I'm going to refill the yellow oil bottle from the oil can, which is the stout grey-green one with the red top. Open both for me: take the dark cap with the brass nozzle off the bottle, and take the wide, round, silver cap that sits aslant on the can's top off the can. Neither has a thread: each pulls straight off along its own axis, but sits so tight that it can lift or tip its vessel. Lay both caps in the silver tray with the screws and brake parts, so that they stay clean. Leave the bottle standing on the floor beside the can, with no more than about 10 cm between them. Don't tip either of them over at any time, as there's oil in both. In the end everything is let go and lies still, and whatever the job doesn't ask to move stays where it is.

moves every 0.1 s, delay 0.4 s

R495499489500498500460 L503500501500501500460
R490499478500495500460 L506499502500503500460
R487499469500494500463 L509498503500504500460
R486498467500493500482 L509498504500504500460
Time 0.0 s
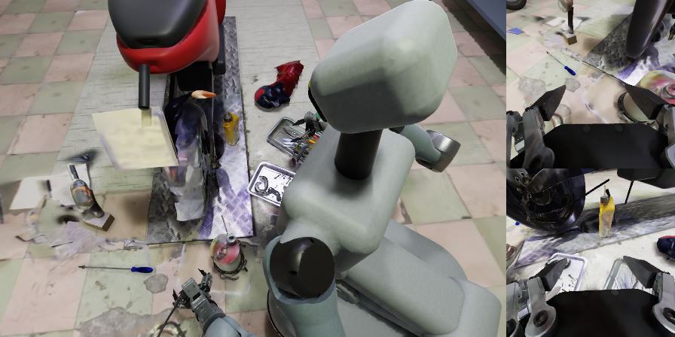C557 R541751464419557509515505599102e651678383 L449757300445561557574503567102e555669212

R485498466500493500493 L510498505500505500460
R485497467500493500500 L510497505500506500460
R485497466500493500500 L511498505500505500467
R485497467500493500500 L511498504500505500480
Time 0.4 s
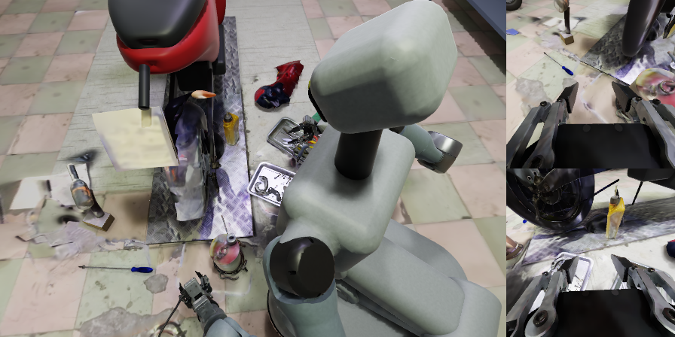C557 R537751454418558503507505600057e652677381 L452757300448561559577503564049e554667211

R485498466500494500500 L512498505501505500494
R485498467500494500500 L511498505500505500500
R485498466499493500500 L511498505500505499500
R486497467500493500500 L511498506500506499500
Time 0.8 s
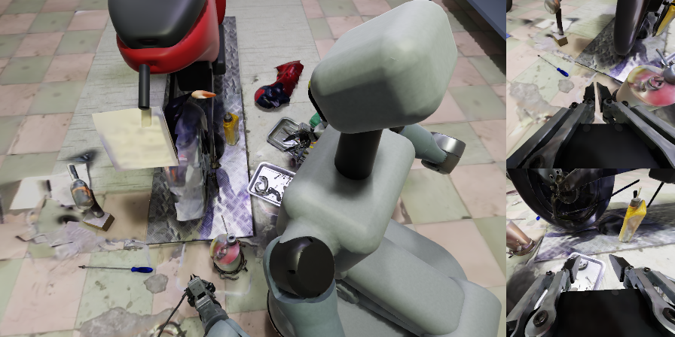C557 R532750440419558495497504600056e654676379 L456756302453561563581503558000e553665210

R486497467500493500500 L511498505500505500500
R485497466500493501500 L511498505500505500500
R485498466500494501500 L512498505501505500500
R485497467500494500500 L511498505501505500500
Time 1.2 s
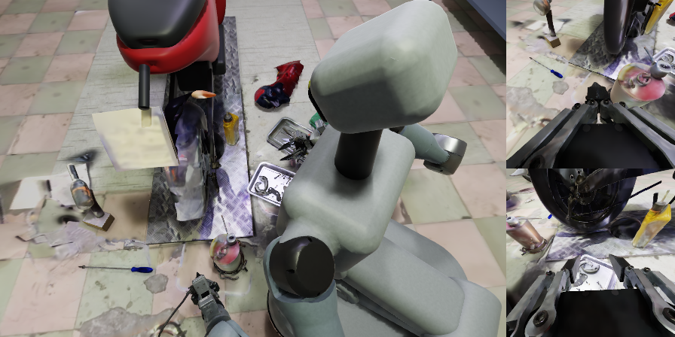C557 R527749427420558488488504599056e654675378 L461755304458562567585502552000e552663208

R485497467499493500500 L512500505500505500500
R485497467500493500500 L512500505500505500500
R485497467500494500500 L512499505500505499500
R484496467500494501500 L512498505500506500500
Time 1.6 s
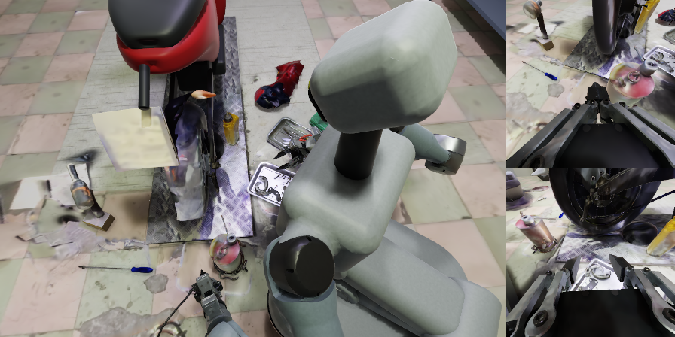C557 R521749413421558481480504598056e654675378 L465755305462561570588502547000e551661207

R483497467500494501500 L511498506500506500500
R483498467499494500500 L512499506500505500500
R483497467499494500500 L512499506500505500500
R483497468500494501500 L512499505500505499500
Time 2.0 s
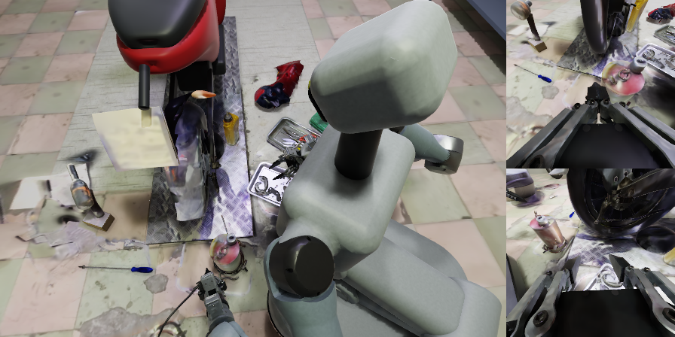C557 R516748400423558474471504596056e653676379 L469754307467561572592502540000e549660206

R483498468500495501500 L511499505500505500500
R483498468500495501500 L512499506500505500500
R483497468500495501500 L513499506501505500500
R483498468500495500500 L512499506501505500500
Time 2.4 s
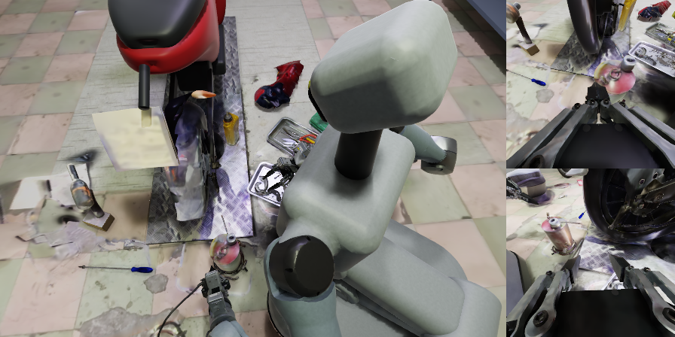C557 R511748387426558467463504593056e651679380 L473754308473561574594501534000e548658205

R482498468499495500500 L512501505500505499500
R481497468499496501500 L511500505500505500500
R482498468500496501500 L511500505500505500500
R482499467500496501500 L511500506500505500500
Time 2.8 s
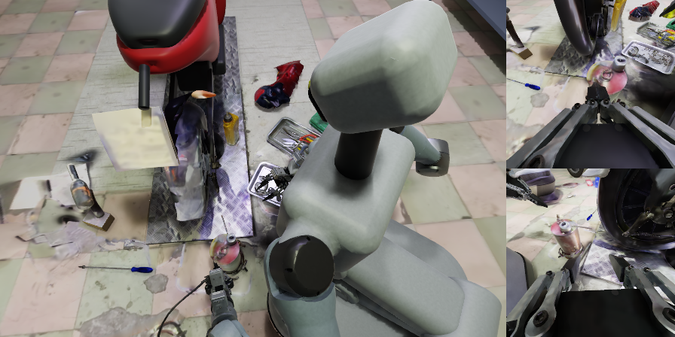C557 R505748374428559463457504590056e648683380 L477754310477561576596501528000e546658204

R482499468500496501500 L511499506500505500500
R482500469499496500500 L511499507500505500500
R489500481 L507499505
R490500484500498501500 L506499505501502500500
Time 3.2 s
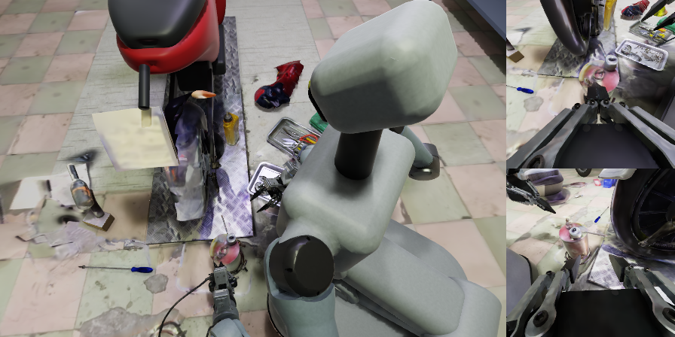C557 R498748361430558459451504587056e643689379 L481755311483561577598501521000e544657203

R490502482500497500500 L506499505501503500500
R489501480 L507499504500503500500
R494500489 L503499502
R496501490500499500500 L504499502
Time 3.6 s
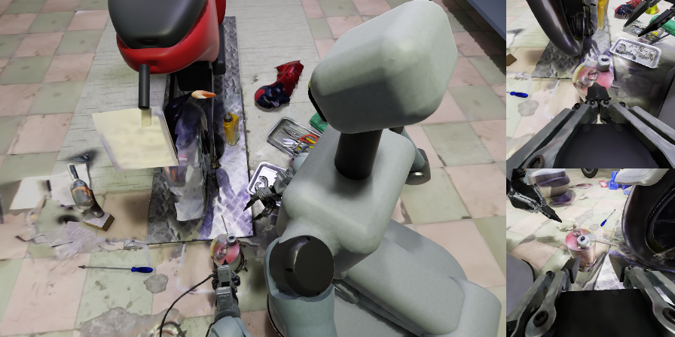C557 R494748352432558456448504585056e638693378 L484755313486561578599501517000e543657203

R495502491 L504500502500502500500
R494501490500499500500 L505500502
R495501492 L503500502
R496501494 L503500502
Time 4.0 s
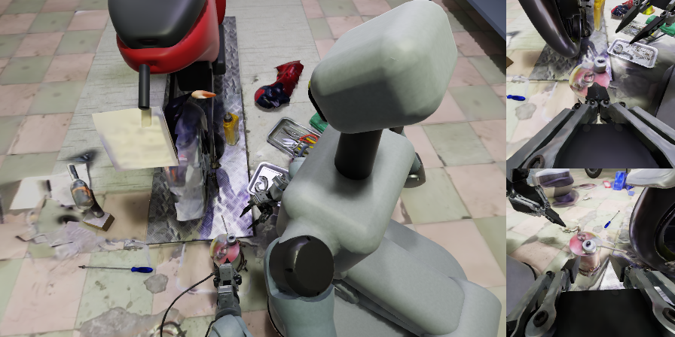C557 R491748346433558454446504584056e635696377 L486754314488561578599501514000e542657203

R496501494500499500500 L502500502501501500500
R496501494 L502499503
R497501494 L502500502500502500500
R498501495 L502500501
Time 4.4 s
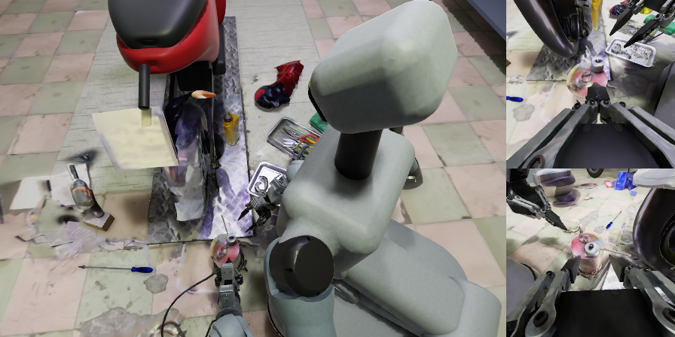C557 R489748342433558453445504583056e633697376 L487755314489561578599501513000e542657203

R499501498
hold
hold
hold
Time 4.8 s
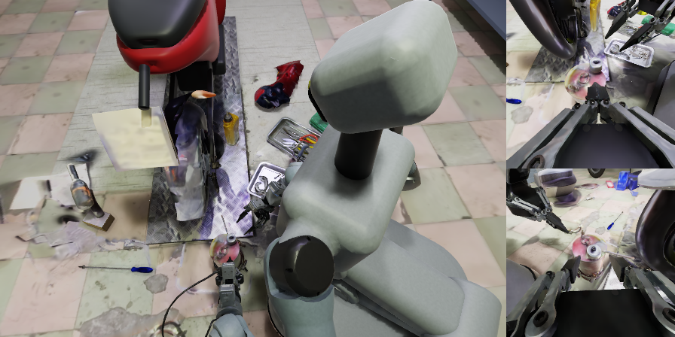C557 R488748340434558453444504583056e632698376 L488754315491561579599501511000e541657203

R495508497 L499506505
R489516495 L499511511
R486521492 L498515514
R485522492 L497516516
R487518492e485509505 L497516513
R489514493e487508509 L498514510
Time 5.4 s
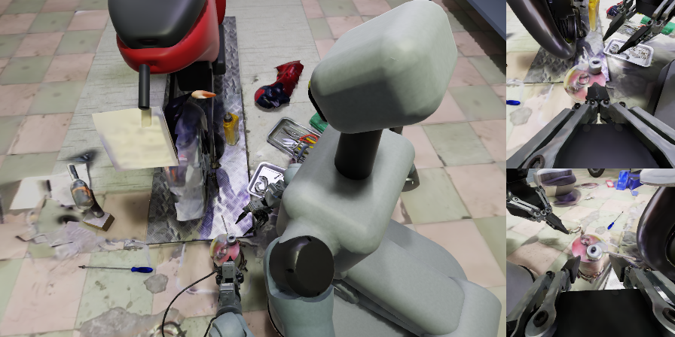C557 R486751339434558453445504583056e630700375 L488757317491561579599501510000e540660204

R492511493 L499513505
R492509494 L499511503
R495504496500499500460 L499509501
R498502498500499500460 L499507501
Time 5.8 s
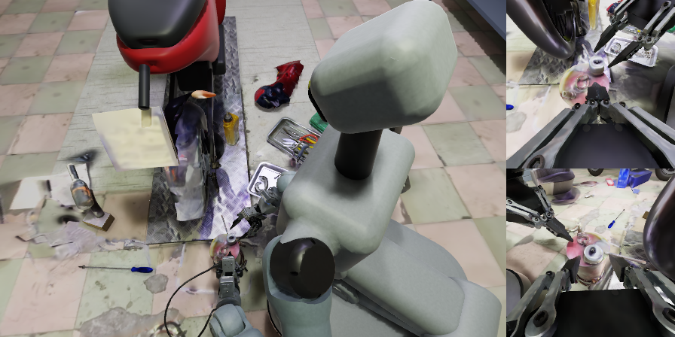C557 R480758336433558453445504583056e624703374 L487762322491561579599501510000e538666206

R503502496499499499460e500500510 L499506500
R503502498499499499462e500500512 L499506500
R504497498500499499462 L500504500
R505493497500500499462
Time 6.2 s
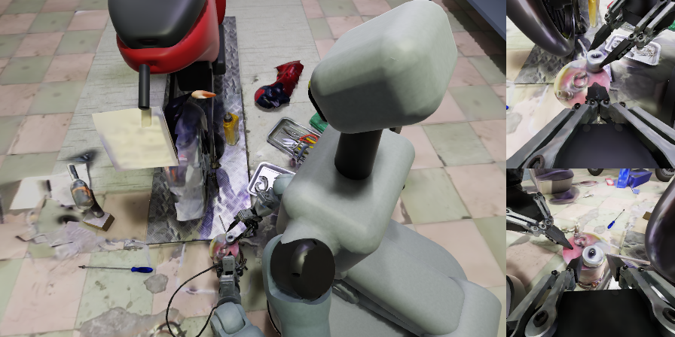C557 R478760335433558453444503583038e622705376 L487766323491561579599501510000e538669208

R506488497
R505484496
R504480495 L498501499
R501475494498499503490 L498501498
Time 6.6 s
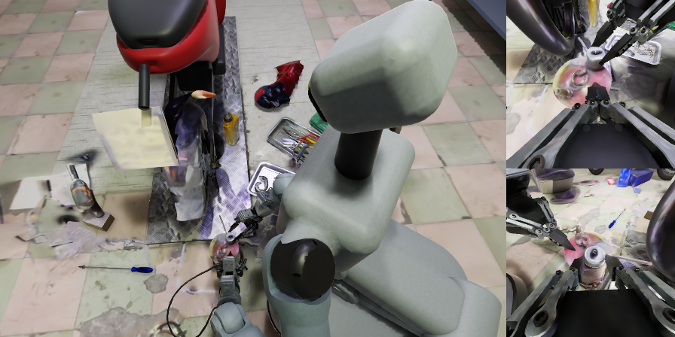C557 R479760336434559454445504583038e622704378 L487767323492561579600501510000e538670208

R500466497498499504490 L498488495
R500462501498499503490e505496510 L499476492
R500476503 L501479496
R500491503 L502490500
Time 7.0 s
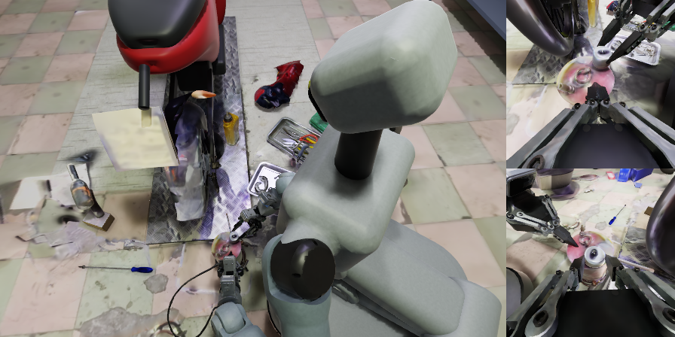C557 R482757336435561454445504583038e625703378 L487767323492560579600501510000e538669208

R500497500 L502497501
R500498500 L501498502
R500498500 L501498502
R500498500 L501498502
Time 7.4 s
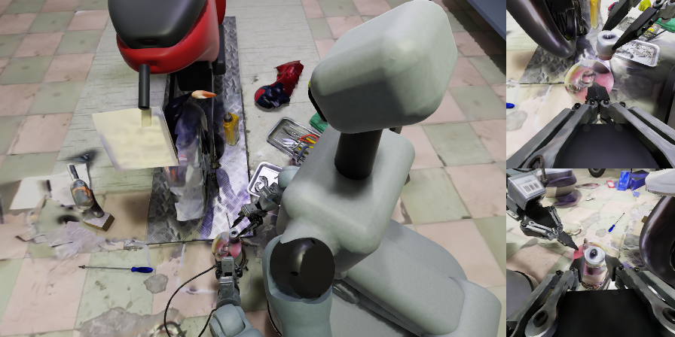C557 R482748336434558453444504583038e626702380 L487761321491561578599501511000e538666206

L501498501
hold
hold
hold
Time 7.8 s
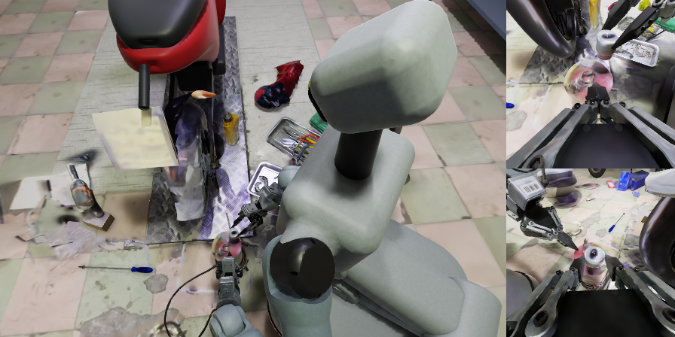C557 R482748336434558452444504583038e626702380 L487761321491561579599501511000e538665206

hold
R505500510500502500490
R511501521500504500490
R516502529500505500490
R517502531500506500490
R516503532501506500490
R516504531500506499490
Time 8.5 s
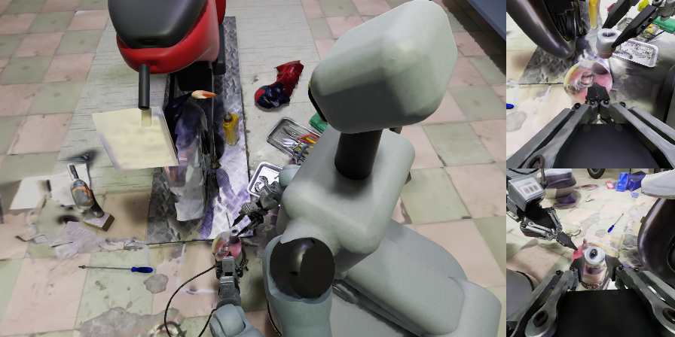C557 R484747340433558454446504584038e629700381 L487761321491561579599501511000e538665206

R516506532500506499490e517486493
R516507532501506500490e516486492
R516508531500507500490
R516510532500507499490
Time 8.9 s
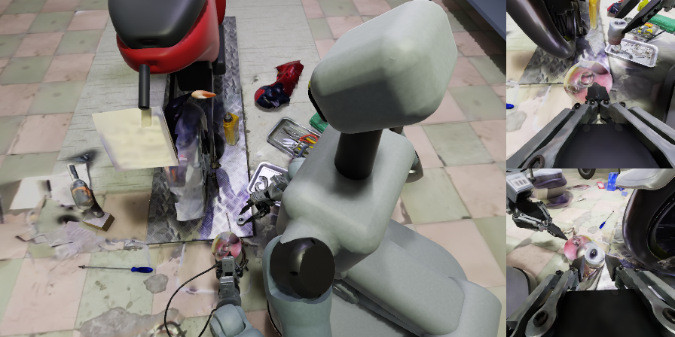C557 R489748352429558459453505588038e637694382 L487761321491561579599501511000e538665206

R516512532500506499490
R515513532501506499490
R515515533501507499490
R514515532500507499490
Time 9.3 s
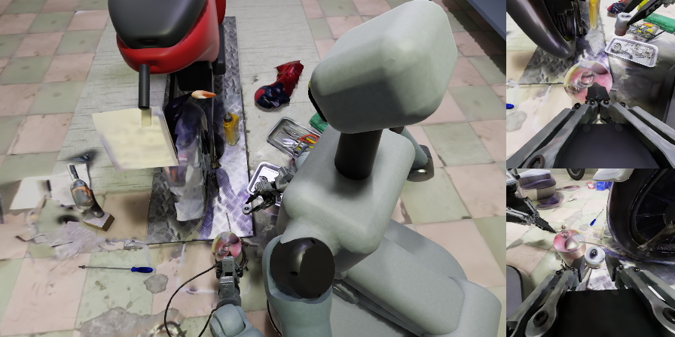C557 R494750365426557466461504592038e642689380 L487761321491561579599501511000e538665206

R514516532500506499490
R513517531500506499490
R513518531500506499490
R513519531500507499490
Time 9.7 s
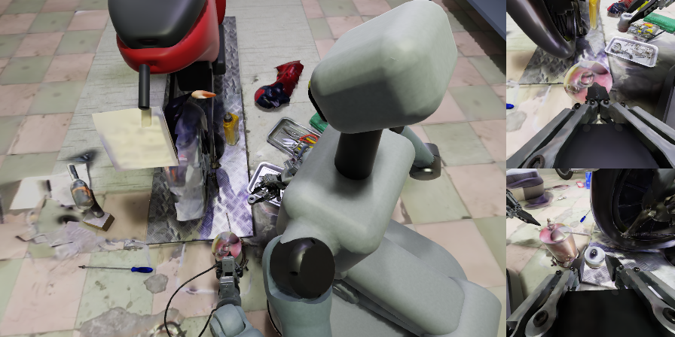C557 R499754378423557473469504595038e645686379 L487761321491561579599501511000e538665206

R512520531500507499490
R512520530500506499490
R511519531500506499490
R511519531500507500490
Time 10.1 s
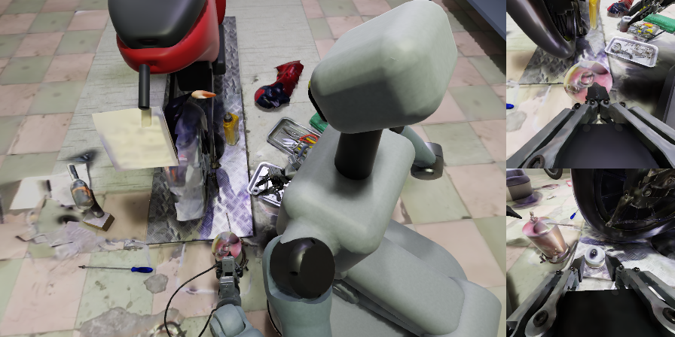C557 R503760391421557479477504597038e646686379 L487761321491561579599501511000e538665206

R511519531500507500490
R511520530500507499490
R510518531501506499490
R511518530500506499490
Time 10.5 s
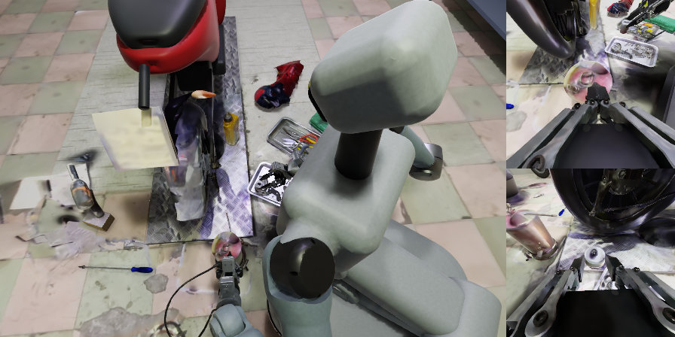C557 R506767403419557486486504599038e645687379 L487761321491561579599501511000e538665206

R511519531500507500490
R511519531500507500490
R511519530500507499490
R511518531500506499490
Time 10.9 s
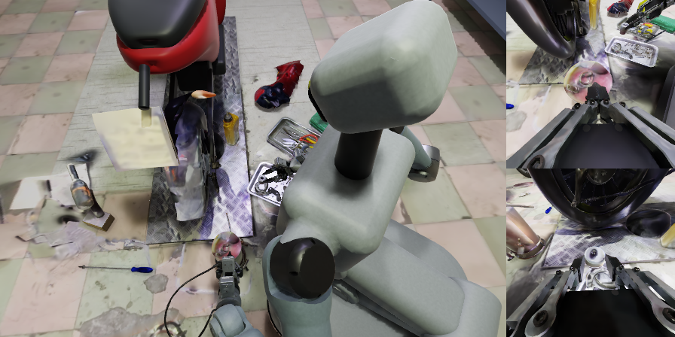C557 R510773415419558493494504600038e643689379 L487761321491561579599501511000e538665206

R510520529500506500490
R510522528500506500490
R509524523500506500490
R508522519500505499490
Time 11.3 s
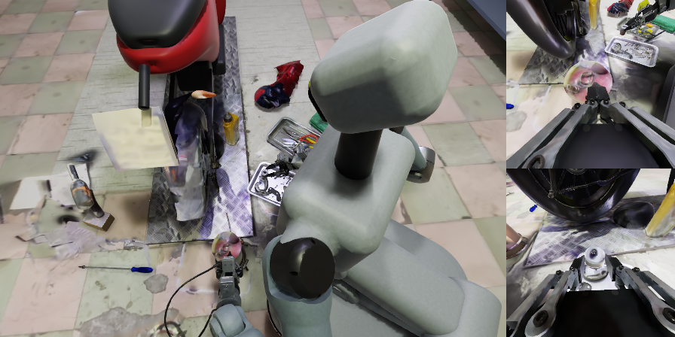C557 R513780427418558500504504600038e640692379 L487761321491561579599501511000e538665206

R507519514499503499490
R504511508
R503510505500501500490
R503510504500502500490
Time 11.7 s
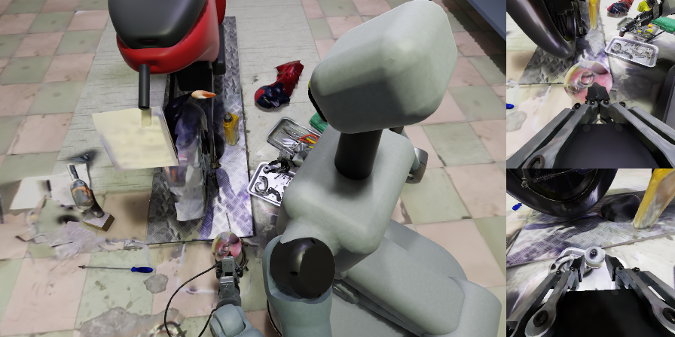C557 R516788437419558507511504599038e636695381 L487761321491561579599501511000e538665206

R503511504
R502510503
R502509503
R502508501500501500490
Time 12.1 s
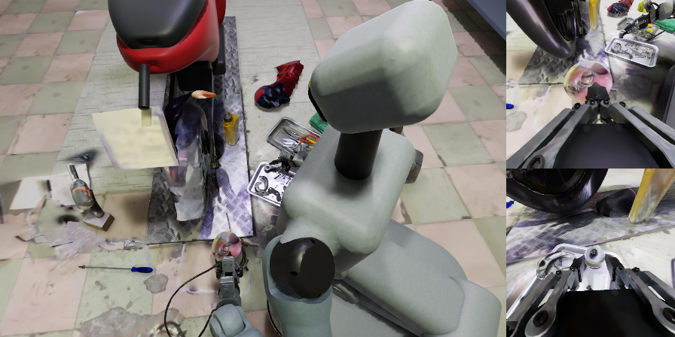C557 R517792440419558508513504599038e634697382 L487761321491561579599501511000e538665206

R502508501
R502508502
R502506502
R502504500
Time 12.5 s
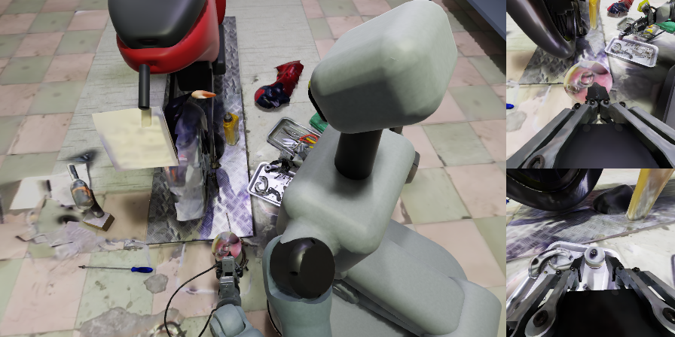C557 R517795442419558509514504599038e632698382 L487761321491561579599501511000e538665206

R501502498
R501501498
R501501498
R501501498
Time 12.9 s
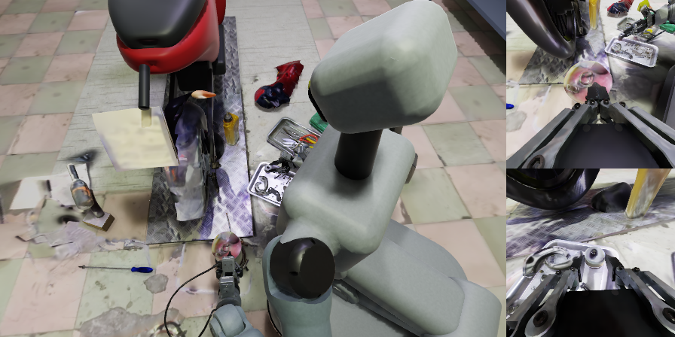C557 R517797443419557510515504599038e631699382 L487761321491561579599501511000e538665206

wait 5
R500504500
R501509500
R501512500
R502512500
R501511500
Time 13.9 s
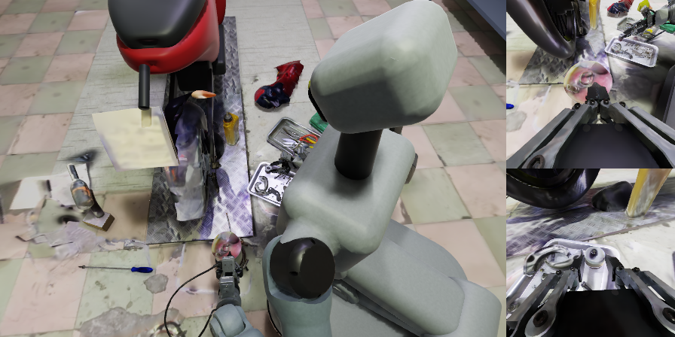C557 R518797442419558510515504599038e630699382 L487761321491561579599501511000e538665206

R501511500
R500506501500501499517
R501502501500501499517
R500499501500500500514
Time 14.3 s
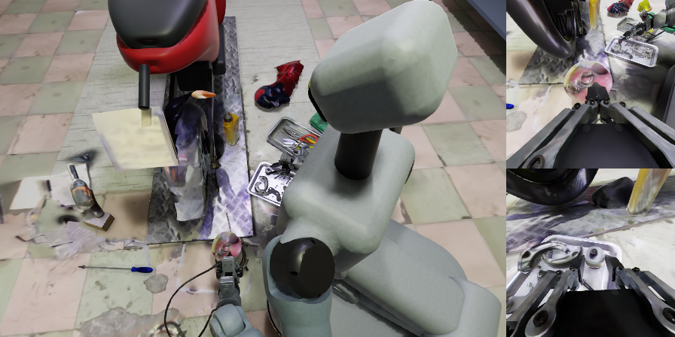C557 R518802442419558510515504599038e629700383 L487761321491561579599501511000e538665206

R500500501500500500505
R500486501
R500472502
R496460507500500501540
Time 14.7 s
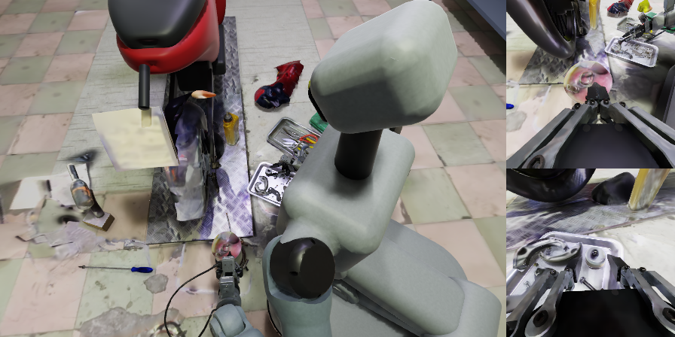C557 R518803442419558510515504599052e629700383 L487761321491561579599501511000e538665206

R493456512501500502540
R488462518501500502534
R485472522501500501515
R482477527501500502505
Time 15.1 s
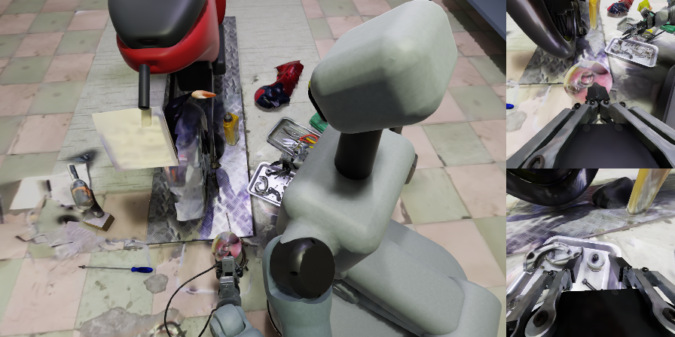C557 R518795443420559510516505599063e632698383 L487761321491561579599501511000e538665206

R481479529
R483481529
R483482529500500502500
R483482529
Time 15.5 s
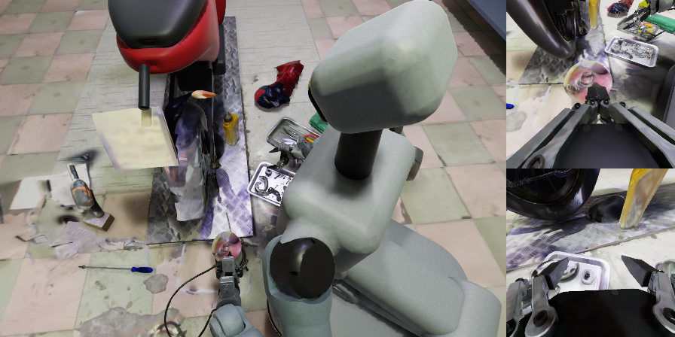C557 R513783450418557510515504599097e633696386 L487761321491561579599501511000e538665206

R484483530501500501500
R483483530
R483483529500500502500
R483482529
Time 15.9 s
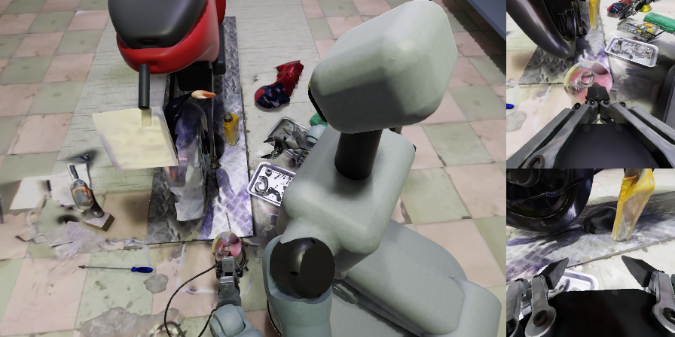C557 R506776461417555510515505599097e629698393 L487761321491561579599501511000e538665206

R484483529501500502500
R482482529
R483484528
R484484526500500501500
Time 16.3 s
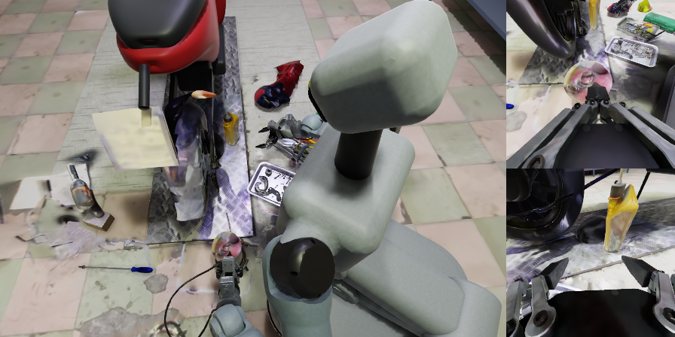C557 R499769472416554510514505599097e623699401 L487761321491561579599501511000e538665206

R487486522
R489490518
R494494511500500501500
R495495509
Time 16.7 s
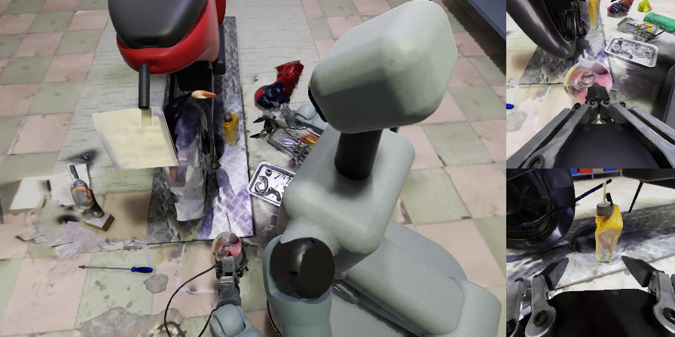C557 R492762482415552510514504599097e617699408 L487761321491561579599501511000e538665206

R496496509
R495494510
R496495508
R496496506
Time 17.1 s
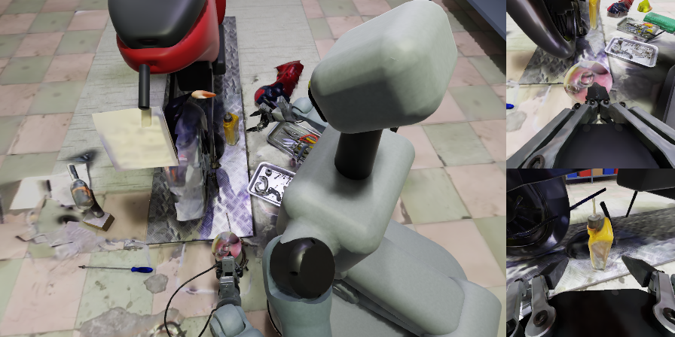C557 R489759487415552510514504599097e613699412 L487761321491561579599501511000e538665206

R496496506
R497497506500500501500
R497497506
R498498504
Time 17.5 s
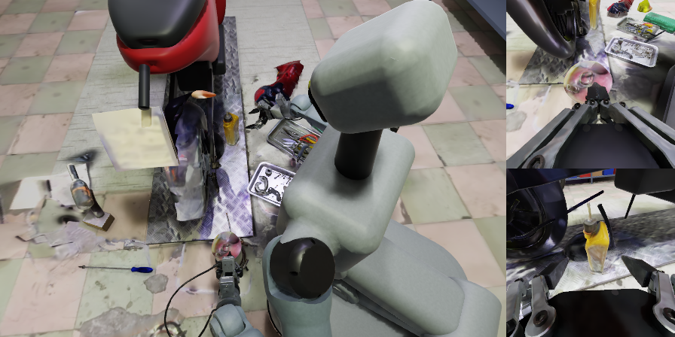C557 R487757490415551510514504599097e612698414 L487761321491561579599501511000e538665206

R499498502
hold
hold
hold
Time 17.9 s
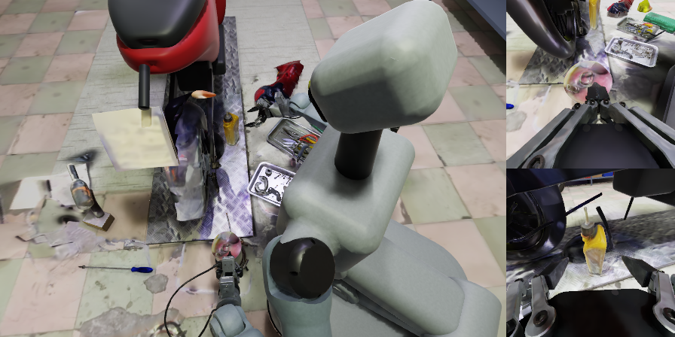C557 R485756492414551510514504599097e610698415 L487761321491561579599501511000e538665206

R493507503
R486514504
R480519504
R479522504
R479521505
R479520505500499500500
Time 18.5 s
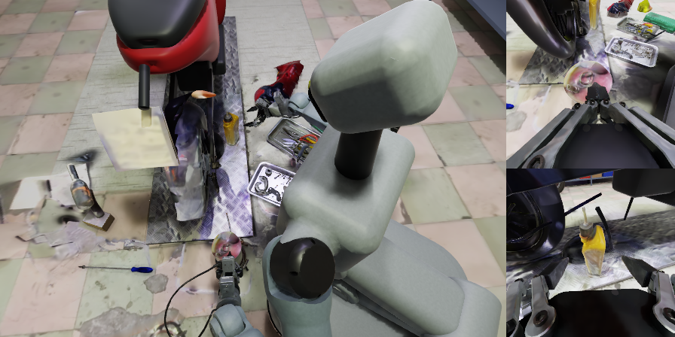C557 R483758493414551510514504599097e607699416 L487761321491561579599501511000e538665206

R481517505
R483515504
R484514503
R483513503
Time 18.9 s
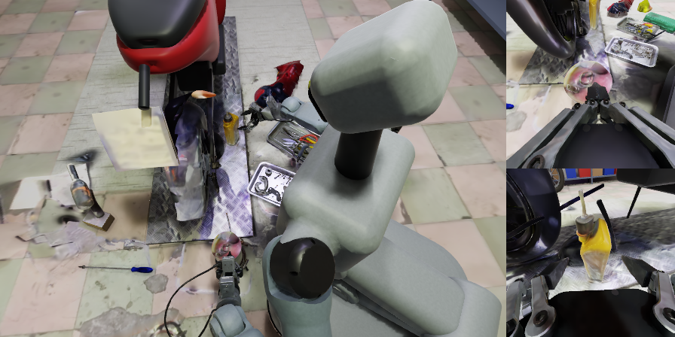C557 R474766494414550509513504599097e596701418 L487761321491561579599501511000e538665206

R484512504
R485511503
R492506502500501500460
R497502501499501500460
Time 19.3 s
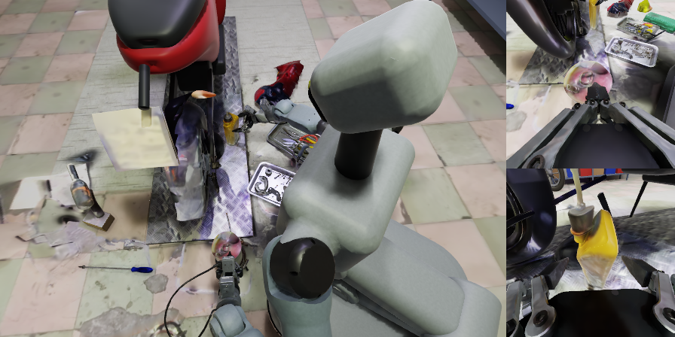C557 R467772495414550509512504599097e587701420 L487761321491561579599501511000e538665206

R500501501500500500460
R500500502500500500460
R501500501500500500460
R501500501500501500460
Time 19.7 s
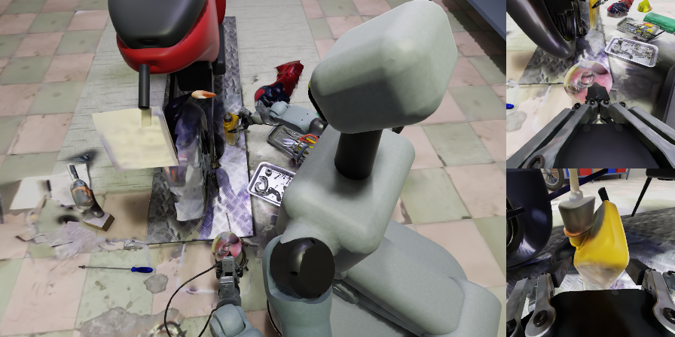C557 R463775495414550509513504599069e581700421 L487761321491561579599501511000e538665206

R501495501500500500460
R501490501
R502482500
R501474499
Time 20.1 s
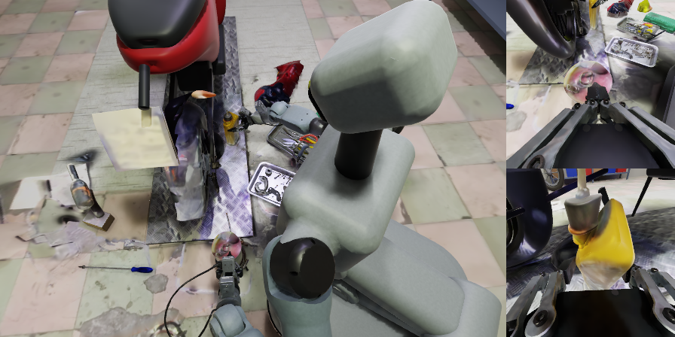C557 R463775495414550509513504599067e582700421 L487761321491561579599501511000e538665206

R502465497
R504460496
R501470498
R497483500
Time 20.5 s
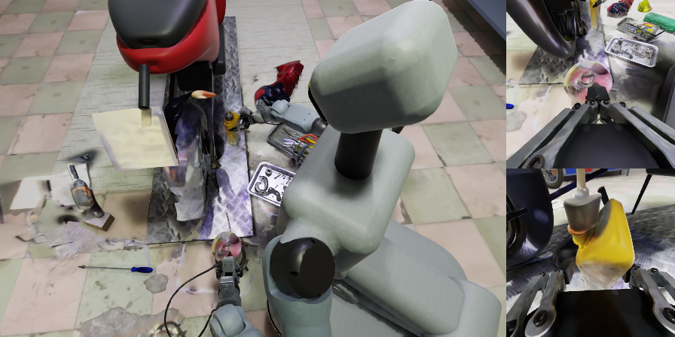C557 R466771495415552508513505599067e586700421 L487761321491561579599501511000e538665206

R496493500
R497494501
R496494501
R497494501
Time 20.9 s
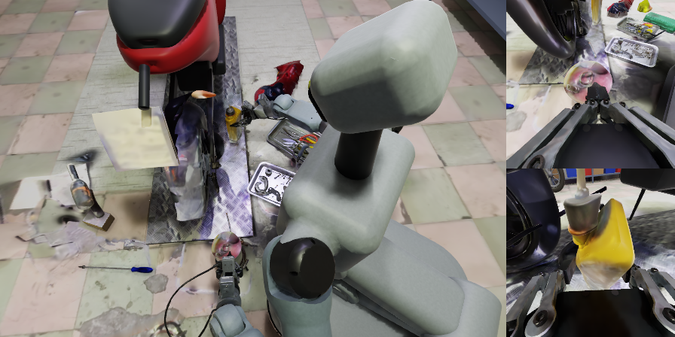C557 R467763493415552508513505599067e592701420 L487761321491561579599501511000e538665206

R498495501
R498497501
hold
hold
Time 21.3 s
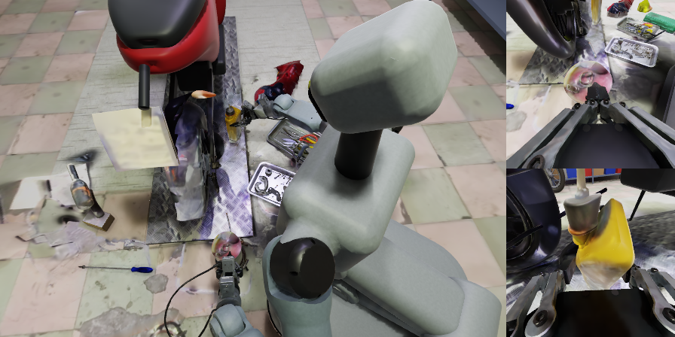C557 R467762493414551508512505599067e592701420 L487761321491561579599501511000e538665206

hold
hold
R503501488 L500498501
R506500476500498500490 L500495501
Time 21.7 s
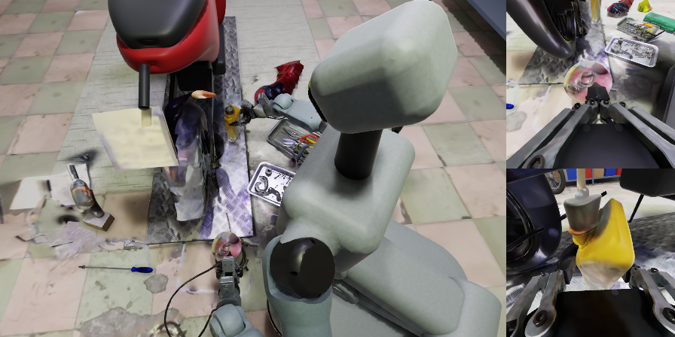C557 R467761494414550508512504599067e593701419 L487761321491561579599501511000e538665206

R507501465500496500490 L500493502500501500500
R507500464500496500490 L500493502
R507499464500497500490 L500491502500502500500
R507499464500497500490 L501490502
R507498464500496500490 L500489503501502500500
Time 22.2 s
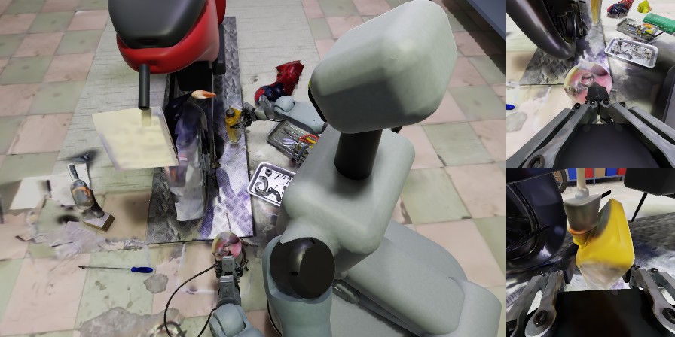C557 R469761486414551507510504599067e598702416 L487759322492561579600501510000e538665205

R508499464500496500490 L502488504501503500500
R508499465500497500490 L501488505
R507499464500497500490 L501488507500502500500
R507499464500496500490 L502490508500503500540
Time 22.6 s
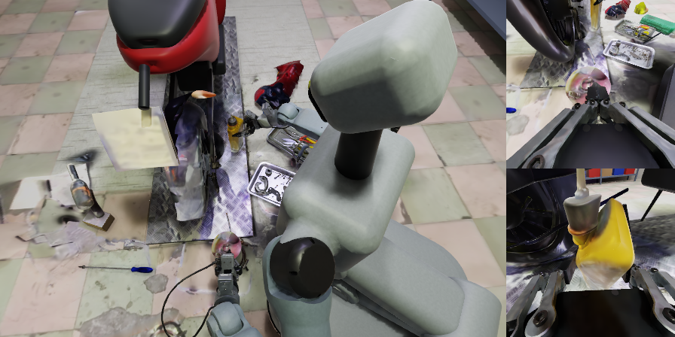C557 R472761472414551502505504600067e606703410 L487755323494560579600501507000e537663204

R507500464500496500490 L501491508501502500540
R507501464500497500490 L501492508501502500540
R506500462500497500490 L502494508500502500539
R506500462500496500490 L502495510500501500526
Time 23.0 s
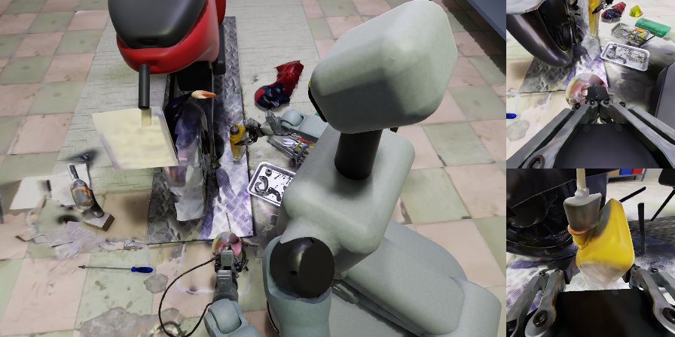C557 R475761458414550498501505600067e613702404 L488751325497560580600501504007e535662204

R506500462500496500490 L503496510500501500515
R505501463500496499490 L502497510
R505501462500496500490 L502497510500501500500
R504501462500496500490 L502498510501502500500
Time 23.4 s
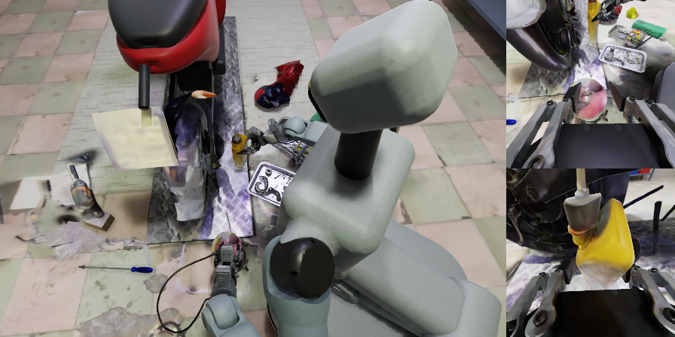C557 R478761444414550495497505600067e620702398 L488749328498560580600501502062e533663204

R505502461500496500490 L502499510
R504501462500496500490 L502500509
R504501462500496500490 L502501509
R503501462500496500490 L502499510500501500500
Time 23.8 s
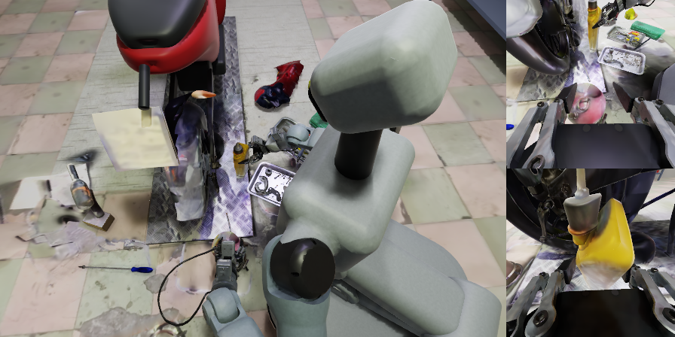C557 R481761430414551491492504600067e625700393 L489747332500560580600501500066e531665205

R502501461500496500490 L503499511
R502502461500496500490 L503499511
R501502461500496500490 L503499510500501500500
R501502461500497500490 L502499510
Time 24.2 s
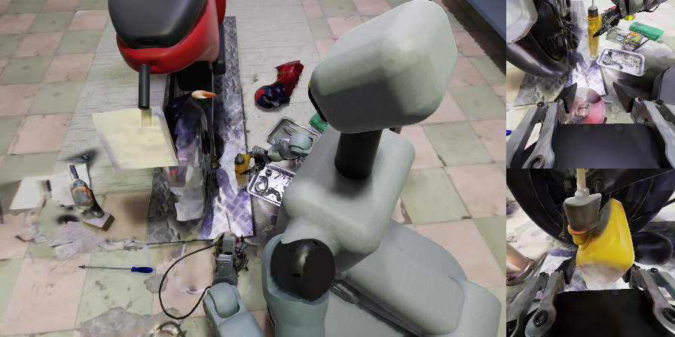C557 R483762416415551486487504599067e629699389 L490748335501560580600501499066e530668206

R501501461499497500490 L502499511
R501501461499496500490 L503499511500501500500
R501502462500496500490 L503499511
R501503461500496501490 L502499510
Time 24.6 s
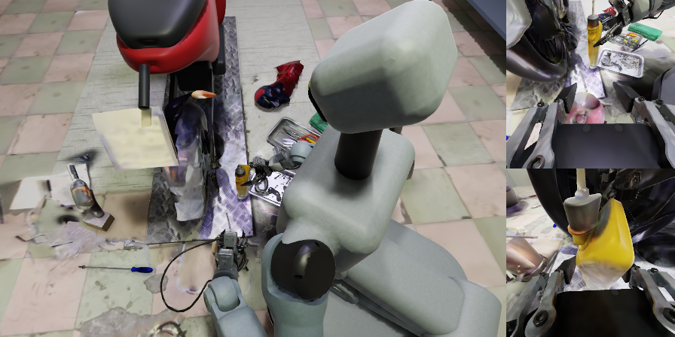C557 R484763402416551483482504598067e631698384 L491747339502560580600501497066e528671208

R501503460499496500490 L502499510501501500500
R501506464499497500490 L502499510
R500507469500497500490 L502500509
R500507479 L502501506
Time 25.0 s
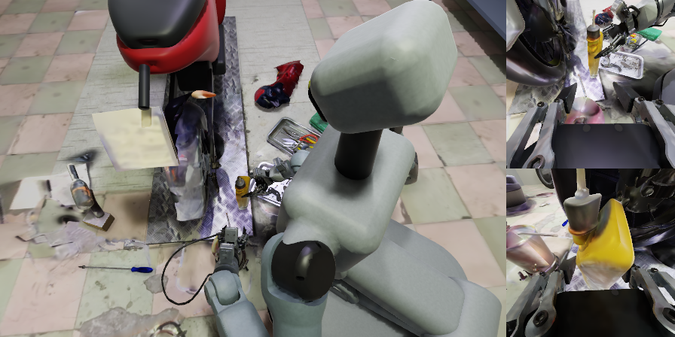C557 R484764387416551479477504597067e633697380 L492747343503560580600501496066e527674209

R500508484 L501500506500501500500
R500509485500499500490 L501500507
R501509484 L500500507
R501506490 L501501504
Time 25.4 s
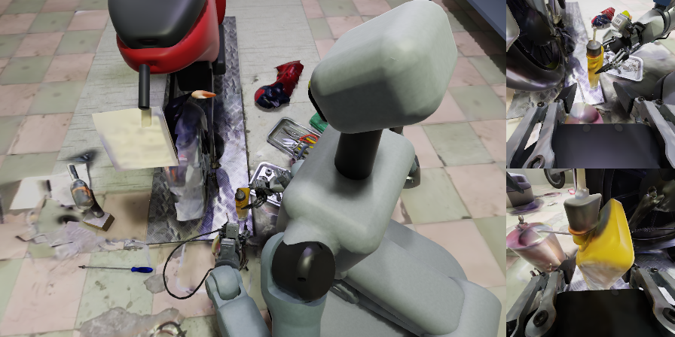C557 R485766376417551475474504596067e633697377 L493747346503560580600501495066e526676211

R500505492 L501501503
R500506492 L500501503
R500506491500499500490 L500501503
R500505492e499501505 L500501503
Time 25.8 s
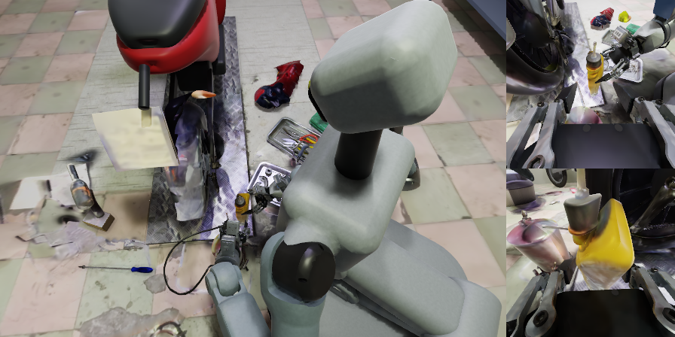C557 R485769372418551475473504596067e633698375 L493747348504559580600501494066e525678212

R499505493e499501506 L500501503
R500505492 L500500503
R500504493499499500490 L500501502
R500502495
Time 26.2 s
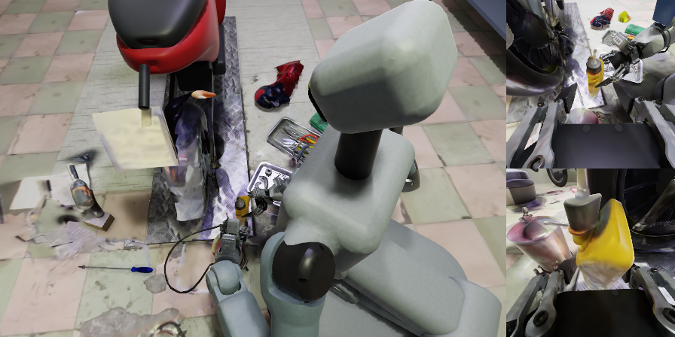C557 R484771370418551475473504596067e632698375 L493747349504560580600501494066e525679213

R500500496
R500500496
R500500496
R500500496
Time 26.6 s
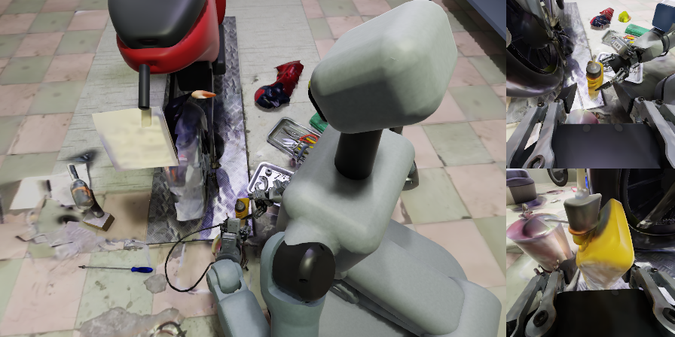C557 R484773369418551474473504596067e632699376 L493747350504560580600501494066e525679213

R500500497
R500500498
hold
hold
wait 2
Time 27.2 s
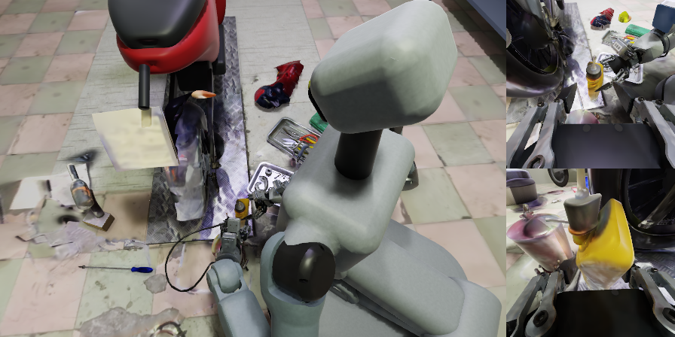C557 R484773368418551474472505596067e632699376 L493747350504560580600501494066e525681214

R500502499 L501507508
R500503500 L502514516
R500504500 L503519520
R500504501 L503521522
R500505501 L503520521
R500505501 L503518519
R500503501 L502515516
Re500500507 L502512514
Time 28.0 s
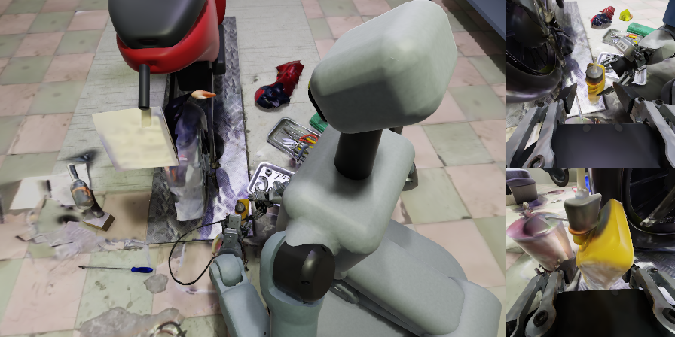C557 R485774368418551474472505596067e631699376 L494754357504560580600501494066e525687220

Re500500508 L501511512
L501510510
L500506506
L500501503500501500460
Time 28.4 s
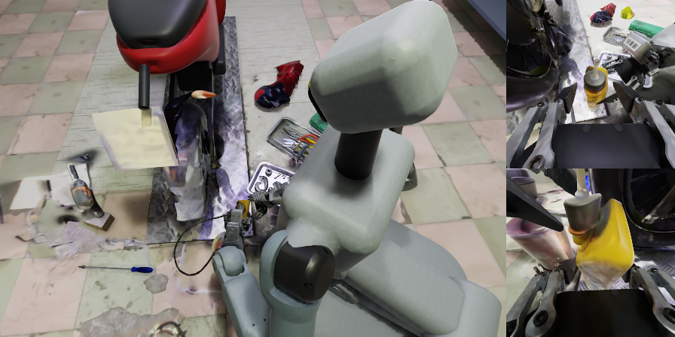C557 R485775367418550474472505596067e631699376 L495760364504560580600501494066e525693226

L500499501500501500460
L500500500500501500460
L500500500500500500460
L498499500499495493460
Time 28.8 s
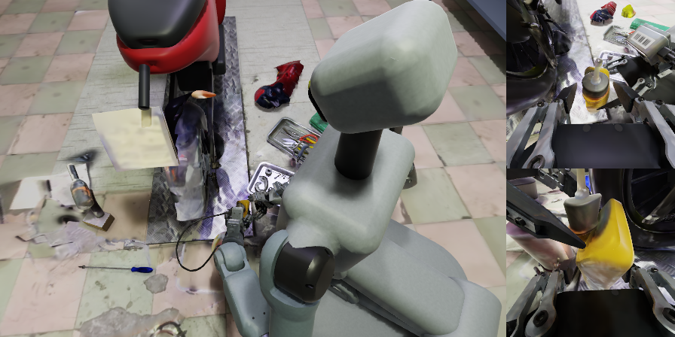C557 R485775367418550473472505596067e631699377 L495763367504560580600501494056e524696229

L497497500499490486460
L496496500499489484490
L497495500499489484490
L500493500500494490490
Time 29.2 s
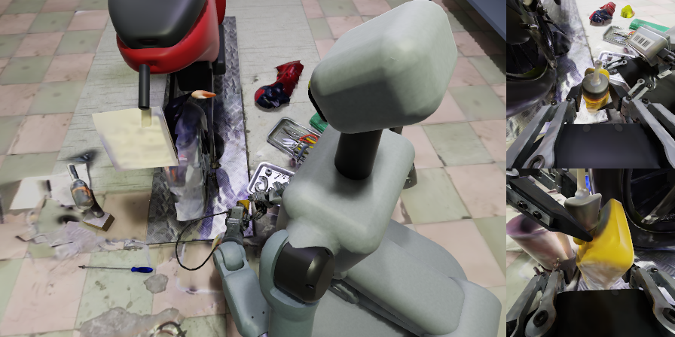C557 R485775368418551474472505596067e631699378 L495762367505560580600497496045e525696230

L503491501500499497490
L504492500
L502493500
L501496500
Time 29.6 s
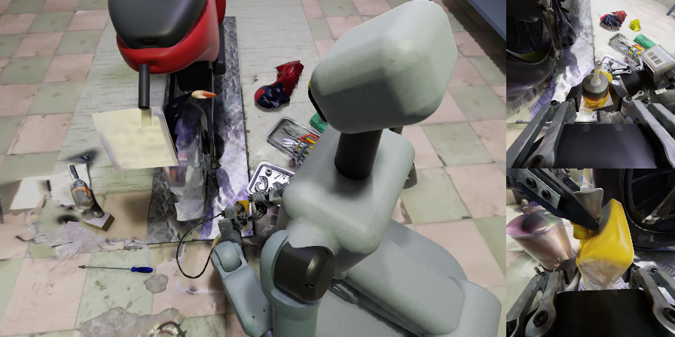C557 R485775367418550473472505596067e631699378 L493760368505560580597478510045e529698232

R500500497 L500498500
R500500497
R500500498 L501498500
R500500498
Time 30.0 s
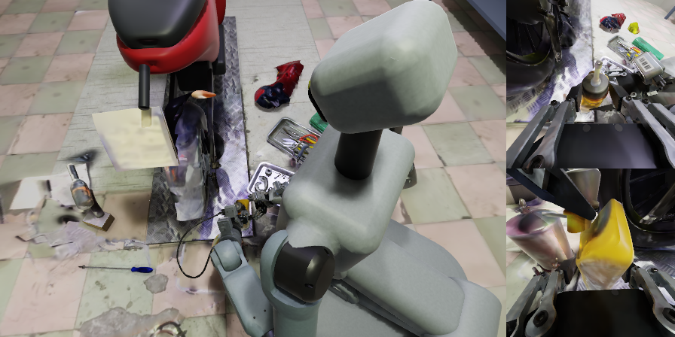C557 R484775368418551474472504596066e631699378 L494758368506560580597477510045e530698232

hold
hold
hold
hold
hold
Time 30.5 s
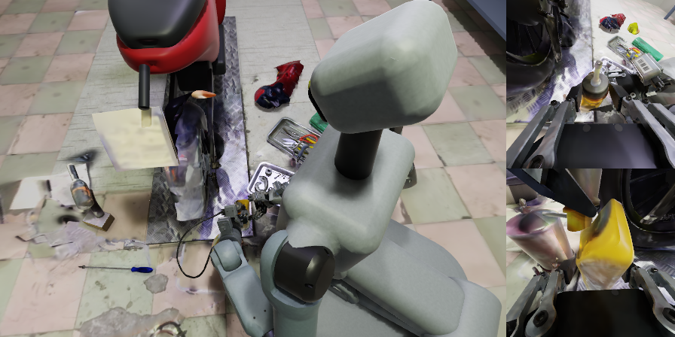C557 R484775368418551474472505596066e631699378 L494757368506560580597477510045e529697231

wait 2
L500493500501505506490
L501487499502510512490
R500500500500500500522 L501482501502512515490
R500500500500500500522 L502482501502513515490
R500500500500500500519 L502483502502510510490
R501501501500500499507 L501486502501507505490
R512497504 L502488502501505503490
R522492506 L500490501501503502490
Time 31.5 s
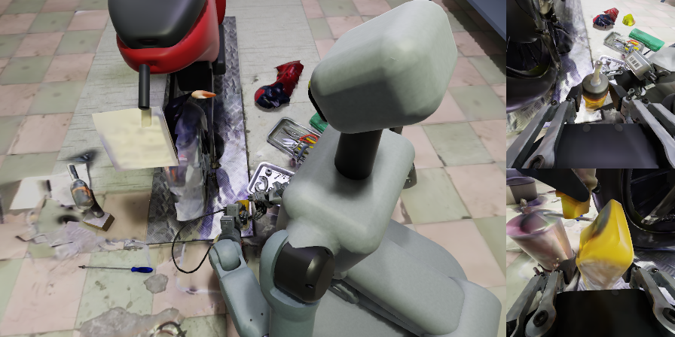C557 R484775367418550474472505596081e631699378 L494753366507560580600496494045e523695228

R530491507 L501492501500503500490
R531489507 L500491501
R532489509 L500491502501502501490
R531490511 L502491502501503501490
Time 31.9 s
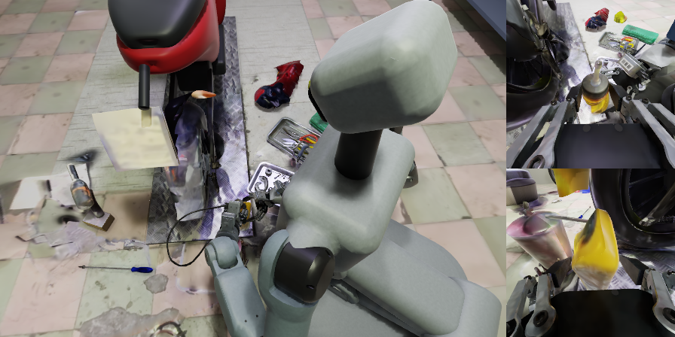C557 R488773369418550474472504596087e634696379 L494749366510560579599501487045e518693226

R528491516 L509494507500504501490
R525493522501501499500 L515496512499505500490
R521494527501502499500 L524500518499506500490
R519495527 L526503522500505501490
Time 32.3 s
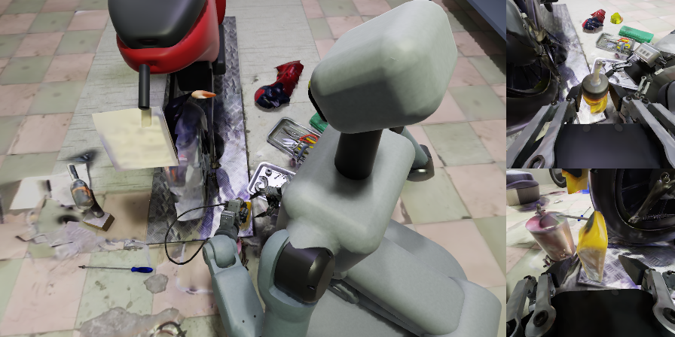C557 R500768373418550474472505596087e643688381 L495746366513560579599501483045e516693227

R518495529500502499500 L530505522500505500490
R518496530 L528507521499505500490
R519496529501502499500 L528509520499505500490
R519497530501503499500 L529510520499505500490
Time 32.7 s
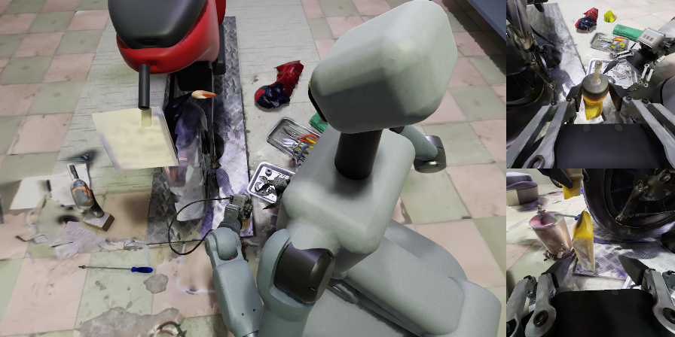C557 R507765383417551475474505596087e649681385 L502746372518561577597501476045e514696231

R520498528500503498500 L529514518498505501490
R520498530500503498500 L528515517498505501490
R519498530501503498500 L528517515499505500490
R519500530501503498500 L527519514499505500490
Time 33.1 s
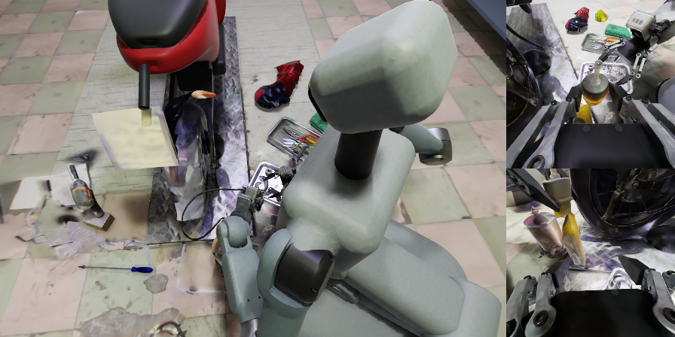C557 R513762395417551478477504597087e652676389 L513749380523563575595501469045e514701239

R519499529500503499500 L526522512498505501490
R520500530500503498500 L526522511499505501490
R521500531500503498500 L525524510499505501490
R520499531500504498500 L524526509498505501490
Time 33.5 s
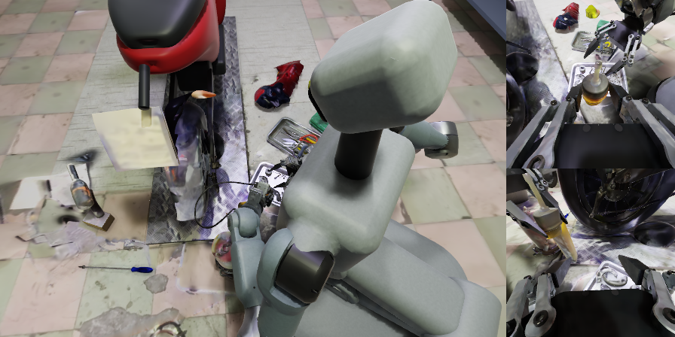C557 R520760407416552482481504598087e654671391 L524755386528564571593501463045e514705246

R520500531501504498500 L524526508498505501490e510507516
R520500530501503498500 L524526507499505501490e511507515
R520500530500504498500 L525527506499504500490
R519500530500504498500e502497500 L525528506498504500490
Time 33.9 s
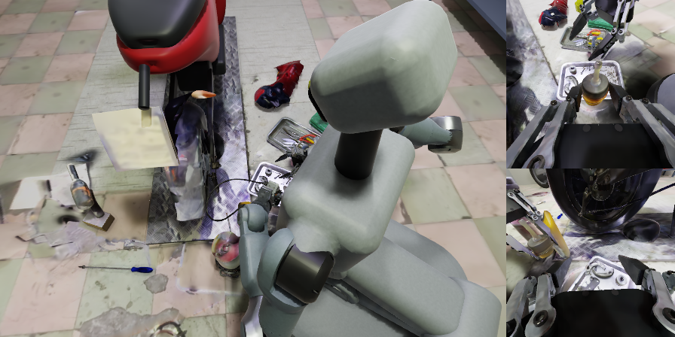C557 R526759420416553486486505599087e656668394 L534765389532566568590501456045e516708252

R520500530500504498500 L524527507498504500490
R520500532500504499500 L523526508499505501490
R513501519 L523528506498505501490
R506502507 L523528506498504501490
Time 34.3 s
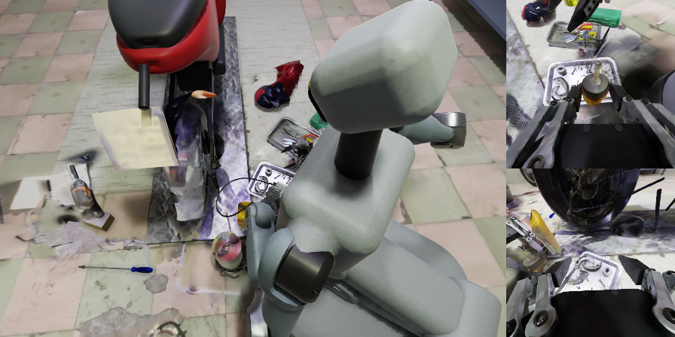C557 R532758431416554490490504599087e657665395 L543775392535568564587501451045e519711258

R502502500 L522529507499504501490
R502502500 L521530506499504501490e496503519
R502502500 L515532505498502501490e494503519
R502501500 L512534505
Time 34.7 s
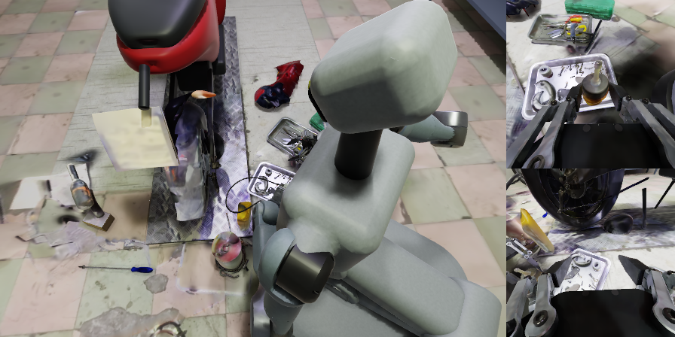C557 R537757440416554493494504600087e657664395 L552785395539569561584501446045e520713265

L510531504499501501490
L507528501
L503522501
L501518501e491500510
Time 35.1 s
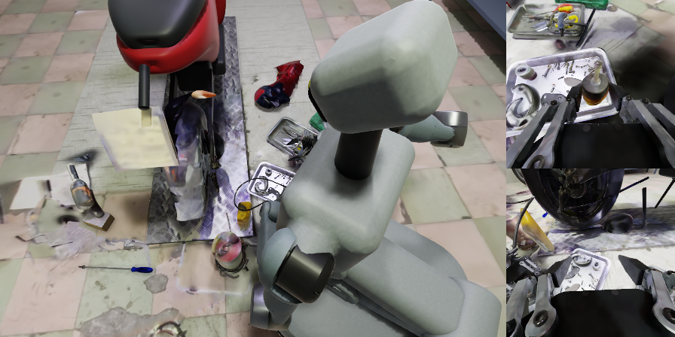C557 R537758439416555492494504600087e657664395 L558797398540570559582501443045e520714271

L500515501e488500510
L499514500
L499509499499500501522
L500502501500500501522
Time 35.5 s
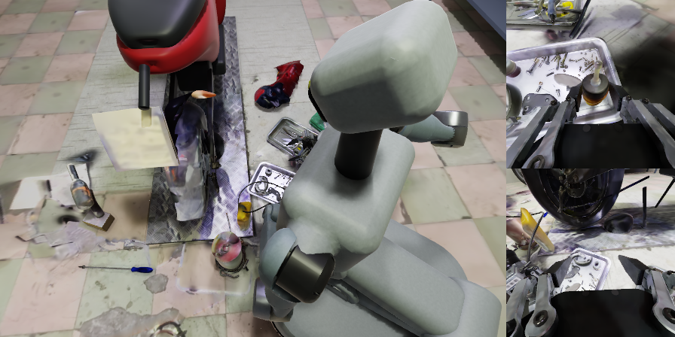C557 R537758439417555492494504600087e657664395 L560805398540571558583500444045e521714276

L501500502500500500520
L501499502500501500507e490499503
L500489500e486498498
L496480497
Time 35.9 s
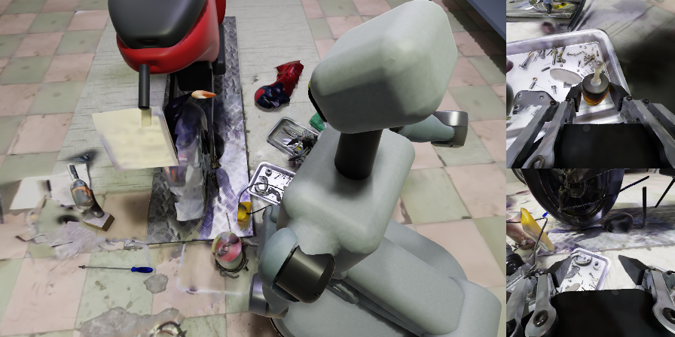C557 R537758440417555492494504600087e657664395 L560809398539572558582501443059e518714278

L497469497
L499465499
L500468499
L501473499
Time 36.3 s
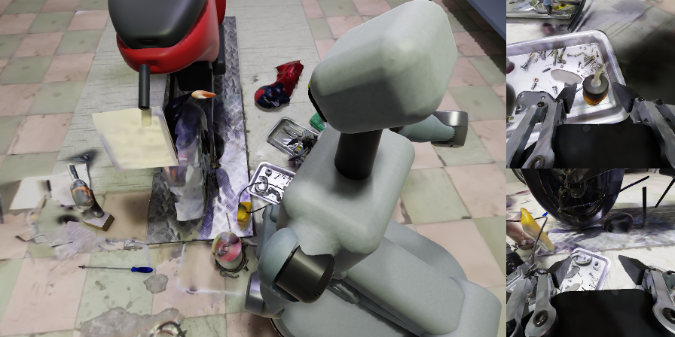C557 R537758440417555492494504600087e657664395 L559806397539572557582501443066e515714276

L501479499
L501483499e489497495
L500487499e489498497
L500490499
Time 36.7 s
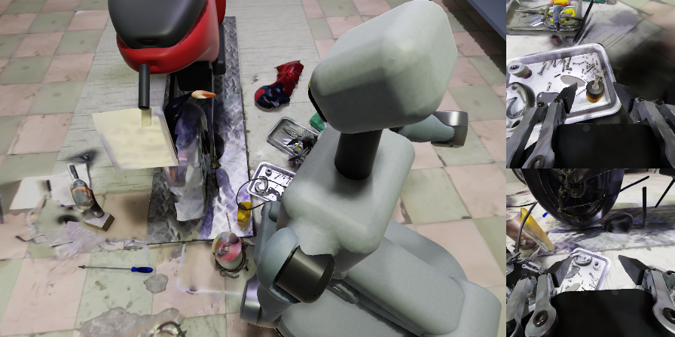C557 R537758440417555492494504600087e657664395 L558794396539572557582501443066e512713271

L501491499
L501492499
L501492499
L501492499
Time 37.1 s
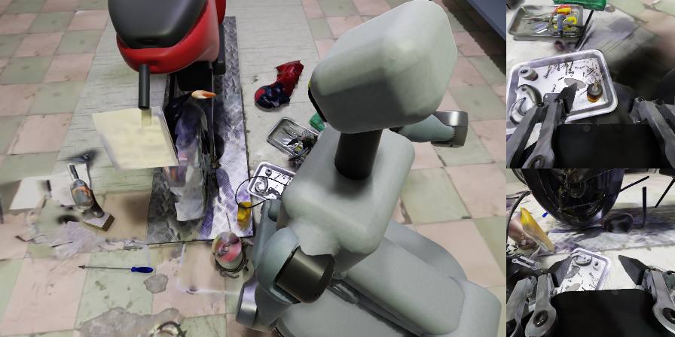C557 R537758440417555492494504600087e657664395 L557789395539572558582501443066e510712269

L501493500
L501496500
hold
hold
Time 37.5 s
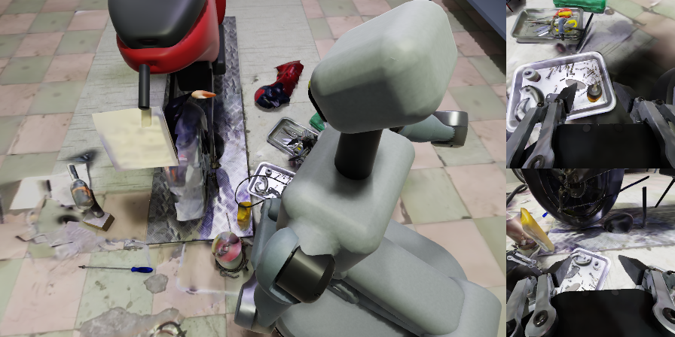C557 R537758440417555492494504600087e657664395 L557786395539572557582501443066e510712268

hold
hold
hold
hold
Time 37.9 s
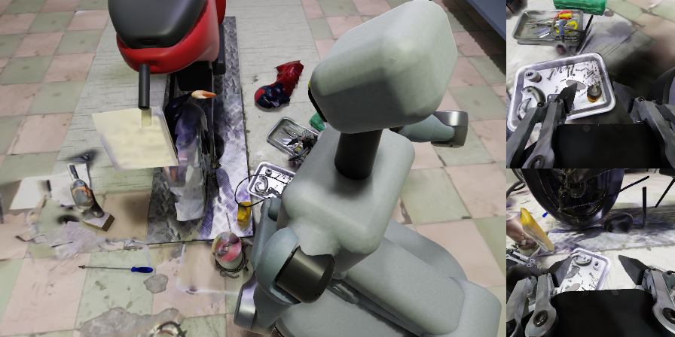C557 R537758440417555492494504600087e657664395 L557785395539572558582501443066e509712268

hold
hold
hold
hold
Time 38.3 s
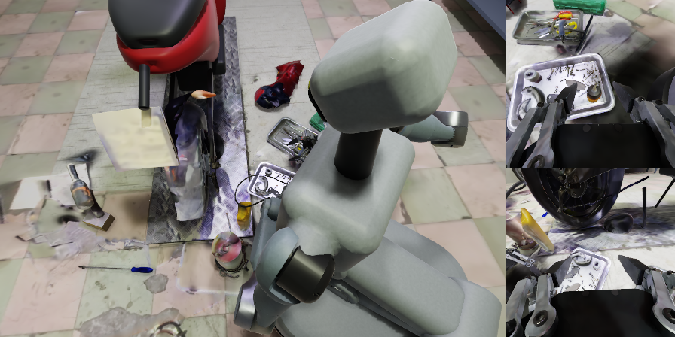C557 R537758440417555492494504600087e657664395 L557785395540572557582501443066e509712268

hold
hold
hold
hold
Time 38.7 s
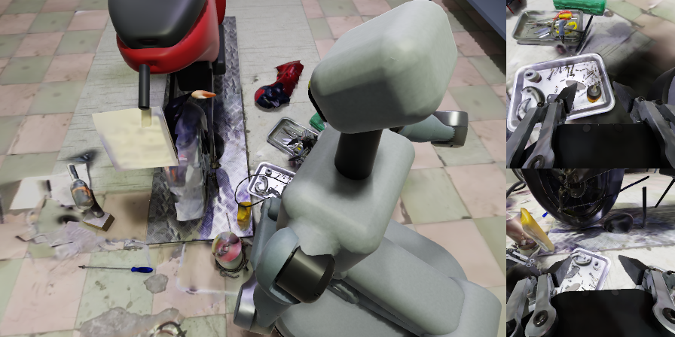C557 R537758440417555492494504600087e657664395 L557785395540572557582501443066e509712268

hold
hold
hold
hold
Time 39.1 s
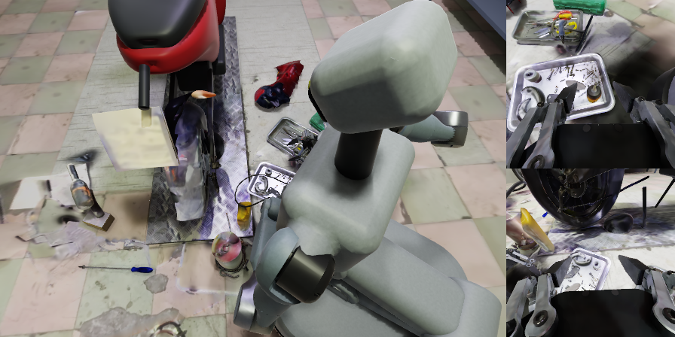C557 R537758440417555492494504600087e657664395 L557785395540572557582501443066e509712268

done
